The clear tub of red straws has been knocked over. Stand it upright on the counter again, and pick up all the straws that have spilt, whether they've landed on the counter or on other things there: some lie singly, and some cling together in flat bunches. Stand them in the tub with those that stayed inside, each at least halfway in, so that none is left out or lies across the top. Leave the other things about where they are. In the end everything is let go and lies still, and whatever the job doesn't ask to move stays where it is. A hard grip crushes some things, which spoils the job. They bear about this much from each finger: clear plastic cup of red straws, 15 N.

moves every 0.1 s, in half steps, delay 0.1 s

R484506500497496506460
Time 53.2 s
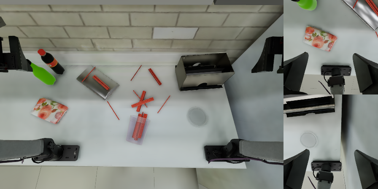C567 R610603319499589546600502499087 L388603319500590545600498503087

R468514501493494509460
R421534502483484524462
R381552499474476537484
R346568496461472548491
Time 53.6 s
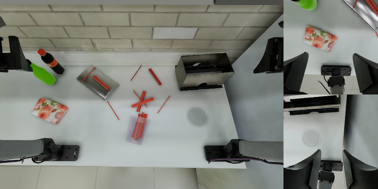C567 R604606319493590543600506504037 L388603319500590545600498503087

R328572492452472553500
R319570485448474555500
R317568478444478554500
R316564474444480550500
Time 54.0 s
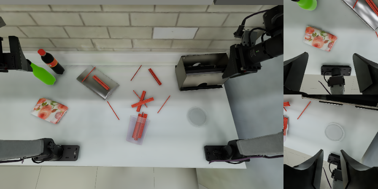C567 R576619319464592514592533519032 L388603319500590545600498503087

R315560478445482548500
R313560478447484547500
R315560476449486545500
R315558476453488543500
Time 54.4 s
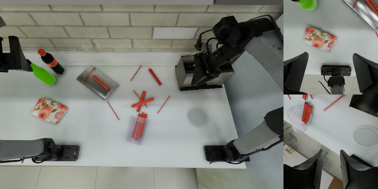C567 R551630318449585489583552520032 L388603319500590545600498503087

R316554474455488541500
R316554470457488542500
R316550468459486542500
R319540463461486542500
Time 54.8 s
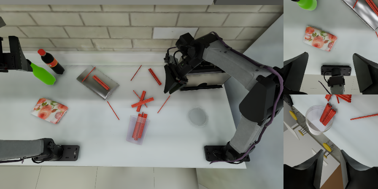C567 R524644313439572467572568515032 L388603319500590545600498503087

R322534457463484544500
R351524442462484536500
R378516433459486528500
R420498439464490518500
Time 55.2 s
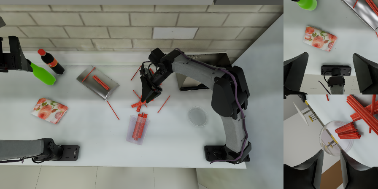C567 R498655305434556450559580511032 L388603319500590545600498503087

R449486452470494513500
R473478475477498510500
R485480488483500506500
R491486493483500504500
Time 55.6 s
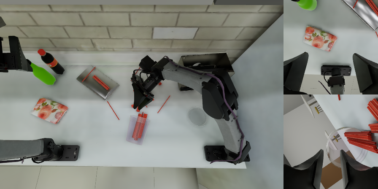C567 R491656298433548443555584506032 L388603319500590545600498503087

R493488493485500504500
R493488493486500502500
R495490493486500502500
R495492493488500501500
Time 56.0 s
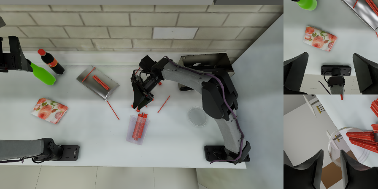C567 R490655298432546442554584504032 L388603319500590545600498503087

R499494494492500501500
R501496494
R500496496
R502500496
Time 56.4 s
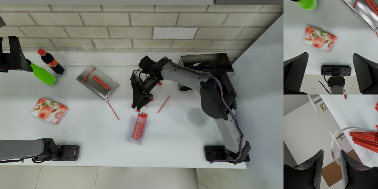C567 R490654298432543441552585501032 L388603319500590545600498503087

R502500496
hold
R502502496
hold
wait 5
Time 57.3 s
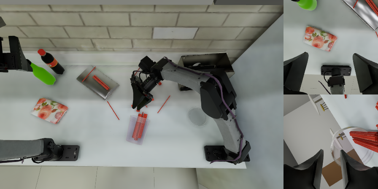C567 R490654297432542440553585500032 L388603319500590545600498503087

hold
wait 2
R496496496
R493496489502498500500
R482498478508496505500
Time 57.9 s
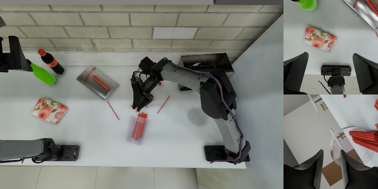C567 R490655297432543440554584499032 L388603319500590545600498503087

R473496469511496511500
R474496461511498509500
R476484461511502511500
R479472470511504509500
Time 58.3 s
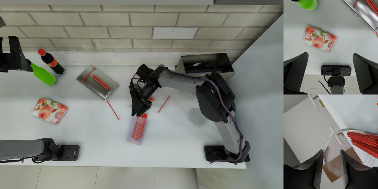C567 R489660287435542436556583499032 L388603319500590545600498503087

R482470476509504507500
R481474490509504507500
R484480498512504505500
R487480507511504507500
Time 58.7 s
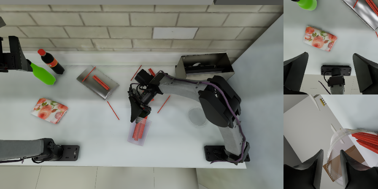C567 R488659282436542436556583497032 L388603319500590545600498503087

R489478511511504507500
R489476513513504509500
R489474513513502509500
R491476513513502507500
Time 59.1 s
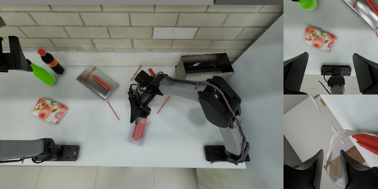C567 R488659281435542436557582497032 L388603319500590545600498503087

R491476513513502507500
R491476513511502507500
R491482511509502507500
R493492507506500505500
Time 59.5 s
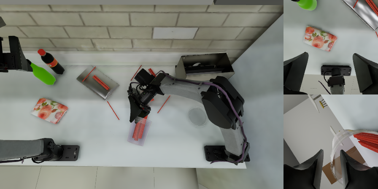C567 R487656282434543439554584500032 L388603319500590545600498503087

R495500506
R498500504
hold
hold
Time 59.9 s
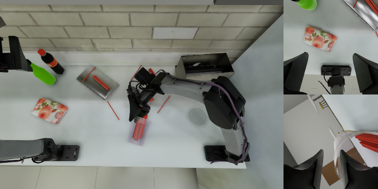C567 R486655283433543439553585501032 L388603319500590545600498503087

R500504500
R502506498
R502506498
R502506498
R502506498
R502506498
R502506500
R502506500
R502506500
R502506500
R500506500
R500506500
R504510500498500498491
R508516499498500498491
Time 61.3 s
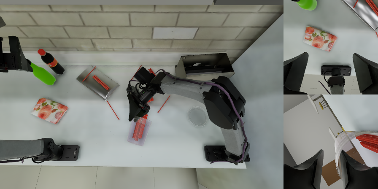C567 R486655283433543439553585502031 L388603319500590545600498503087

R506516499498500498477
R506514497498500498482
R506514497496500498491
R507514495
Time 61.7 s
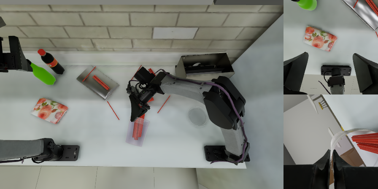C567 R486655283433543439552585503004 L388603319500590545600498503087

R505514494
R505514494
R507506495
R505496494
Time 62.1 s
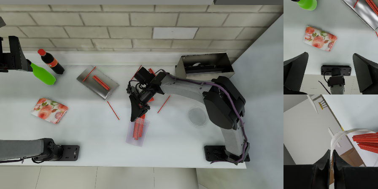C567 R486656283433543439553585503004 L388603319500590545600498503087

R501468492502498500500
R499444488508496505500
R494414477523488512500
R487382470540482524500
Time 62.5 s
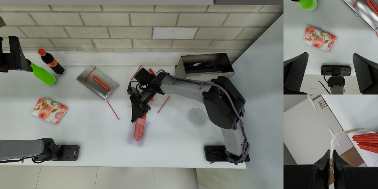C567 R487656282435544438555584502004 L388603319500590545600498503087

R478364459558472536500
R479362453570466544500
R483386456574464544500
R488414461572464542500
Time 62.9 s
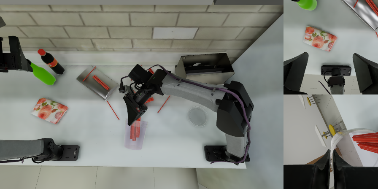C567 R483641275437550441536587534004 L388603319500590545600498503087

R489438467572464538500
R489444471574462538500
R489446471576460540500
R487442472578458543500
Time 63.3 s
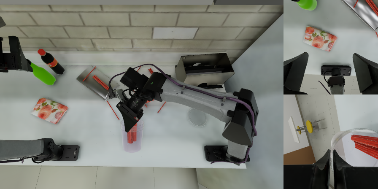C567 R482639268441557443518578560004 L388603319500590545600498503087

R486446476578456543500
R484448480578454543500
R484456480576452540500
R484460482574450538500
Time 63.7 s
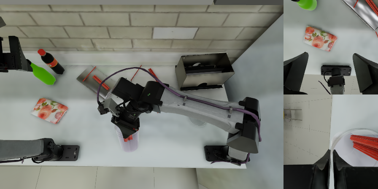C567 R480640262445566449490556582004 L388603319500590545600498503087

R484462480575448536500
R482464482573446536500
R482472482567446531500
R482476484563446529500
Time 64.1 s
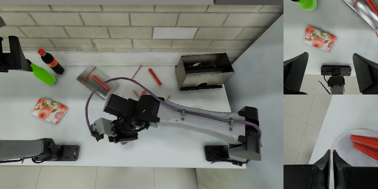C567 R479643254452576455457524587004 L388603319500590545600498503087

R481480490554454526500
R483490494546460519500
R484490500535472516500
R485490504527480511500
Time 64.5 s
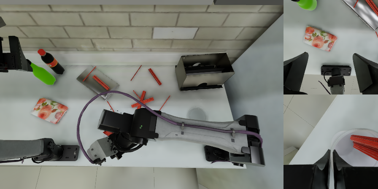C567 R479645250456580460436504577004 L388603319500590545600498503087

R485488508519488510500
R485486508513494507500
R487486509511498507500
R487484507509500507500
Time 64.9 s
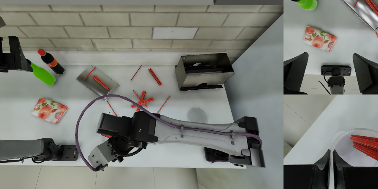C567 R478645250457582461433499574004 L388603319500590545600498503087

R487484505509500507500
R487484505507500507500
R487484505505500507500
R490486503503500506500
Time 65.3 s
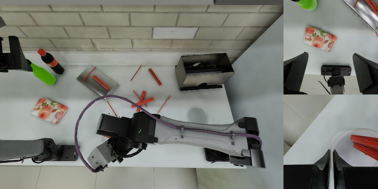C567 R478644251456582463432497574004 L388603319500590545600498503087

R494492503
R496494502
R496494500
R496494500
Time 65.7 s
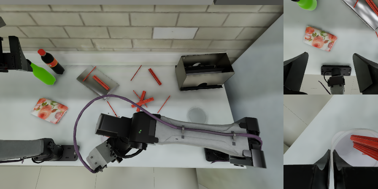C567 R477644251455582464433495574004 L388603319500590545600498503087

R496494500
R496494500
R496494500
R496494500
R496496500
R498496500
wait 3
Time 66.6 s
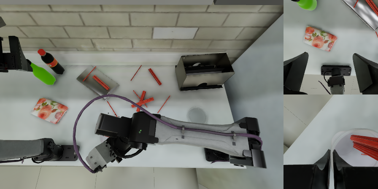C567 R477644251455582464433495574004 L388603319500590545600498503087

R494500501499500508500
R485502504500500518500
R496522502499500514500
R510534501497500508500
R510526501497500506500
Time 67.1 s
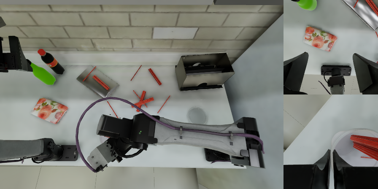C567 R476648251453581465433493574004 L388603319500590545600498503087

R510518501
R506506501497500506500
R506500501
R508498499
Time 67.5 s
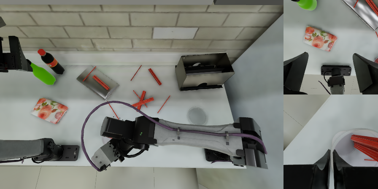C567 R476653251451580465433492574004 L388603319500590545600498503087

R510498499
R512498499496500500521
R512498499496500500521
R514498500496500500513
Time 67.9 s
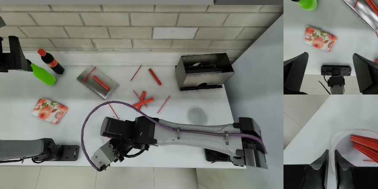C567 R475653251451580465433491574018 L388603319500590545600498503087

R512496497
R508492497
R502490498
R504478500
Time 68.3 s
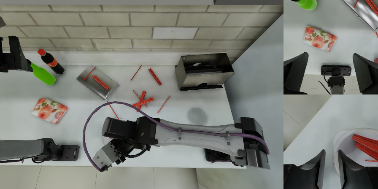C567 R477653251451579464432492573025 L388603319500590545600498503087

R504468500
R507426507498504500500
R511384511498508504500
R540374555494534501500
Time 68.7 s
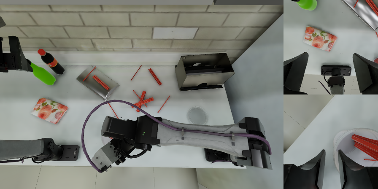C567 R477648251450578463432492573025 L388603319500590545600498503087

R575392592488558495500
R596446633486582482520
R600502654485594472520
R593552661487600466512
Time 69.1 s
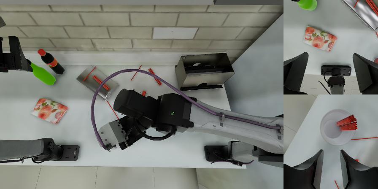C567 R484627266437573475454491588038 L388603319500590545600498503087

R585574662489600469500
R577572665496600477500
R564558672503600488500
R555544679510600499500
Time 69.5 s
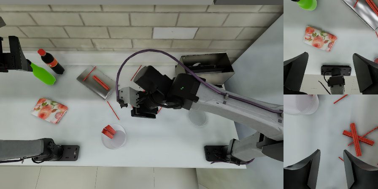C567 R498638291443582498499501600044 L388603319500590545600498503087

R553540683514600503500
R557548685513600507500
R561554684513598509500
R565574680511596511500
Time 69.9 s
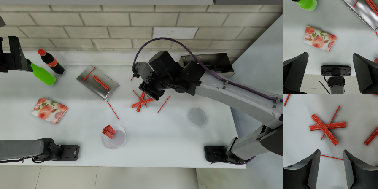C567 R508643317447580527544498590044 L388603319500590545600498503087

R568594674509594511500
R562618639503580506500
R555628606500568504500
R538610562498548500500
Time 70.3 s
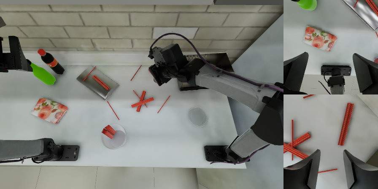C567 R519654340458577549576500565044 L388603319500590545600498503087

R526590537496534498500
R512562523498522496500
R508546521500516496500
R508542517501514494500
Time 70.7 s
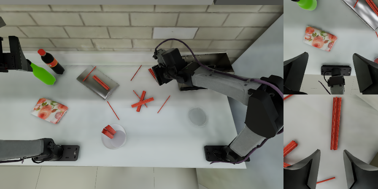C567 R522662344463577552583502556044 L388603319500590545600498503087

R511542513499514492500
R513544511497514492500
R513544511497512492500
R513540509497510492500
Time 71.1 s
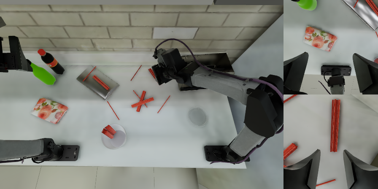C567 R522664345465577553585502553044 L388603319500590545600498503087

R507524507499508494500
R504506504
R502496504
R500496504
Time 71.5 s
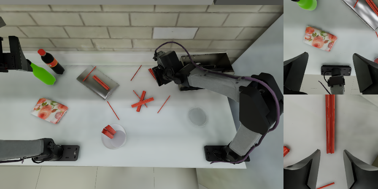C567 R524668346469579554587500550044 L388603319500590545600498503087

R498496502
R496496502
R496496502
R498496502
R498496502
R498496502
R496496502
R496496502
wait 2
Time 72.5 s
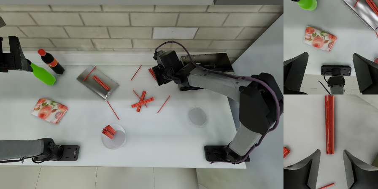C567 R524667346469578554587500550044 L388603319500590545600498503087

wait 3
R498510498
R494522497
R494532499500498500500
R494534499
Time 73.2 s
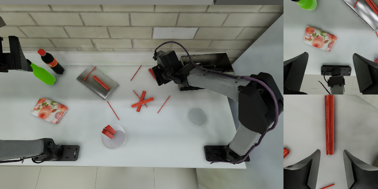C567 R524669346470579554587500550044 L388603319500590545600498503087

R494534499
R496534496
R501540492
R503542490
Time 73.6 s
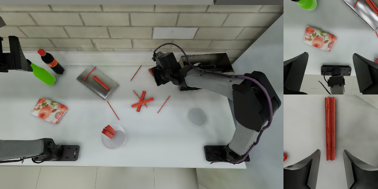C567 R523672348469578555587500550044 L388603319500590545600498503087

R503540488
R501534488
R501530488
R503526490
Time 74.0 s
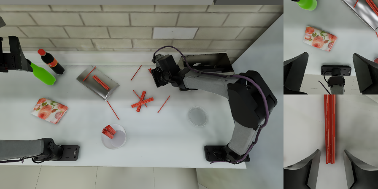C567 R523676348469578555587500550044 L388603319500590545600498503087

R503526488
R503528486498498498460
R505528487496498498460
R506528485496498498474
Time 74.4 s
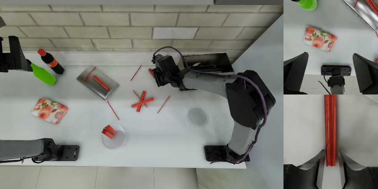C567 R522677348468577556587500550021 L388603319500590545600498503087

R508528483496498498486
R508528483496498498486
R508528481494498495486
R508528481494498495490
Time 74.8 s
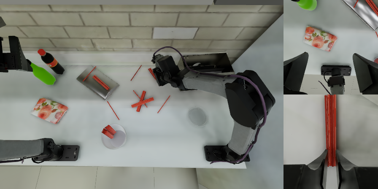C567 R522677349468576556587500550014 L388603319500590545600498503087

R508528481494498495490
R510530481494498495490
R510528479492498495490
R500500500500500500490
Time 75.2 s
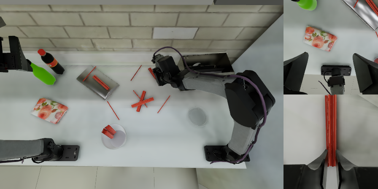C567 R521676349467575557587500550014 L388603319500590545600498503087

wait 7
R498484498
R497466494496502502490
R483424474487504511490
R469382452478506518490
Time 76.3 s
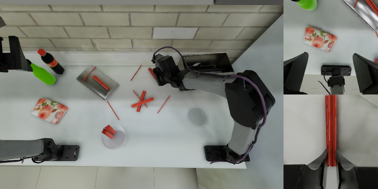C567 R522676348468577555587501549014 L388603319500590545600498503087

R444344420466508533490
R425314393459510544490
R415312370449514549490
R417328352439516548490
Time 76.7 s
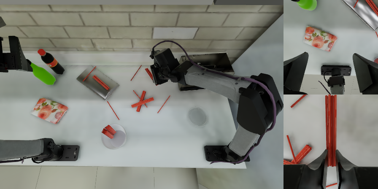C567 R514660339461580545588518544014 L388603319500590545600498503087

R427348339429518543490
R433356332421518540490
R436352328418520535490
R436342328416520533490
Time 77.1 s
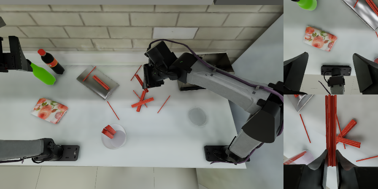C567 R500643319449583523585545527014 L388603319500590545600498503087

R438340324412522529490
R443348321405522522490
R451368322396522509490
R456386324390522498490
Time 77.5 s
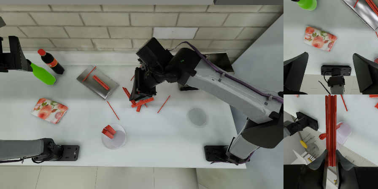C567 R487622296438579497579562498014 L388603319500590545600498503087

R461422339387524482490
R470450350385524468490
R479466375397524463490
R487468394410522460490
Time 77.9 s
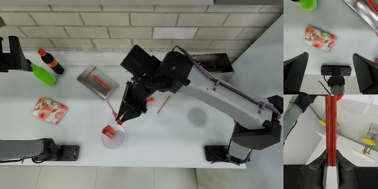C567 R478613271442573463580543459014 L388603319500590545600498503087

R496466423431518468490
R498466445446514476490
R506470464463508486490
R509472477475504491490
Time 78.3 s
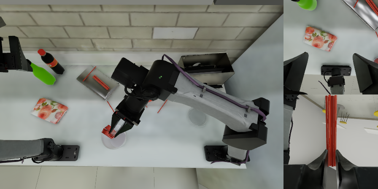C567 R476612263447569451581522445014 L388603319500590545600498503087

R508474481482500496490
R508476483486500499490
R508478483488498499490
R508478483488498501490
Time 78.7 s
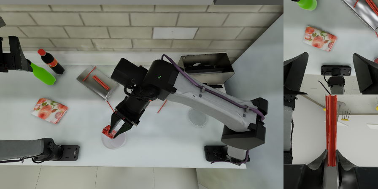C567 R476611263448568449580517442014 L388603319500590545600498503087

R508480485490498501490
R505484488494498501490
R505488492
R504490496
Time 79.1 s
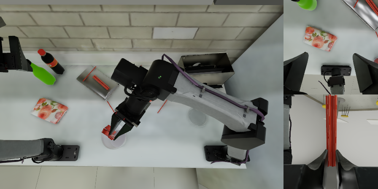C567 R476610261449566445580514442014 L388603319500590545600498503087

R502492498
R502494500
R502494500
R502494500
R502494500
R502494500
R502494500
R502494500
R502496500
R502494500
R502496500
R502496500
R502496500
hold
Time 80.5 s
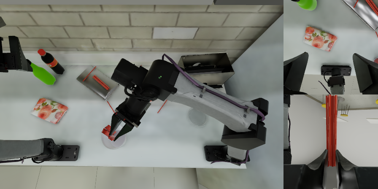C567 R477609260449566445581514442014 L388603319500590545600498503087

hold
hold
hold
hold
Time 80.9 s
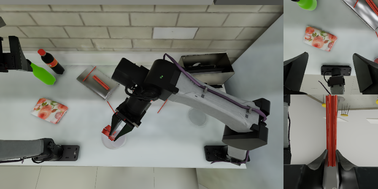C567 R477608260449566445580514442014 L388603319500590545600498503087

R493514505501500494490
R485526510501502490490
R471560523500502482490
R456608532499504472490
R447658541499504470490
R447676543501504474490
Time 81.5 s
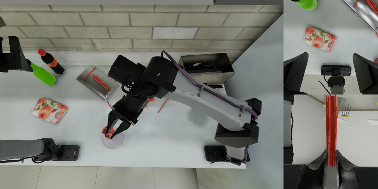C567 R474610262449567446580514442014 L388603319500590545600498503087

R464668536502502482490
R470662533505502488490
R487650527503502488490
R496636522501500488490
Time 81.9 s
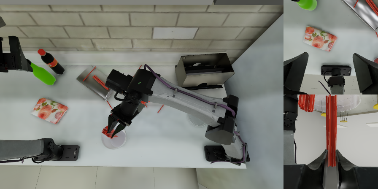C567 R471634265458572445581503441014 L388603319500590545600498503087

R496604520501500492490
R496582518
R494568519
R496560518
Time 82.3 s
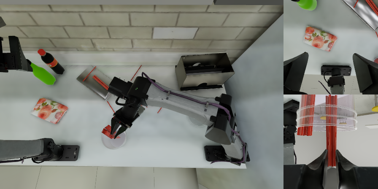C567 R472641264459572445581501441014 L388603319500590545600498503087

R496550518503500494521
R498550516501500494521
R498550516501500492518
R498550516501500492500
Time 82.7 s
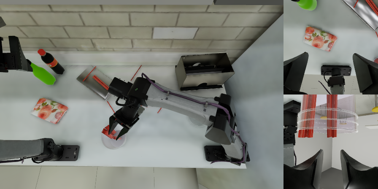C567 R471642265458572445581502442034 L388603319500590545600498503087

R499548514501500492500
R499534510
R497512506
R502482504503498506500
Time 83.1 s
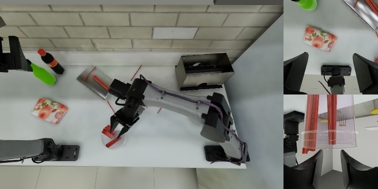C567 R471648267461574445581500442034 L388603319500590545600498503087

R504464504507496511500
R518444516524484523500
R532426524539472534500
R547420531556456544500
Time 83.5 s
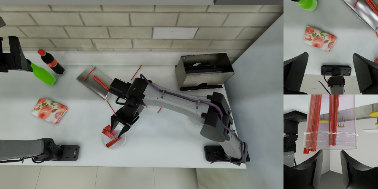C567 R472648268461575447583505445034 L388603319500590545600498503087

R561414535567446547500
R571430532574436544500
R577456528575430536500
R579480529575424528500
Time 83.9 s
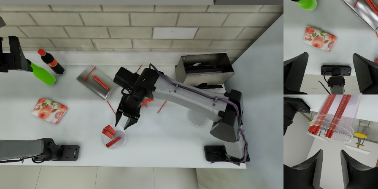C567 R478640275454580460589538474034 L388603319500590545600498503087

R581492529574422522500
R581494531573420518500
R581492533573418518500
R579490533571414514500
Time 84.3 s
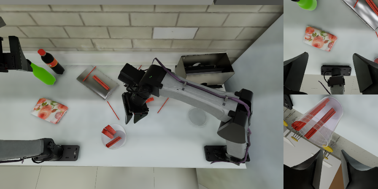C567 R487643280458586472585548522034 L388603319500590545600498503087

R577492534569412511500
R570494538568408507500
R571498536564408503500
R568500537561406498500
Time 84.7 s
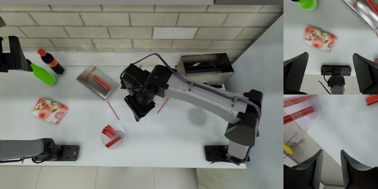C567 R496647284464592482564538567034 L388603319500590545600498503087

R569500535557404496500
R567500535553402492500
R565500535551400489500
R561500535548398485500
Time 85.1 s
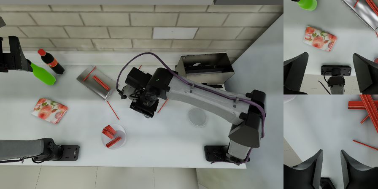C567 R507653291476597491521514597034 L388603319500590545600498503087

R557500532544398481500
R551502532539396478500
R551506530535396474500
R547512527531396471500
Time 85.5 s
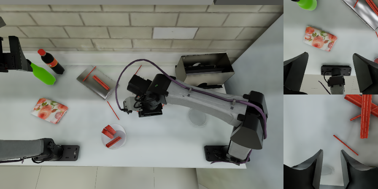C567 R514658294488599497479500598034 L388603319500590545600498503087

R545518527528396467500
R534524524521406470500
R522530522517416474500
R512530515512438481500
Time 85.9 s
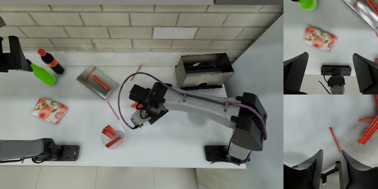C567 R522666298505600505432499574034 L388603319500590545600498503087

R507530511510456485500
R506520505507474489500
R504514502505484492500
R506506499505492494500
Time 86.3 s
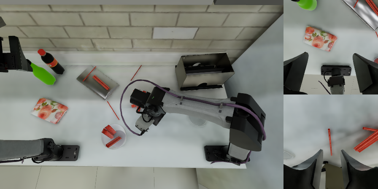C567 R522669299507599509421500562034 L388603319500590545600498503087

R508502497503494494500
R511502495503496492500
R511502495503498492500
R511502493503498494500
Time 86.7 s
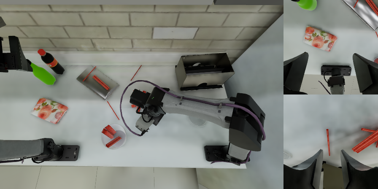C567 R522669300507599510420500560034 L388603319500590545600498503087

R511502493
R508500497
R502496500
R500494500
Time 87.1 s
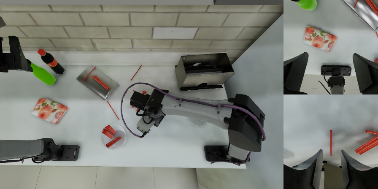C567 R523670299510599511419501559034 L388603319500590545600498503087

R500496500
R500496500
R500496500
R500496500
R500496500
R500496500
R500496500
R500496500
R500496500
R500496500
R500496500
R500496500
R500496500
R498496500
R498504498
R498518496
R498530496
R498538496
R494540497
R490542499
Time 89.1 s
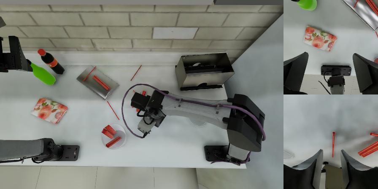C567 R524672299511599510419503559034 L388603319500590545600498503087

R490546499
R492550499
R494556497
R496554498
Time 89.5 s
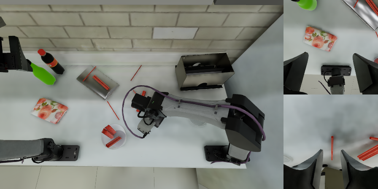C567 R524675299509599511419501559034 L388603319500590545600498503087

R496546498
R494540497
R496538498
R498540496498500498466
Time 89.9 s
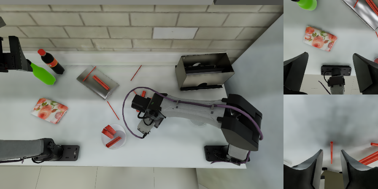C567 R523677299508599511419500559034 L388603319500590545600498503087

R498542496498500498466
R498540496498500498483
R500536496
R500534496
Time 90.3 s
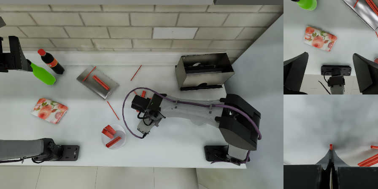C567 R523678299509599511419500559000 L388603319500590545600498503087

R500534496
R500534496
R500536496
R500534496
R501532494
R500500500500500500500
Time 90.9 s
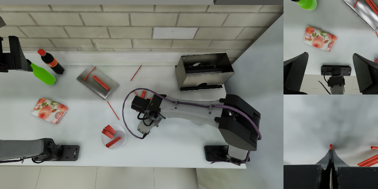C567 R523678299509599513419500559000 L388603319500590545600498503087

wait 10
R498494502500500502523
R498488502500500502523
R500486500500500500517
R502486496
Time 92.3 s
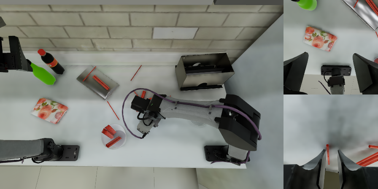C567 R523678300508599514419498558022 L388603319500590545600498503087

R502492496
R502496496
R502502496
R503508494
R502512496
R503514494
R502516496
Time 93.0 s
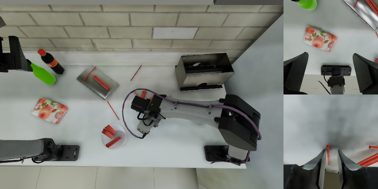C567 R523679300508599514419498558022 L388603319500590545600498503087

R502514496
R500514496
R500516496
R500516496496500500477
R500516496496500500477
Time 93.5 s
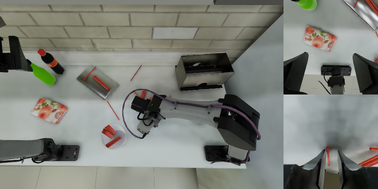C567 R523679300508599514419498558016 L388603319500590545600498503087

R500516496496500500490
R503516494
R503516494
R502516496
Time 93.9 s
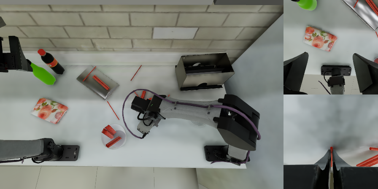C567 R523679300508599515419498558003 L388603319500590545600498503087

R501516494
R503514494
R503514494
R503514494
R500500500500500500498
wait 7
R498484498500500504498
R496468498499500506498
R483424490497504524498
R470380483494506542498
R445336470489512563498
R428316456484516577498
R409320444477516582498
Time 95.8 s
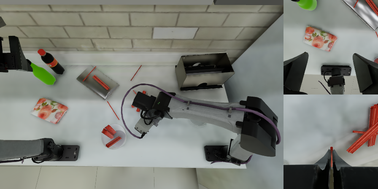C567 R517666298489599513422484560003 L388603319500590545600498503087

R394326440473514584498
R378326435471512585498
R367318427470508589498
R363306425468504591498
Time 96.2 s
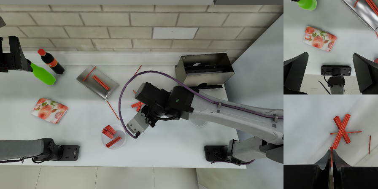C567 R504646290457590503436467569003 L388603319500590545600498503087

R363294425466502593498
R364288421458498592498
R366286413454494590498
R374302402439492580498
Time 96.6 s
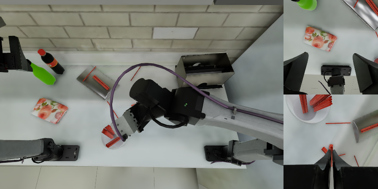C567 R485627279429570491451460577003 L388603319500590545600498503087

R381322395428490569498
R400374401423488546498
R419424411421488524498
R445450432436488513498
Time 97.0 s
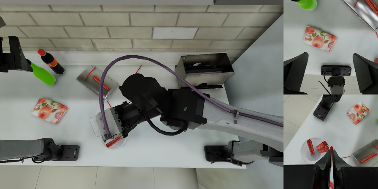C567 R468609265414542470459479589003 L388603319500590545600498503087

R461448448453490511498
R476434465472492517498
R480426476484494520498
R486432482492494521498
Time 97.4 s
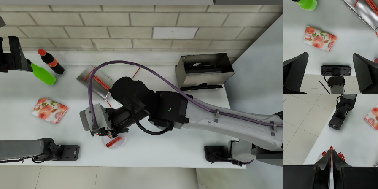C567 R465610260416538461458499591003 L388603319500590545600498503087

R487438487498494520498
R487440489500494520498
R487442491500496518498
R489448493500496516498
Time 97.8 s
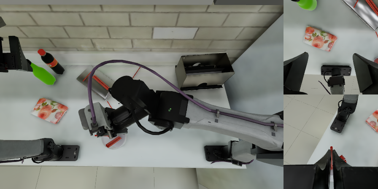C567 R464608259415535460457499590003 L388603319500590545600498503087

R492466495501498512498
R498484498501498506498
R502496498
hold
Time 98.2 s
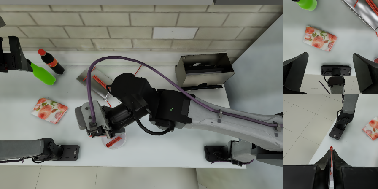C567 R462603258414530459456496590003 L388603319500590545600498503087

hold
hold
R504502504502502504498 L508506503498508502460
R503504508501502508498 L516512504496516504460
R511532513501502510498 L539532512489540509475
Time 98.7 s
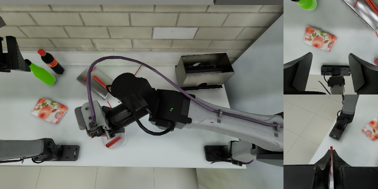C567 R462603258414529459456496590003 L389603319501590545600498502060

R520550518499502512498 L556550518482562514500
R526562519499502512498 L570570524478580518500
R526562523499502514498 L573576528478590522500
R522560522500502514498 L575576528481596524500
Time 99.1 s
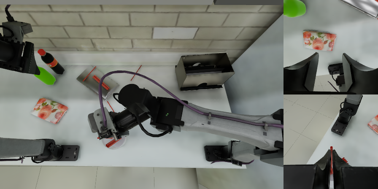C567 R465618258414529457455498589003 L399610321508593535596503472046

R518564520500502514498 L577574530485600525500
R514564516501502512498 L577574528487600525500
R514572516501502508498 L575576528489600525500
R515576514498502502498 L575578528493602527500
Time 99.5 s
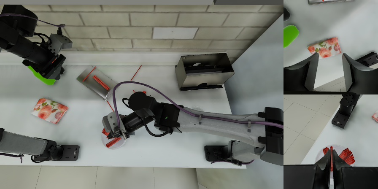C567 R469632260413526457455497589003 L415623324513597519565506424046

R515588514497502494498 L575580528495602528500
R513580513495502491498 L575580528497602530500
R511568513497502492498 L577580530499602530500
R509546513497502494498 L577584530501602532500
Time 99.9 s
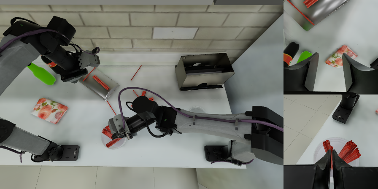C567 R470640260414527457455499589003 L430635327510599510517509402046

R507534511 L579586531503602532500
R507532511498502496523 L577592530502602534500
R509534511497504494523 L577596530504602535500
R513522511497502490517 L560604523500588534500
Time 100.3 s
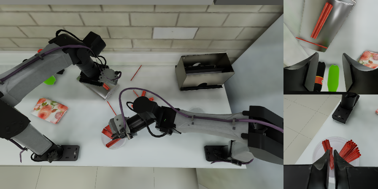C567 R470640260413525457455497589016 L443646330503600509471509405046

R517506514495502487500 L544606517498576534500
R545474529490508477500 L521588512499552530500
R570438542485512468500 L505568509497534524500
R608410564478524461500 L493540505498518516500
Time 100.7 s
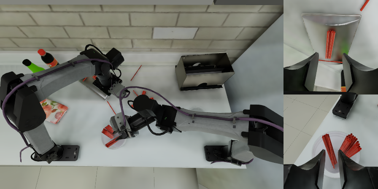C567 R473642263415530458456503590025 L451661331494599509440503420046

R637394573474532459500 L490522503499510512500
R663420572469542452500 L488518497499508510500
R674454565464546446500 L487516495497506512500
R679478555460552443500 L485516492497504512500
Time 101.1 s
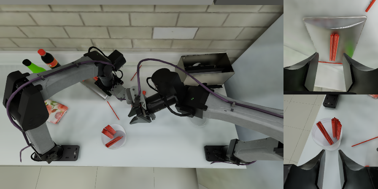C567 R490625278413539471475516595025 L452663333493599510436503423046

R681482556462558444500 L487514493497504512500
R685478554468564446500 L487514491495504510500
R688472550473568449500 L491512491495504508500
R690474544477570451500 L493508491495502506500
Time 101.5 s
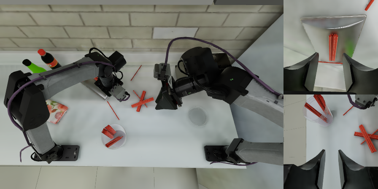C567 R518619293417556493515534593025 L451665333490599510435501424046

R693476541479572453500 L495502493
R693480537481574454500 L497500494
R694480531483576454500 L497500494
R693480523485576454500 L496500496
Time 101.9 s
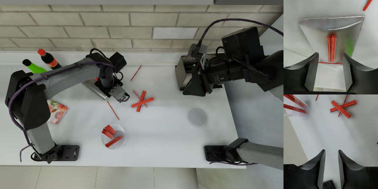C567 R545613306431569519555534577025 L450665332488599510434500425046

R695478517485578454500
R696476511485578456500
R694476507485576456500
R693478505484574458500
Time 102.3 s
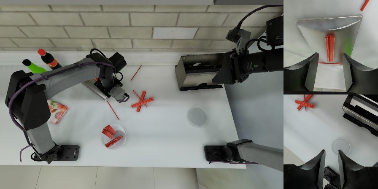C567 R570608314453578540583524551025 L450665332488599509434499425046

R689486504480574460500
R669494500480566466500
R650496494479558470500
R608498483482540476500
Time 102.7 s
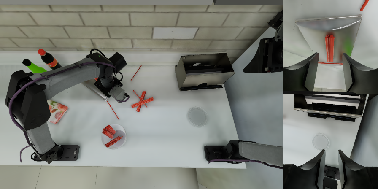C567 R597603321482584551598511516025 L450665332488599509434499425046

R579500478484530482500
R545504473485518488500
R527504473487512491500
R517506474487508493500
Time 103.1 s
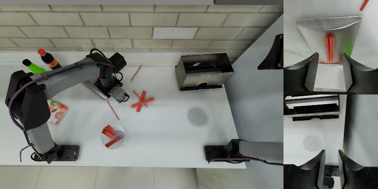C567 R608602322494586551600505503025 L450665332488599509434499425046

R515506475487506495500
R513506475488506495500
R512506477488506495500
R510506479490506495500
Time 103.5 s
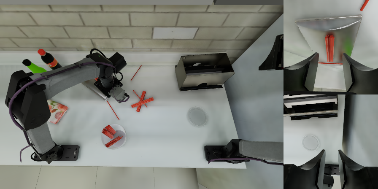C567 R608602321496587549600504502025 L450665332488599509434499425046

R508504485492504497500
R505502490
R502500496
hold
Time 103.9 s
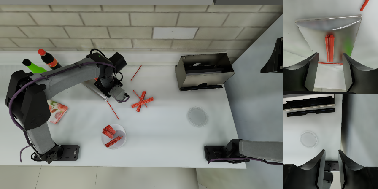C567 R610603318498589546600502499025 L450665332488599509434499425046

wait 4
L502504500
L502514502
L504528502
L504538502
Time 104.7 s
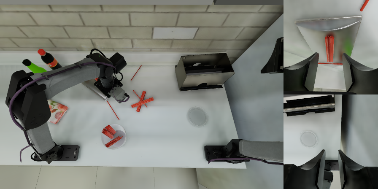C567 R610603318498589546600502499025 L450666332487599508434498425046

L504542502
L504534502
L506528505
L506528505
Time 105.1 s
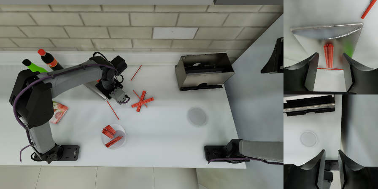C567 R610603318498589546600502499025 L450670332487599507434497425046

L504532502
L504534502
L504530502
L504526502
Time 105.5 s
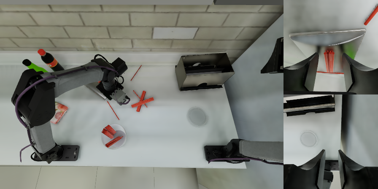C567 R610603318498589546600502499025 L450674332487599508434497425046

L502522500
L500524498
L500522496
L500522496
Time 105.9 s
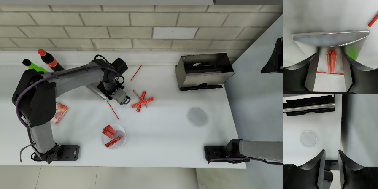C567 R610603318498589546600502499025 L450674333487599509434499425046

L500522496500500498460
L500522496500500498460
L501522494498500498472
L503524490496500496486
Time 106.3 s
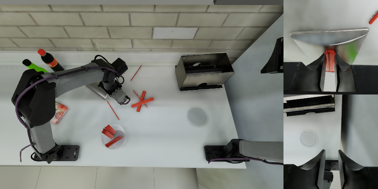C567 R610603318498589546600502499025 L450674333486598511434499425015

L503524490494500495486
L503524490494500495486
L503524490494500495490
L505522490494500495490
L505518490494500495490
L505516492496500496490
L500500500500500500490
hold
L500498500
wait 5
L502482498502500496490
L502466496505500494490
L512420479506496479490
L522376462508494465490
L540334430506492444490
L555316403501490430490
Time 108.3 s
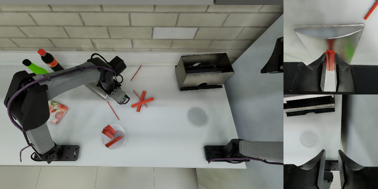C567 R610603318498589546600502499025 L451666331493599513436505424014

L562330376490492421490
L565352360481496417490
L566364352471500416490
L569364348469506416490
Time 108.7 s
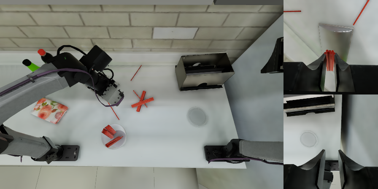C567 R610603318498589546600502499025 L459640316529595514444529422014

L571360345465514414490
L567358340463520414490
L564362332455528417490
L564362330448534418490
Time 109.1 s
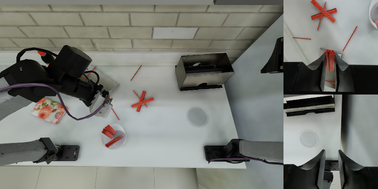C567 R610603318498589546600502499025 L467621295562578498453536419014

L560380333433538430490
L551398339422540441490
L539424361422538459490
L525440378425534472490
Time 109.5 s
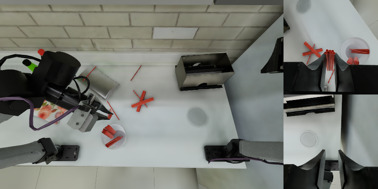C567 R610603318498589546600502499025 L475609273578553467450522416014

L516446411442528478490
L511458435456522483490
L506464458473516485490
L505470470485512486490
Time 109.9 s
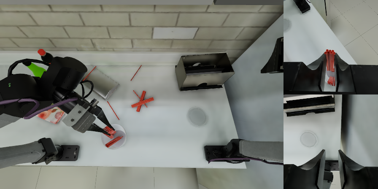C567 R610603318498589546600502499025 L478606261576536446443499418014

L502472478492510485490
L502474482495508487490
L502476484497508488490
L502476484497508488490
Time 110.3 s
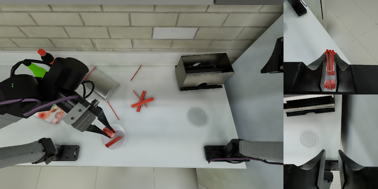C567 R610603318498589546600502499025 L478605260576533444441497419014

L501478486499506488490
L501482490501504492490
L499488494501502494490
L496490496
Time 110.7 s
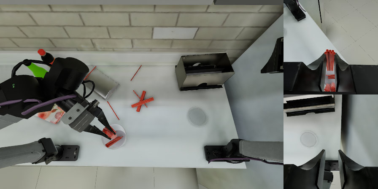C567 R610603318498589546600502499025 L479603259576530442439498421014

L496492498
L496496500
hold
L500504502
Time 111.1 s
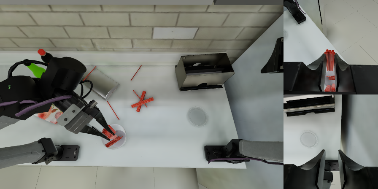C567 R610603318498589546600502499025 L478602258576529441439500421014

L500504502
L500504502
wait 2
L500514504502498504490
L499526506501498506490
L499556512503498510490
L500582518507498513490
L505604525511498509490
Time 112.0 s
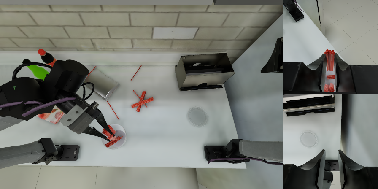C567 R610603318498589546600502499025 L477606258575530441439497421014

L513612530513498505490
L513618534514496503490
L512618536514496501490
L504614535512496503490
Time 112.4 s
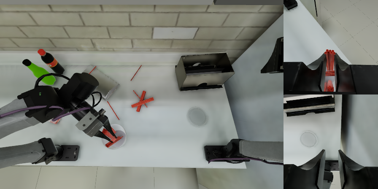C567 R610603318498589546600502499025 L477623258573534440438493422014

L499612532512496503490
L495598528510498503490
L493584525510498503490
L497560524508498501490
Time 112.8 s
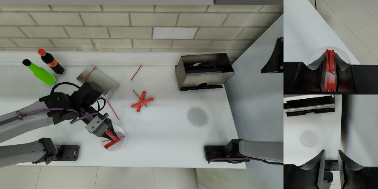C567 R610603318498589546600502499025 L475639260572536441439492421014

L500546520508498501490
L502530518508498501490
L502522514506500501490
L500520514506498503522
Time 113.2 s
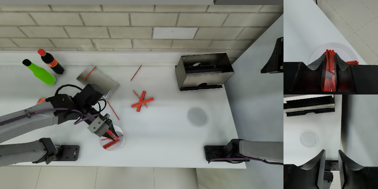C567 R610603318498589546600502499025 L474643261573536441439494421014

L501520512504498504522
L499518512504498504518
L499518512
L499516510
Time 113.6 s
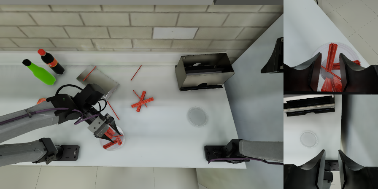C567 R610603318498589546600502499025 L475644261573536442439495421035

L499510506
L500504502
L502486504500498502500
L506470505498498504500
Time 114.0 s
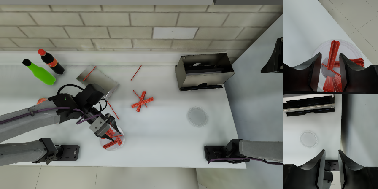C567 R610603318498589546600502499025 L475646262573538443440495420035

L527444529496488518500
L548420555497478532500
L573440588496462552510
L581478605495450568510
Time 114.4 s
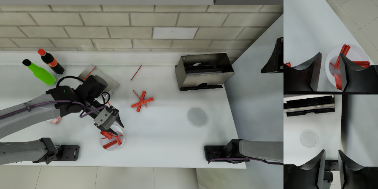C567 R610603318498589546600502499025 L481637270574544449445495417037

L581528611493440580506
L576554617497434582500
L572566616506430577500
L570570618512428572500
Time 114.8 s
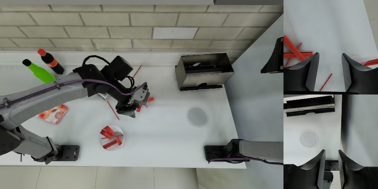C567 R610603318498589546600502499025 L499642293563571470476481405044

L564578613519426564500
L561586611524426559500
L541592587523434551500
L529592567519444544500
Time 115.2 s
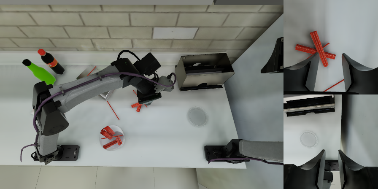C567 R610603318498589546600502499025 L511654309548587493507489401044

L508570537512460536500
L500548520509472527500
L495520506506482517500
L498500498505488509500
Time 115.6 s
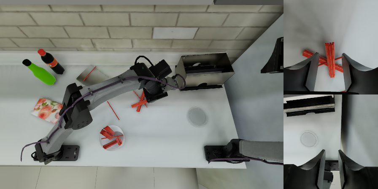C567 R610603318498589546600502499025 L514667316533594505525497403044

L502494496504490504500
L505494494502492502500
L507494493502494502500
L507494493
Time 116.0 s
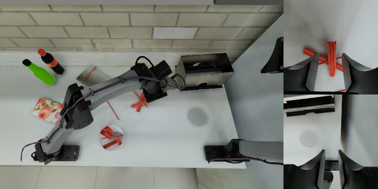C567 R610603318498589546600502499025 L513667316530595507528498404044

L507496495
L502502496
L500506500
L498506502
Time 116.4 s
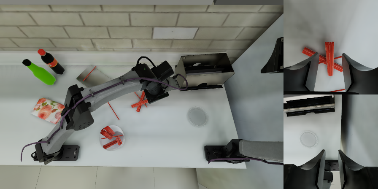C567 R610603318498589546600502499025 L514666316531595509529499404044

L498504500
hold
hold
hold
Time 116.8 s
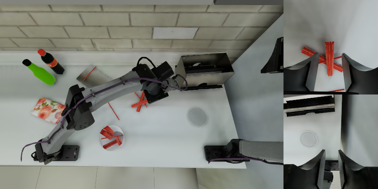C567 R610603318498589546600502499025 L514667315529595508530499405044

hold
L500504504
L499512506
L501528508
L503544510500500498500
L501554508
L499558506
L503542506
L509530507
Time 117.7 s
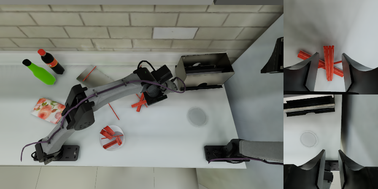C567 R610603318498589546600502499025 L513673315528596508530499405044

L507520507
L505518507
L501516506
L502516504
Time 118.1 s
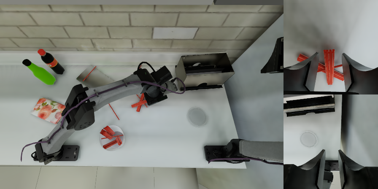C567 R610603318498589546600502499025 L514674315529595509530499405044

L502516504500500498460
L502516504500500500460
L500512502498500500475
L500510502498500500487
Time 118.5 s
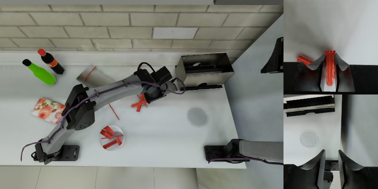C567 R610603318498589546600502499025 L514675315530595509530499405015

L500508502500500500487
L500508504500500500487
L502488504503500494490
L502470504503500490490
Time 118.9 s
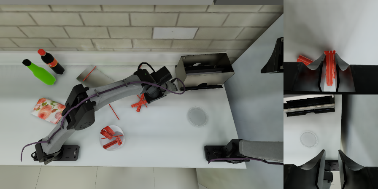C567 R610603318498589546600502499025 L514675316530595509530499405015

L506416499507500473490
L509360493509500455490
L503306472507504436490
L508258459507508416490
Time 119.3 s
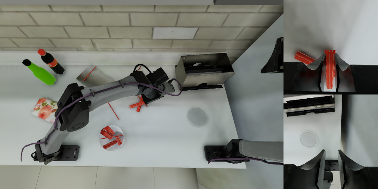C567 R610603318498589546600502499025 L511673314534594509530498405015

L508232441508512404490
L504232428509518400490
L495248415511526399490
L484264408511530401490
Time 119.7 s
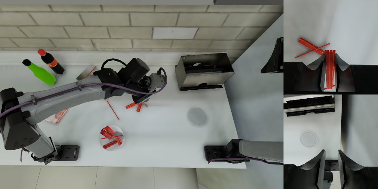C567 R610603318498589546600502499025 L507643305566574510525490404015

L469272398517536401490
L461270391523540400490
L443282375527544400490
L428294364529548402490
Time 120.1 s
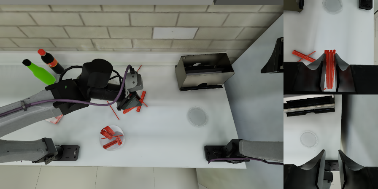C567 R610603318498589546600502499025 L499620292591542503508488401015

L422348363519546420490
L421392369511544435490
L435436394502536458490
L448462418499530474490
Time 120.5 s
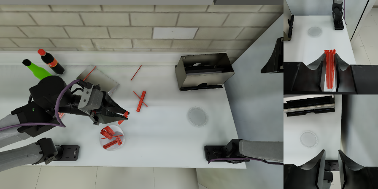C567 R610603318498589546600502499025 L488606274599510487488493401015

L468458446500520482490
L478458463504514484490
L483454474506510485490
L482456476508508485490
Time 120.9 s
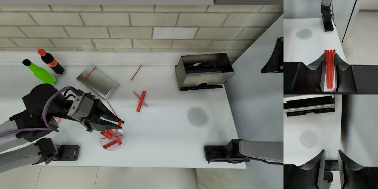C567 R610603318498589546600502499025 L485606269598505480480490402015

L482458478507506487490
L482460480507506487490
L486464482507506489490
L491476489505504492490
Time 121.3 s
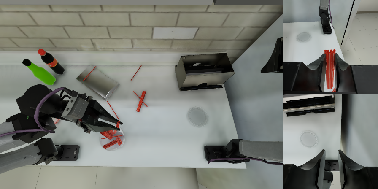C567 R610603318498589546600502499025 L483603267597501478478493403015

L496492496
hold
hold
hold
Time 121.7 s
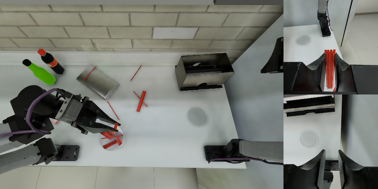C567 R610603318498589546600502499025 L483601266597500476476495403015

L504508498504500502490
L507520495506500505490
L509550489511502507490
L511580487517502512490
L509600489519500508490
L508598499524498503490
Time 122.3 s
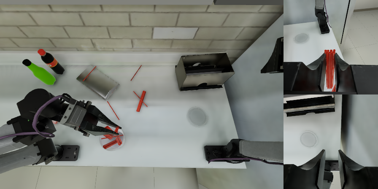C567 R610603318498589546600502499025 L483607263596503473473497404015

L503596512523496496490
L498590518523496494490
L492588521519496494490
L488586523515496496490
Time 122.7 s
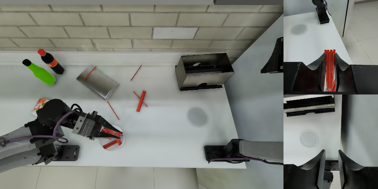C567 R610603318498589546600502499025 L481625262596507473473502404015

L486576519510498497490
L485572510508502501490
L490552503506504501490
L492538501504504500490
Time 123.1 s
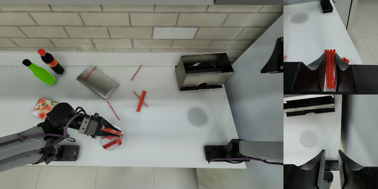C567 R610603318498589546600502499025 L478638265597509476476502403015

L496522498504504500490
L498514498
L500512498504504500522
L500514498504502502522
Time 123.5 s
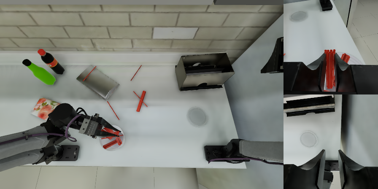C567 R610603318498589546600502499025 L478640266596509475475503403016

L500514498502502502518
L498514498
L498510498
L500506500
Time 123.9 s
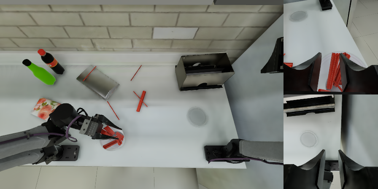C567 R610603318498589546600502499025 L478642265596510475474504403035

hold
L502488502502502500500
L506472503
L518448516503500508500
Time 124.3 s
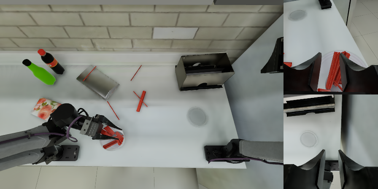C567 R610603318498589546600502499025 L477643265596510474474504404035

L535424532504498515500
L554434556509492533490
L561472573508484553490
L562530583514480578494
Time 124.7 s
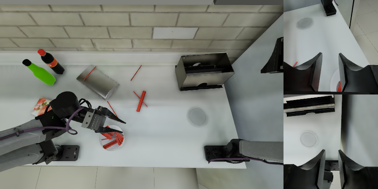C567 R610603318498589546600502499025 L487627273595517475473511404026

L553576590520480595500
L535602586531490602500
L518608580541500603500
L502606571549514602500
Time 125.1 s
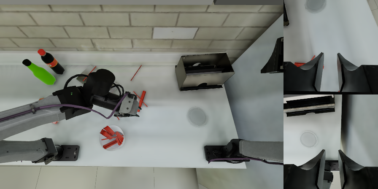C567 R610603318498589546600502499025 L500633287585551484475512404026

L491600563554526600500
L482594558554536598500
L474590556550544596500
L469592549544550595500
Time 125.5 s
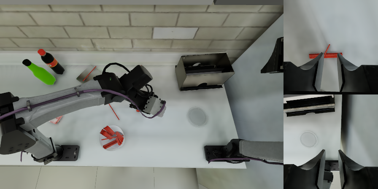C567 R610603318498589546600502499025 L508648298555583493456522413026

L465592545538554595500
L459588530525548587500
L452580517514540578500
L443558502505526563500
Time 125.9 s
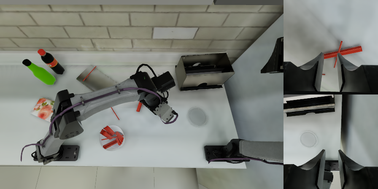C567 R610603318498589546600502499025 L512663307523597500430517431026

L442536496501516548500
L447514490500510536500
L459502490501506526500
L465500488502504522500
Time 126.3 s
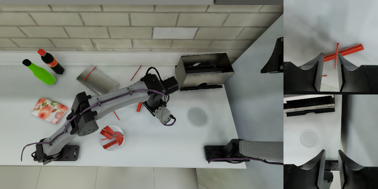C567 R610603318498589546600502499025 L509669308507600500422506437026

L469502489500504520500
L469502489500502520500
L471502489500502518500
L473504489500502518500
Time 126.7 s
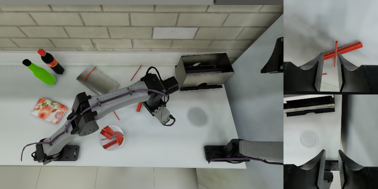C567 R610603318498589546600502499025 L508669308505600501422504438026

L475504489499500514500
L483502494499500510500
L486500497499500506500
L492500499
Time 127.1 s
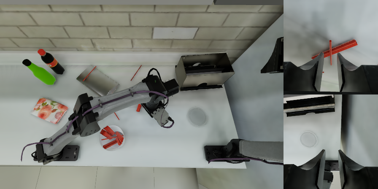C567 R610603318498589546600502499025 L505669307498600501421499439026

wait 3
L504512502496498498500
L510524505495498493500
L510540503493498493500
L510556503494498495500
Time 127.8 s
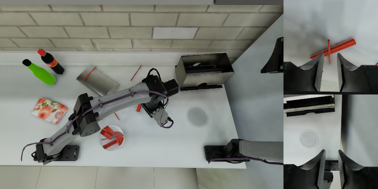C567 R610603318498589546600502499025 L505670306498600501421499439026

L510552501495498493500
L514544503495498491500
L514530503495498491500
L517516506497498490500
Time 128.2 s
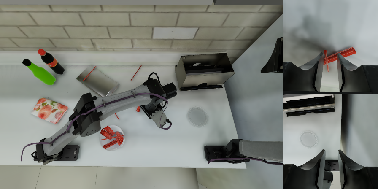C567 R610603318498589546600502499025 L504676306496600500421497439026

L514514503495498491500
L512514501495498491500
L510512501495498493475
L510514501495498493475
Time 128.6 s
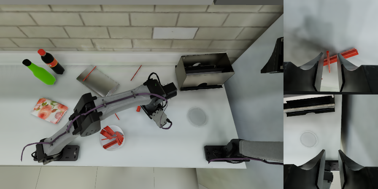C567 R610603318498589546600502499025 L505676306497600500421498439019

L508510503495498493489
L506510503
L504508500
L504508498
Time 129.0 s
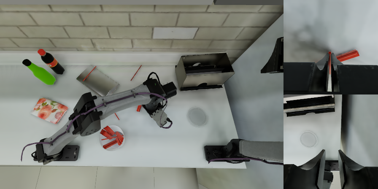C567 R610603318498589546600502499025 L505677307499600499422499438003

L502490496499500494498
L503470494499498492498
L498420484498494478498
L497374474496488463498
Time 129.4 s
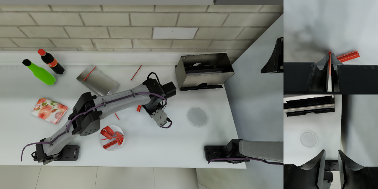C567 R610603318498589546600502499025 L505677307500600499422500438003

L489324453489478449498
L498282445487470432498
L495266433482466422498
L490272423476466419498
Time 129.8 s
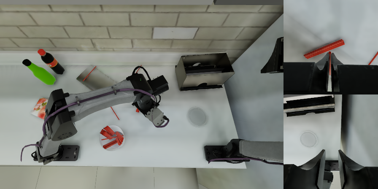C567 R610603318498589546600502499025 L501659300520598491428508431003

L483288414471472418498
L482296410469478416498
L474300401465484414498
L471296396463490412498
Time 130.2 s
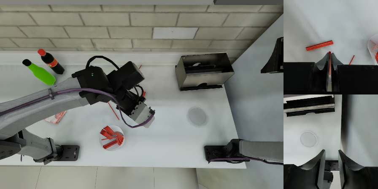C567 R610603318498589546600502499025 L495632287554582483444520419003

L458310383455498415498
L447326372444504420498
L441376373436508443498
L441416379429512464498
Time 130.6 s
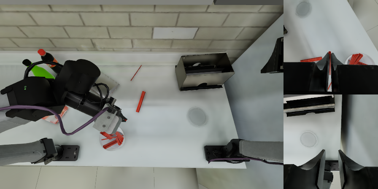C567 R610603318498589546600502499025 L486610270580552470455518412003

L457440409442514478498
L469456432455512487498
L482454458475508487498
L487454472489504487498
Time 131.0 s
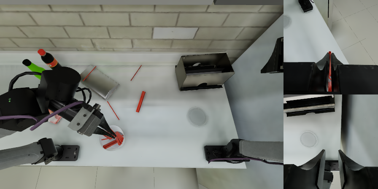C567 R610603318498589546600502499025 L480607258581534452452492413003

L490454483500502486498
L489458487503500486498
L489460489505500488498
L489462489505498488498
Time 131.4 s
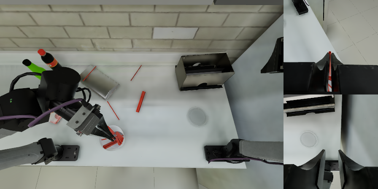C567 R610603318498589546600502499025 L479606257581531451451490413003

L493466491505498488498
L496476496503500492498
L500490498
hold
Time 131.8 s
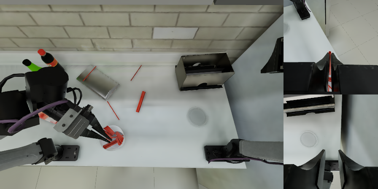C567 R610603318498589546600502499025 L478601256583528452451494413003

hold
hold
hold
hold
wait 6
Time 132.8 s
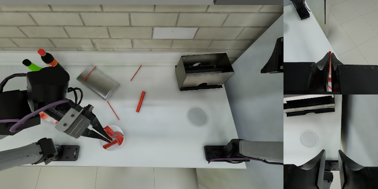C567 R610603318498589546600502499025 L478602256583528451451494413003

hold
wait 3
L501510510
L502518518
L503544532502500496498
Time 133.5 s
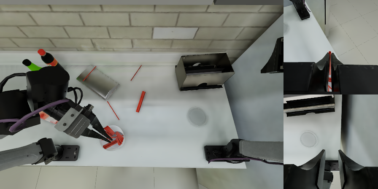C567 R610603318498589546600502499025 L478602256583528451451494413003

L503566543505500494498
L500594538505500492498
L501608532505502492498
L494614521507504491498
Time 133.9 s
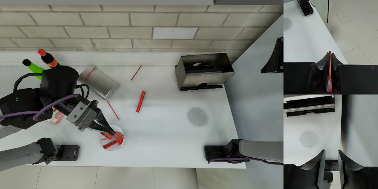C567 R610603318498589546600502499025 L478612262584528453453493412003

L490610515507504491498
L485610508505504492498
L481608504503504494498
L480594502502504496498
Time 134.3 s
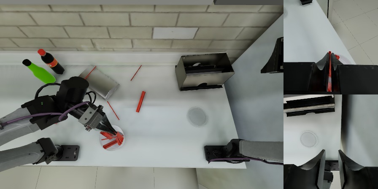C567 R610603318498589546600502499025 L476632264583528452453492412003

L480580500502504498498
L486556499504502496498
L488542497502502496498
L490528495
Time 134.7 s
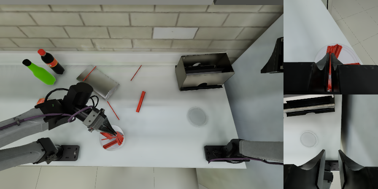C567 R610603318498589546600502499025 L474640265583528452452492412003

L492520497
L492518495500502498523
L491518493498502500523
L491520493498502500517
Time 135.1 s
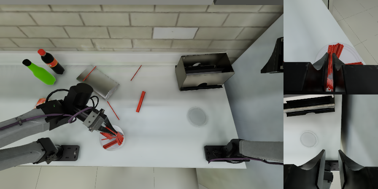C567 R610603318498589546600502499025 L474641265583527452452494413016

L489520493
L491516493
L494508495
L500486498500498500500
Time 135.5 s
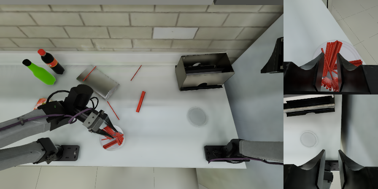C567 R610603318498589546600502499025 L473643265583527452451494413024

L504470502498494502500
L518444520493476513500
L532422536489460525500
L548424563484440537521
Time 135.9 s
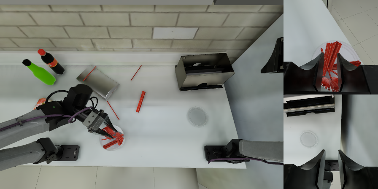C567 R610603318498589546600502499025 L474641265584528454455490411024

L552446574477426548521
L546488581468414553512
L543514587464406556500
L539536591466402557500
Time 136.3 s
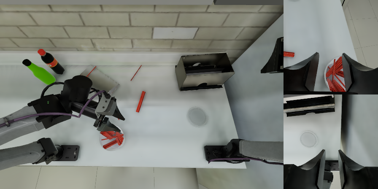C567 R610603318498589546600502499025 L483632274588541475484478404045

L536540592472400553500
L530544592481398548500
L526550593487394545500
L520556593498392542500
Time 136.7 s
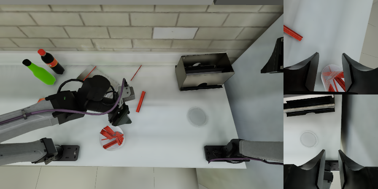C567 R610603318498589546600502499025 L489641285578562502530466411045

L518558594506392541500
L514562594516392538500
L512564594524392535500
L503566581531402531500
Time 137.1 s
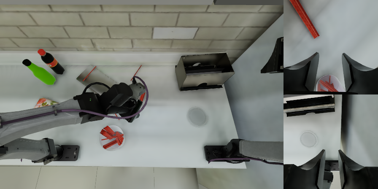C567 R610603318498589546600502499025 L494655294554579530571477433045

L499564570535412528500
L492544555532432520500
L491522545529450513500
L490496537525466507500
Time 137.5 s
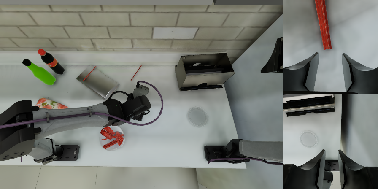C567 R610603318498589546600502499025 L495669300527582551591495459045

L497480530522476502500
L499476524518482502500
L502478518516486502500
L502480516514486501500
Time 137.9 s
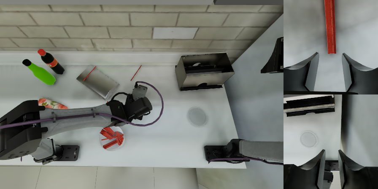C567 R610603318498589546600502499025 L494670302522580556594498465045

L500482516514488503500
L499486514512490503500
L493492513510492503500
L491496509506494503500
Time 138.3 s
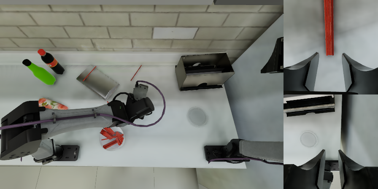C567 R610603318498589546600502499025 L495668303521578560595499469045

L493498505
L496500502
hold
hold
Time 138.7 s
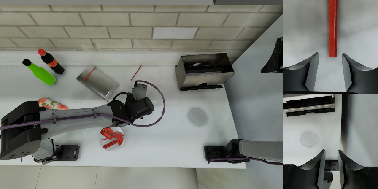C567 R610603318498589546600502499025 L494668304518576562596501471045

hold
L504510500
L508522501
L508532501
L510536501500500498500
L510532501
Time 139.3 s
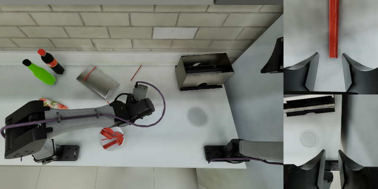C567 R610603318498589546600502499025 L494671304517577561596502471045

L508530501
L506532499
L502536498
L500540498
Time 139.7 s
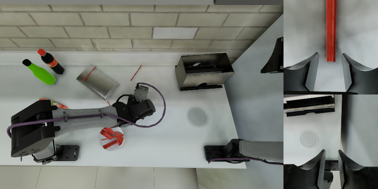C567 R610603318498589546600502499025 L495674305517577562596501471045

L498534498
L498530498
L492530495
L489532493
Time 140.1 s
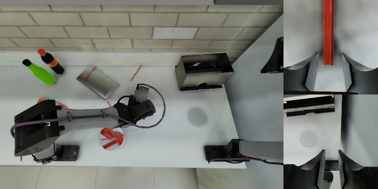C567 R610603318498589546600502499025 L497676305519575563596499471045

L487532493498500504460
L487534491497500506460
L485534490495500506474
L483534488495502508486
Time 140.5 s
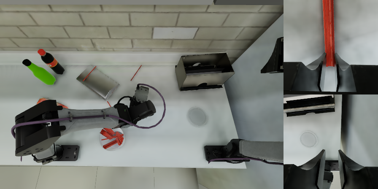C567 R610603318498589546600502499025 L497676306520574564596499472015

L483534488493502507486
L483534488493502507486
L483532488493502507490
L483534488493502507490
L483534488493502507490
L483532488493502507490
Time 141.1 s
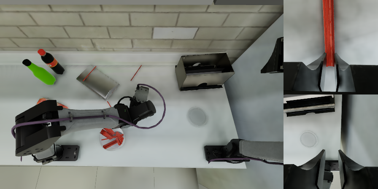C567 R610603318498589546600502499025 L497676306520574564596499472015

L500500500500500500490
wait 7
L498486498498500498490
L498470498496500496490
L489426487483498486490
L480384476472496477490
L471338451456492461490
L464308442445486446490
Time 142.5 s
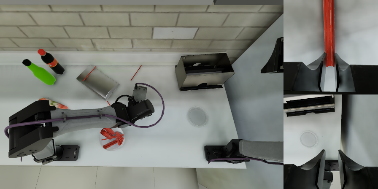C567 R610603318498589546600502499025 L494672303520579558596495474015

L458302425434482439490
L449312412428480438490
L442326399422480441490
L437330389420478443490
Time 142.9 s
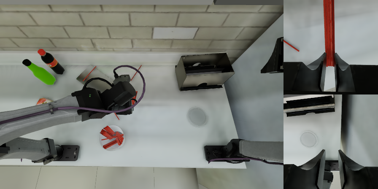C567 R610603318498589546600502499025 L485644294537586536592462494015

L436330385416476443490
L434326382416476443490
L436340383413474448490
L438352383410472454490
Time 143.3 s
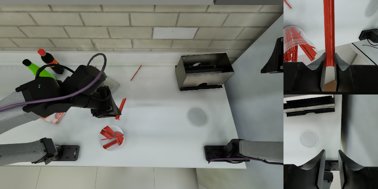C567 R610603318498589546600502499025 L474624282553584511579446528015

L444380387407470466490
L447398394406468474490
L452418402407466484490
L455430411409466490490
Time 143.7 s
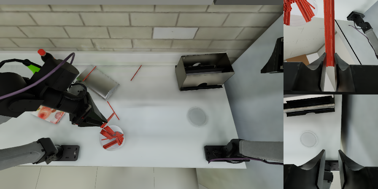C567 R610603318498589546600502499025 L467614272560579490567457560015

L460442421416468495490
L465454430424472498490
L474462441440480498490
L477466449454486497490
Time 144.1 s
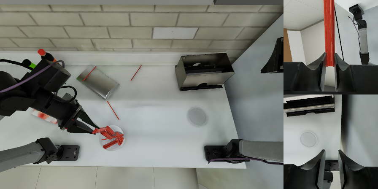C567 R610603318498589546600502499025 L462611264561574471554488583015

L484466460471492493490
L487468466481494490490
L489468471487496489490
L489468473489498489490
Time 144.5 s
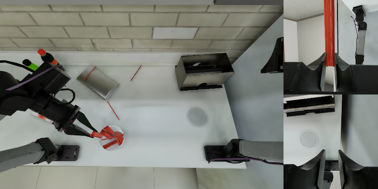C567 R610603318498589546600502499025 L462611263560572466551498586015

L489468473491500487490
L489468475493500487490
L490472477495500489490
L496482483495500491490
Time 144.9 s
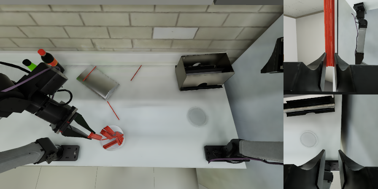C567 R610603318498589546600502499025 L461608260563569465551497586015

L499492494
hold
hold
hold
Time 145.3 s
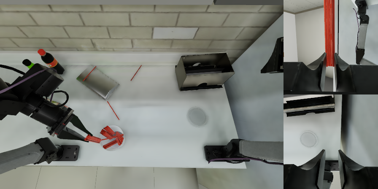C567 R610603318498589546600502499025 L460606259565567464550498586015

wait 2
L514508500503506506490
L526512499505510511490
L553534498512518521490
L576550504521524528490
L579576514527526527490
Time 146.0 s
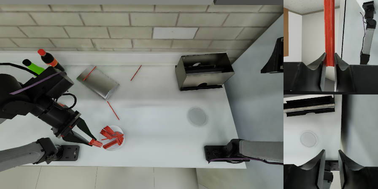C567 R610603318498589546600502499025 L465611255553572455560506580015

L573596528532522524490
L548612537531516515490
L532620540531512509490
L508628537525510507490
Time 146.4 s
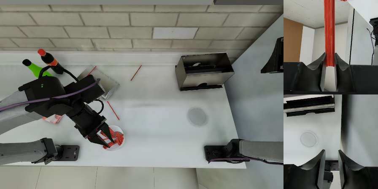C567 R610603318498589546600502499025 L473624256541579455567508574015

L496624534522510504490
L489606531518508502490
L485590529514506503490
L493566527514506501490
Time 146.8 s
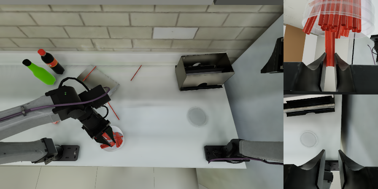C567 R610603318498589546600502499025 L470642257535582456568510572014

L497550524514506500490
L502532520514506500490
L502522518512504499490
L504518519512504501522
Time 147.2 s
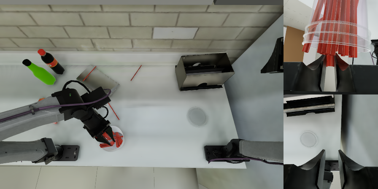C567 R610603318498589546600502499025 L469647259535583456569509572014

L502518516510504501522
L500518516510502503518
L500516514510502503500
L501514512508502503500
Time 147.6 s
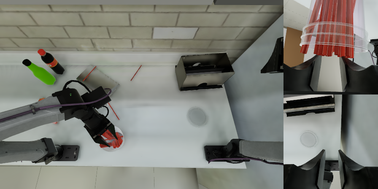C567 R610603318498589546600502499025 L469648259535583457570507571035

L501510508506502503500
L499506506
L499486506504500498500
L497466508
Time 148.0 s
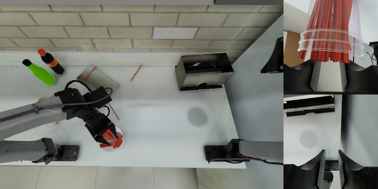C567 R610603318498589546600502499025 L469650261534585459570506571035

L490434535517498492500
L483402561529498489500
L469400599547498493490
L455412624560500500490
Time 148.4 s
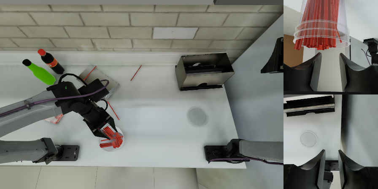C567 R610603318498589546600502499025 L469640271539588471568494573032

L439462634558504518494
L433502638553508530500
L440552630540514540500
L446590627529518545500
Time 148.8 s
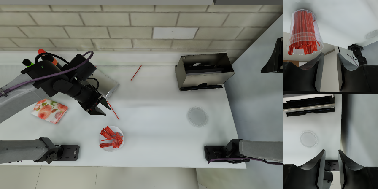C567 R610603318498589546600502499025 L462637291533594495568480570026

L455610616521522545500
L464614613520522538500
L472602592515520530500
L480594570510518523500
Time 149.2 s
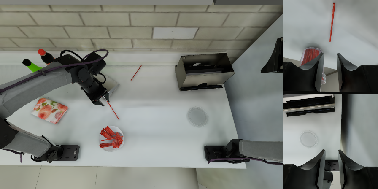C567 R610603318498589546600502499025 L454657306510599496577495563026

L491564549506514515500
L498544534505510509500
L501516526508506503500
L504500523508502501500
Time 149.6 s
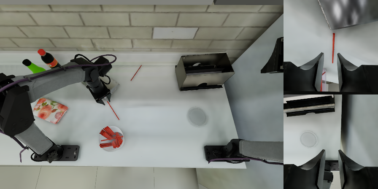C567 R610603318498589546600502499025 L452670311501600495582502558026

L502496518506500501500
L502494514
L503494512
L503494512
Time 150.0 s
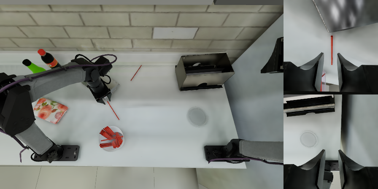C567 R610603318498589546600502499025 L452670312501600496582502557026

L503496510
L501498506
hold
hold
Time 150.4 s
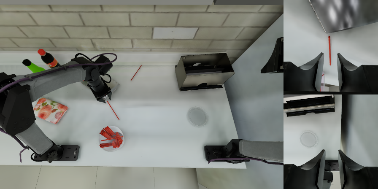C567 R610603318498589546600502499025 L452670314500600498582501557026

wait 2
L498504498
L498514496
L498528496
L498538496
L495546491
L493538489
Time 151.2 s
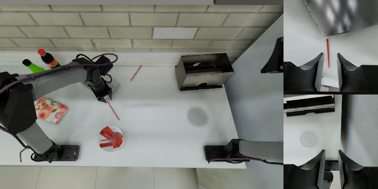C567 R610603318498589546600502499025 L453672314501600499582500557026

L495534491
L497534494
L495538491
L493538489
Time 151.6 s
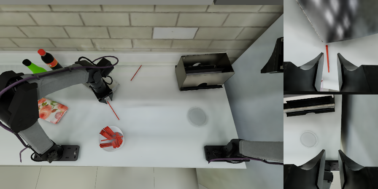C567 R610603318498589546600502499025 L453676315501600499582500557026

L493536489
L495534489
L493530489
L493526489
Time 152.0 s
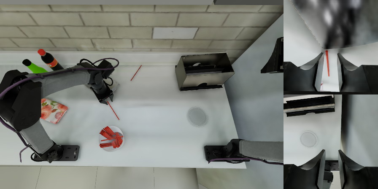C567 R610603318498589546600502499025 L453678315501600499582500557026

L491524487
L491522487
L491520487
L491518487
L491516487
L493514487
L493514489498498500475
L493512489498498500475
L491512487498498502489
L490514483
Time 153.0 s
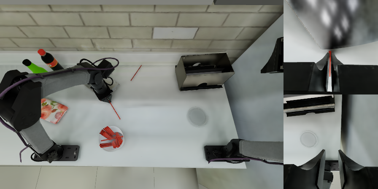C567 R610603318498589546600502499025 L453678315502600500582499557003

L490514485
L490514483
L490512485
L490512485
L490510485
L490510483
L500500500500500500498
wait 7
L502484500504502496498
L502466498507504495498
L514422500522520486498
L526376501537536478498
L542340502555556472498
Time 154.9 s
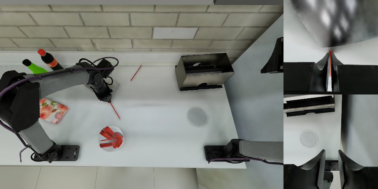C567 R610603318498589546600502499025 L454675316504600503583495555003

L556332502566568469498
L563346495569578473498
L563360495571580477498
L563364491574580482498
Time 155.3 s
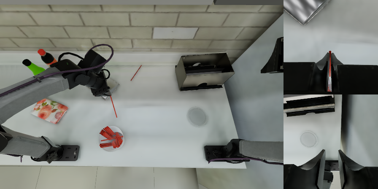C567 R610603318498589546600502499025 L462648316526592531593468517003

L566358487579580480498
L567352475581580480498
L568348467581580478498
L568348447579582476498
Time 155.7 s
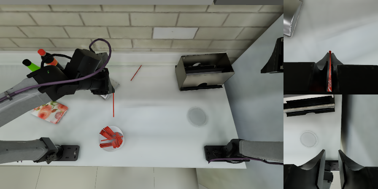C567 R610603318498589546600502499025 L470632312544578544590464475003

L566350431577584474498
L565360400571588471498
L566366376566594469498
L560388350558598468498
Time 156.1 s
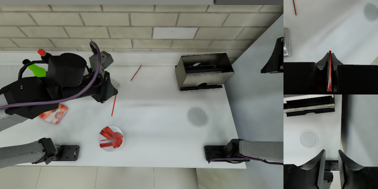C567 R610603318498589546600502499025 L477615301567560544569472433003

L556406335552602467498
L543434342543596470498
L536448355535588472498
L526456390527568473498
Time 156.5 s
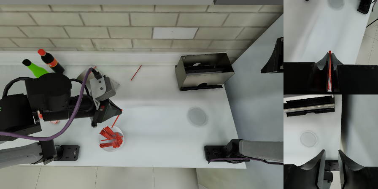C567 R610603318498589546600502499025 L484607278586548519530484406003

L519456416521554474498
L514452445517536474498
L510450463513526475498
L507452471511518477498
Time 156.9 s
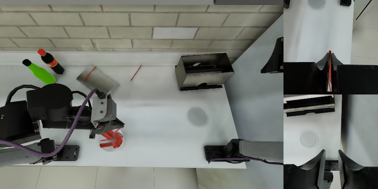C567 R610603318498589546600502499025 L486608268589545503509489401003

L507452475511516477498
L507452475509514477498
L505452476509514477498
L506458481508512481498
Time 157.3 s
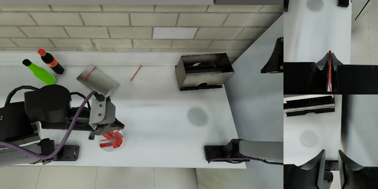C567 R610603318498589546600502499025 L486606267590543501506490401003

L505470488505508487498
L507488495503504494498
L504498498
hold
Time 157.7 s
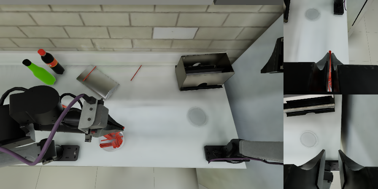C567 R610603318498589546600502499025 L487601265593536498501493400003

hold
L500504502
L500504502
L500504502
L500504502
L500504502
L500504502
L500504502
L500504502
L500504502
hold
L500504502
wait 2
L492512501
L486522500
L478546500500500496498
L470556499503500490498
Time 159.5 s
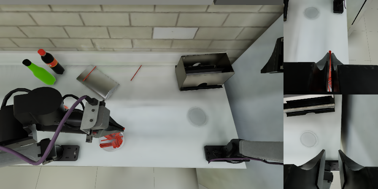C567 R610603318498589546600502499025 L486607264592539497501491400003

L468560497506500485498
L476554499508502481498
L478558498508504481498
L478564498508504483498
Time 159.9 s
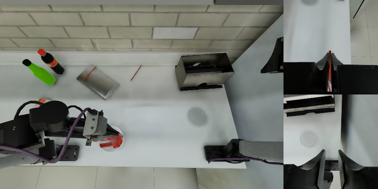C567 R610603318498589546600502499025 L480622263592540498502491400003

L474568495506504485498
L474566495505504487498
L478552496505504487498
L482540496505504488498
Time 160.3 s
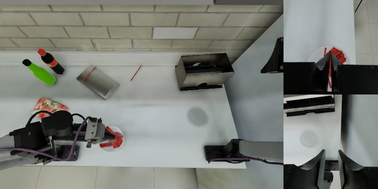C567 R610603318498589546600502499025 L474640262591541498503490401003

L490516497505504487498
L496502500505504487498
L502488500505506487498
L504484500505504488498
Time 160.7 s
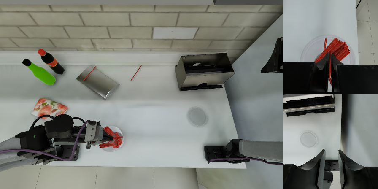C567 R610603318498589546600502499025 L471646262591540498502490401003

L504484500505504490523
L504486500505504490523
L502486500505504490517
L502488498503504492500
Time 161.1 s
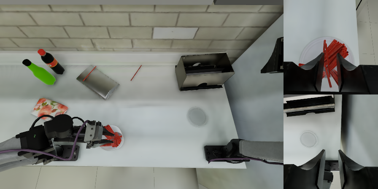C567 R610603318498589546600502499025 L471646262592539498502491400024

L502488500503502494500
L502492500
L504478504500500496500
L505464509
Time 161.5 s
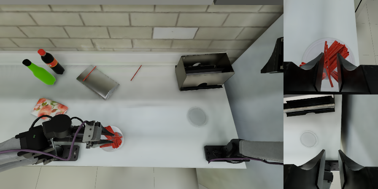C567 R610603318498589546600502499025 L471645262593537497500492400024

L515442548494482503500
L525420587489466509500
L534440636484446520511
L531490666476432534511
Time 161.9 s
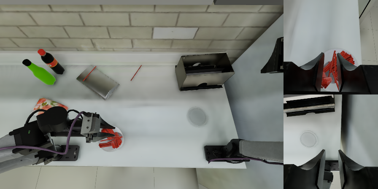C567 R610603318498589546600502499025 L475634270594534505508492401026

L521538681474424539506
L514556687476422540500
L510556686484426535500
L512552688489430531500
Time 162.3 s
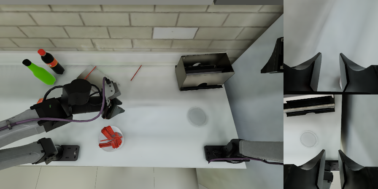C567 R610603318498589546600502499025 L481639298580552529542486410035

L510558688493434527500
L508564686495436526500
L507576680498438522500
L505582676500440520500
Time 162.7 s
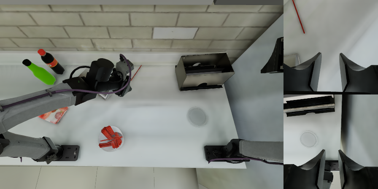C567 R610603318498589546600502499025 L485648327561563548567490426035

L500588647500448518500
L499588623502454516500
L496570578501466512500
L497556550501474510500
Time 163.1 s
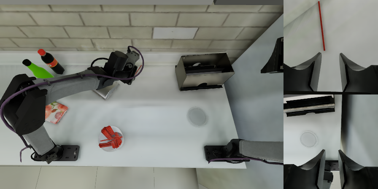C567 R610603318498589546600502499025 L487663348544569557581497441035

L495530530501482506500
L497514526502484504500
L498508522502486502500
L498510520502486502500
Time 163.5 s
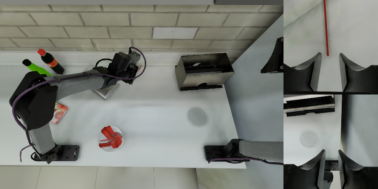C567 R610603318498589546600502499025 L487667351541569559583498445035

L496516516500488504500
L496516516500488504500
L495514512500490504500
L495510506500494504500
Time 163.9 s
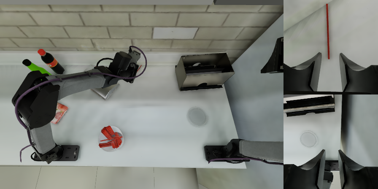C567 R610603318498589546600502499025 L487668353538569561586499448035

L496506502
hold
L500502496
L500504496
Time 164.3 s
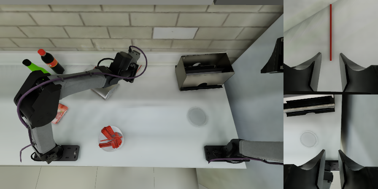C567 R610603318498589546600502499025 L486668353536569562586500450035

L500504496
L500504496
L500504496
L500502496
L500502496
hold
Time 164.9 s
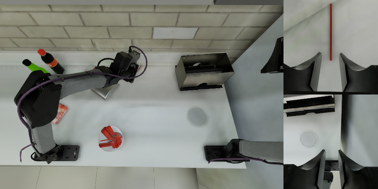C567 R610603318498589546600502499025 L486668353536570562586500450035

hold
L498508496
L497520494498498500500
L497530494
L497540494
L494544495
L495542493
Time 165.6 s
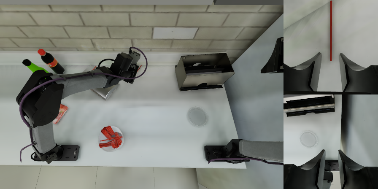C567 R610603318498589546600502499025 L486672353535571561587500450035

L494538495
L498534496
L498534498
L496532498
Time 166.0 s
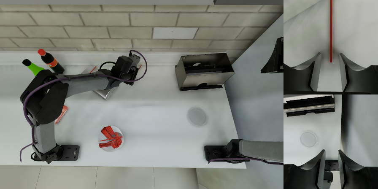C567 R610603318498589546600502499025 L486675353535571561587500450035

L492534495
L491536491
L489538487
L486542484
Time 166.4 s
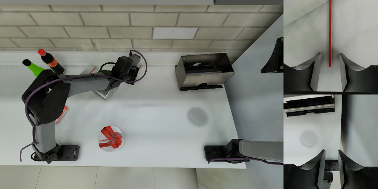C567 R610603318498589546600502499025 L487675354537568563587499450035

L484544484496498504500
L484546482495498506500
L484546482493500505500
L482548480493500505500
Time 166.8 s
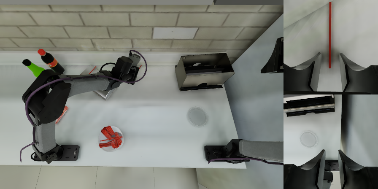C567 R610603318498589546600502499025 L487675355537567564587499450035

L482548478491500507500
L482550478491500507466
L480550478491500507465
L480550476489500507484
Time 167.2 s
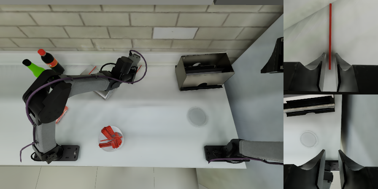C567 R610603318498589546600502499025 L488675355538566565587499451010

L480550476489500509500
L480550476489500509500
L480548476489500509500
L480550476489500509499
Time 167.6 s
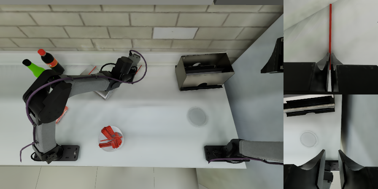C567 R610603318498589546600502499025 L488675356538565565587499451002

L478548476489500509499
L479546474489500509499
L479544474487500511499
L500500500500500500499
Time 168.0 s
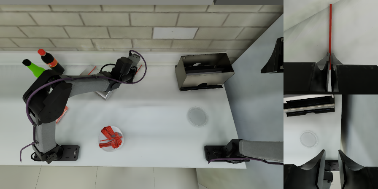C567 R610603318498589546600502499025 L488675356539564566587498451002

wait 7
L500486496502502504499
L501468494503504506499
L495428475507514525499
L493388455514526542499
L488356428520542560499
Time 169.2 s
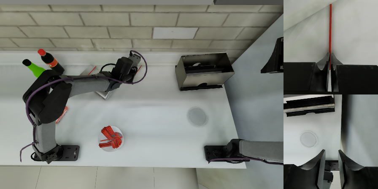C567 R610603318498589546600502499025 L487675353535568564585506447002

L487328418527554567499
L484318420535564568499
L478322421537566568499
L470340420535570570499
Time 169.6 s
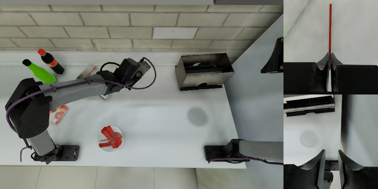C567 R610603318498589546600502499025 L487660339531574560562532428002

L468350420533570570499
L466354420533574570499
L466354420531576566499
L465354418531578564499
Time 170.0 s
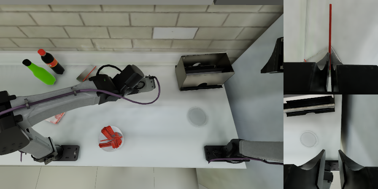C567 R610603318498589546600502499025 L484647325525578557516554418002

L463354418532578560499
L461360417532580558499
L460364419530580558499
L458372421530582556499
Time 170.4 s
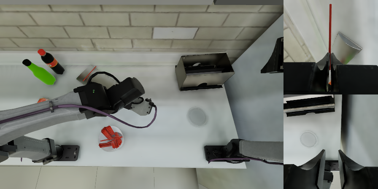C567 R610603318498589546600502499025 L481634310523581554465559427002

L458378421528582555499
L454386421528584553499
L452390422527584551499
L450402424525586551499
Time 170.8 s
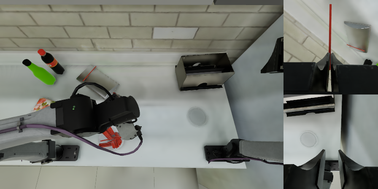C567 R610603318498589546600502499025 L477622294523583551420546462002

L450410424525586551499
L450422426523588551499
L448430426521588549499
L448440438517578544499
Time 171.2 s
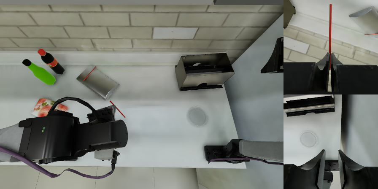C567 R610603318498589546600502499025 L474616283522585548403526499002

L449448446514570538499
L458454463511554527499
L463460474508542519499
L469460485505526509499
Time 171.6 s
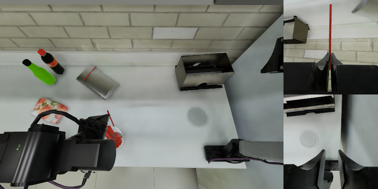C567 R610603318498589546600502499025 L471613275519587545405504531002

L473460491504516500499
L477460493503510494499
L478462496501508492499
L478462496501506492499
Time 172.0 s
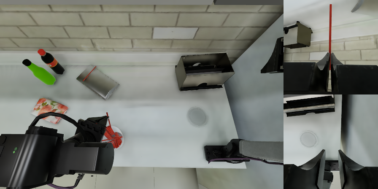C567 R610603318498589546600502499025 L470613274517588545407499537002

L478462498501506490499
L480464498501506490499
L486476499501504494499
L496492498
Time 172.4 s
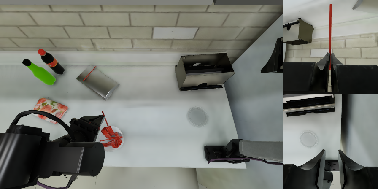C567 R610603318498589546600502499025 L467609274522587545408503539002

L504504498
L504506500
L504506500
L504506500
L504506500
L504506500
L504506500
L504506500
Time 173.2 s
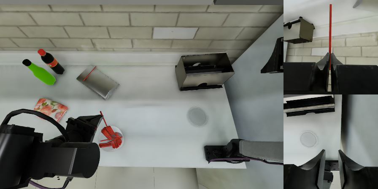C567 R610603318498589546600502499025 L466608273522586545409503540002

L502504500
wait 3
L506512497500500502499
L511520493501500506499
L524548486501502506499
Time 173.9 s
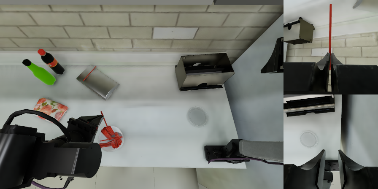C567 R610603318498589546600502499025 L467608273522587545409502541002

L532572481503502506499
L530592481
L532594483
L522594486503496494499
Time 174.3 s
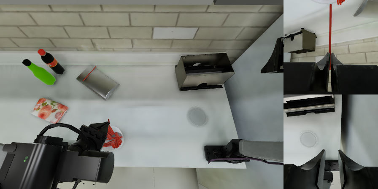C567 R610603318498589546600502499025 L470621270516588544410495544002

L513592487503496492499
L503590488505496492499
L495588489505496494499
L491570493505496494499
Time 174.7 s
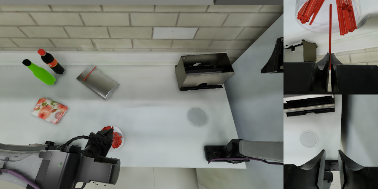C567 R610603318498589546600502499025 L469638267513589545411491544002

L488556497505494494499
L494536499505494494499
L496524500503496494499
L502510502503496492499
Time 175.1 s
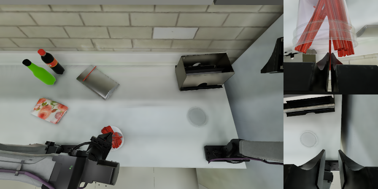C567 R610603318498589546600502499025 L466648265512589545411490544002

L500506504505496494499
L500500504504496496524
L498498504504496496524
L495498506504496498518
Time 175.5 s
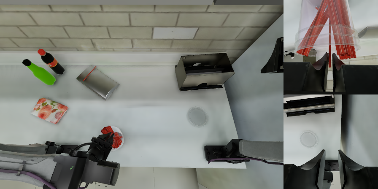C567 R610603318498589546600502499025 L467649265513588545410492543016

L495500506
L495500506
L498500504
L498484502496498496500
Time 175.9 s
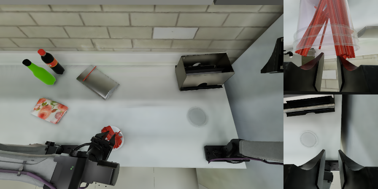C567 R610603318498589546600502499025 L467649266513588546410491542025

L498470502489496491500
L491446513474480477500
L484424522462464464500
L474422539455442455510
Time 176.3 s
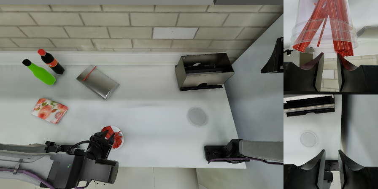C567 R610603318498589546600502499025 L466646267515588544407498537025

L465438545453430455510
L458468552454420459506
L456482554458416461500
L460488558462412458500
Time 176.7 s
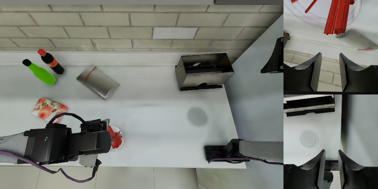C567 R610603318498589546600502499025 L460639279519591536402521498034

L465486561469410454500
L471486565475408451500
L474488570479406448500
L480490578484406444500
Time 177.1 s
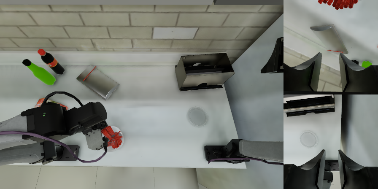C567 R610603318498589546600502499025 L450640291514593534420531449034

L481494584488406444500
L482500589492408445500
L484506593494408445500
L481506601498410441500
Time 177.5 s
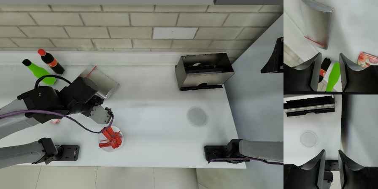C567 R610603318498589546600502499025 L441642305513591539464541416034

L481506607503410438500
L478504612505412434500
L478506614507414432500
L473508618510418429500
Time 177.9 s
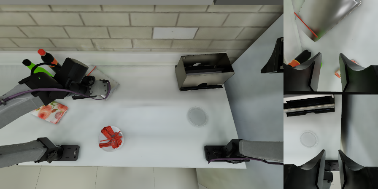C567 R610603318498589546600502499025 L432646320510589545519543412034

L473508620512420427500
L471512624514422421500
L467518623513426419500
L475532604508440422500
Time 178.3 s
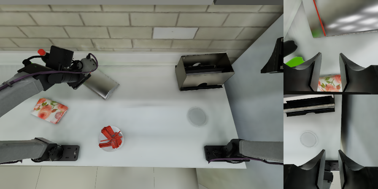C567 R610603318498589546600502499025 L421651335511585552568532434034

L483546585504454426500
L504544553502474440500
L517538530499490454500
L526512521504500466500
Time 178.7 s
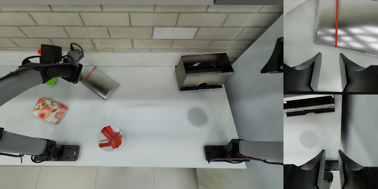C567 R610603318498589546600502499025 L413662344517583553590509457034

L528494523509506475500
L522488522510506481500
L516488520510506485500
L514490518507506487500
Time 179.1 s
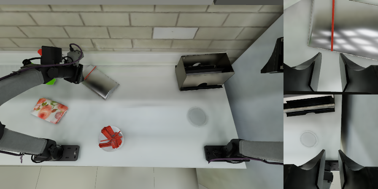C567 R610603318498589546600502499025 L415663345522582553591503458034

L512490515507506489500
L511492513507504491500
L509494509505504492500
L508498505
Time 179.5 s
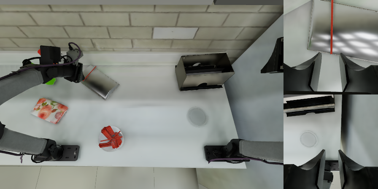C567 R610603318498589546600502499025 L416662346526579555590500457034

L502500502
hold
hold
hold
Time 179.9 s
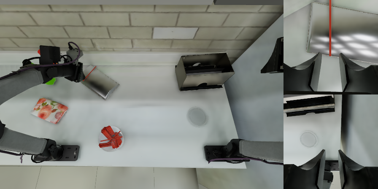C567 R610603318498589546600502499025 L417662347528578555590499456034

hold
L501504512508498499500
L503508526518498498500
L502530516514498498500
L501548506506498499500
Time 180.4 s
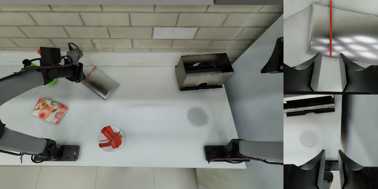C567 R610603318498589546600502499025 L417664348529577558590499456034

L500540502
L500526504
L501506508
L501496510
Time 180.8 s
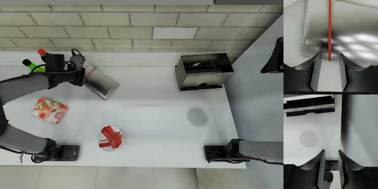C567 R610603318498589546600502499025 L417671347529577557590499456034

L501496508
L500498504
L500500502500498500466
L500500502498498500466
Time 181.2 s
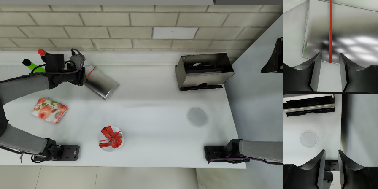C567 R610603318498589546600502499025 L417671348529575559590500456026

L500500502498500500483
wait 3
L502482498498498500498
L503462494
L517424472493490493498
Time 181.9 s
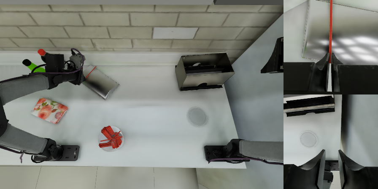C567 R610603318498589546600502499025 L417671348529576559590499457003

L529386451489484487498
L549356421484474476498
L565344398479468468498
L572364371466462460498
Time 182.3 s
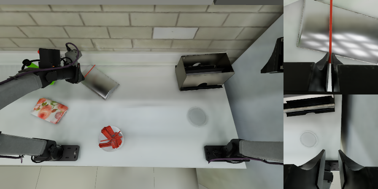C567 R610603318498589546600502499025 L422657341531576556592489464003

L570386353456460457498
L569398342449458454498
L570398336447460452498
L570394335445462450498
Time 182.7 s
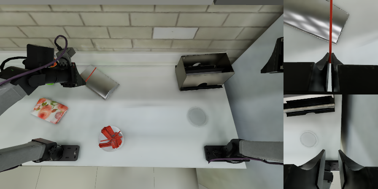C567 R610603318498589546600502499025 L434639323539578549592465484003

L570394333443464448498
L567396328437466449498
L563398326431466448498
L557404325421468453498
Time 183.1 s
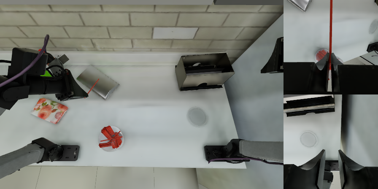C567 R610603318498589546600502499025 L445623300551578536581442510003

L551410326412470456498
L540422335403472467498
L533434343398472475498
L523446358395474489498
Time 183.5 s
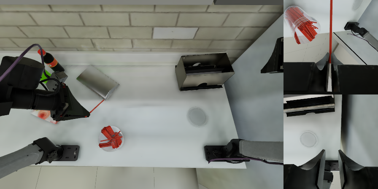C567 R610603318498589546600502499025 L456611275564576508565441548003

L516456367394476497498
L508464388405478506498
L504472406412482513498
L499478430432486513498
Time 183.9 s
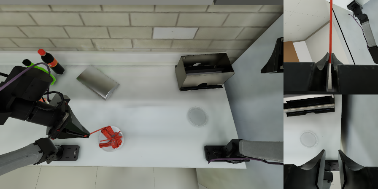C567 R610603318498589546600502499025 L459607260564574479558471576003

L496480445451490511498
L490482459469494505498
L489484467480498502498
L489486473488500501498
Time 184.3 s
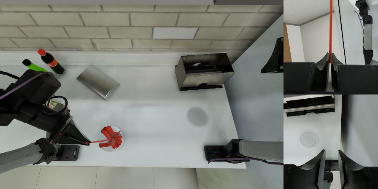C567 R610603318498589546600502499025 L460607256562572470555486582003

L489486475492502501498
L488488477494504499498
L488488477494504499498
L490488481
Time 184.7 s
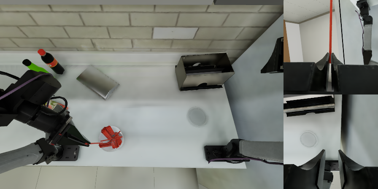C567 R610603318498589546600502499025 L460606255562572468554490583003

L492490485
L493492489
L495494493
L498496498
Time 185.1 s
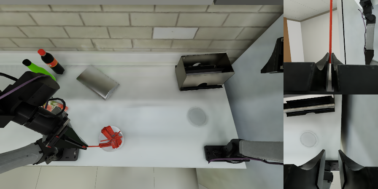C567 R610603318498589546600502499025 L459605253562571466555491583003

hold
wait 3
L509508511504500502498
L516512522508498505498
L536536544515498508498
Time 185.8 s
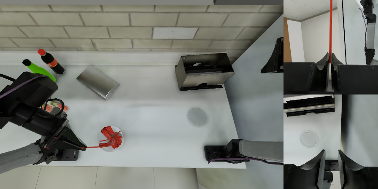C567 R610603318498589546600502499025 L459605252562571466556491582003

L553560566523494511498
L553592570527494513498
L545616567527492513498
L530632556521490514498
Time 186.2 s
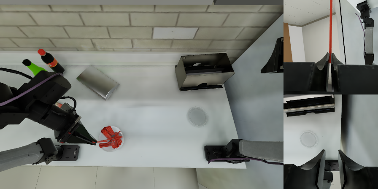C567 R610603318498589546600502499025 L464612257559575469557488581003

L523632551519492510498
L515630548517492508498
L509626543515494506498
L502612536511496507498
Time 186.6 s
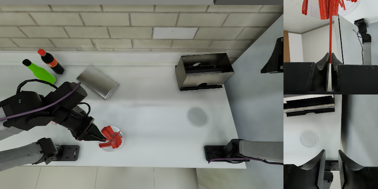C567 R610603318498589546600502499025 L466633261555579473556489582003

L495600530507496509498
L495578528507498509498
L493562525507498507498
L496546522510498505498
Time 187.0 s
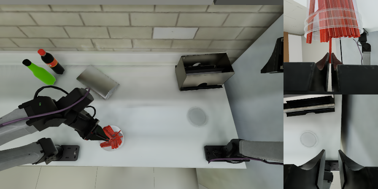C567 R610603318498589546600502499025 L466642262553580472556491582003

L494538519510498505498
L492532517508498505523
L492532517507498507523
L490532515507498507517
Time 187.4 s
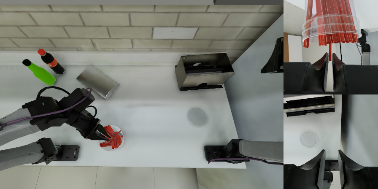C567 R610603318498589546600502499025 L466643262554580473556490582016

L490532515507498507500
L491528511505498507500
L495518510504500504500
L495490508504502500500
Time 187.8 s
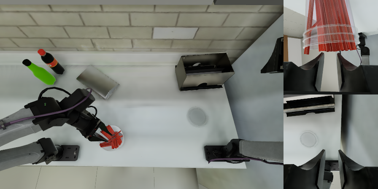C567 R610603318498589546600502499025 L465646264552582475556490582025

L495468508502506498500
L473428525517514494500
L453392543533520491500
L414386567554528502500
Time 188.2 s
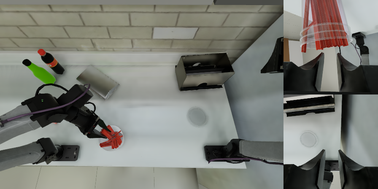C567 R610603318498589546600502499025 L464642269553582480557483581025

L382396572569536513500
L355416573575542530500
L344430568574546542500
L338438563567550551500
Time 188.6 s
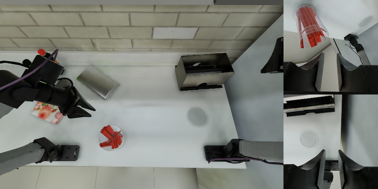C567 R610603318498589546600502499025 L448625287549587506564459565025

L336442565560550559500
L336446567550550564500
L336450565541550567500
L338448565535550566500
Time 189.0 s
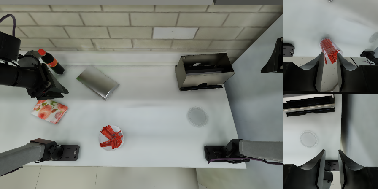C567 R610603318498589546600502499025 L424615302529591530583461539025

L338446563529550565500
L357448555522548559500
L374452547517544552500
L413464527510536539500
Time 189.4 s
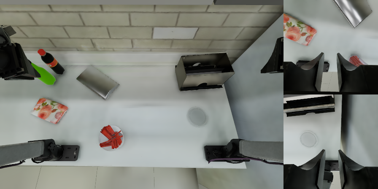C567 R610603318498589546600502499025 L399607316509590542597483517025

L440472516507528529500
L470482501502518518500
L486484497501512510500
L496488496501506506500
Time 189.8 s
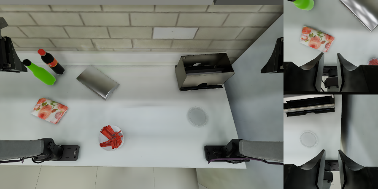C567 R610603318498589546600502499025 L389605319502590544600496504025

L498488496
L498488496
L500488496
L500488496
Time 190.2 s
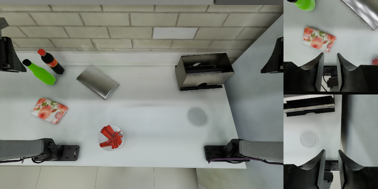C567 R610603318498589546600502499025 L389604319502590544600497502025

L500492496
L500498496
hold
hold
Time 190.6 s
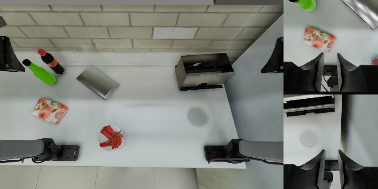C567 R610603318498589546600502499025 L389603319501590545600498502025

hold
hold
hold
hold
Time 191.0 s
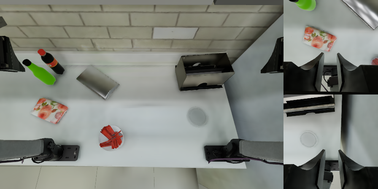C567 R610603318498589546600502499025 L389603319501590545600498502025

hold
hold
hold
hold
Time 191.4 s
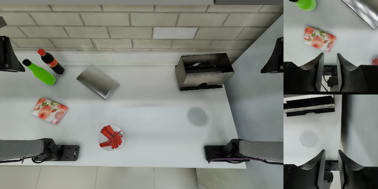C567 R610603318498589546600502499025 L389603319501590545600498502025

hold
hold
hold
hold
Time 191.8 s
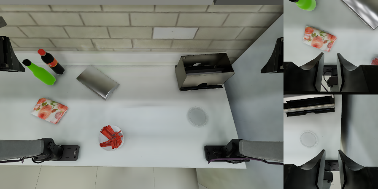C567 R610603318498589546600502499025 L389603319501590545600498502025

done
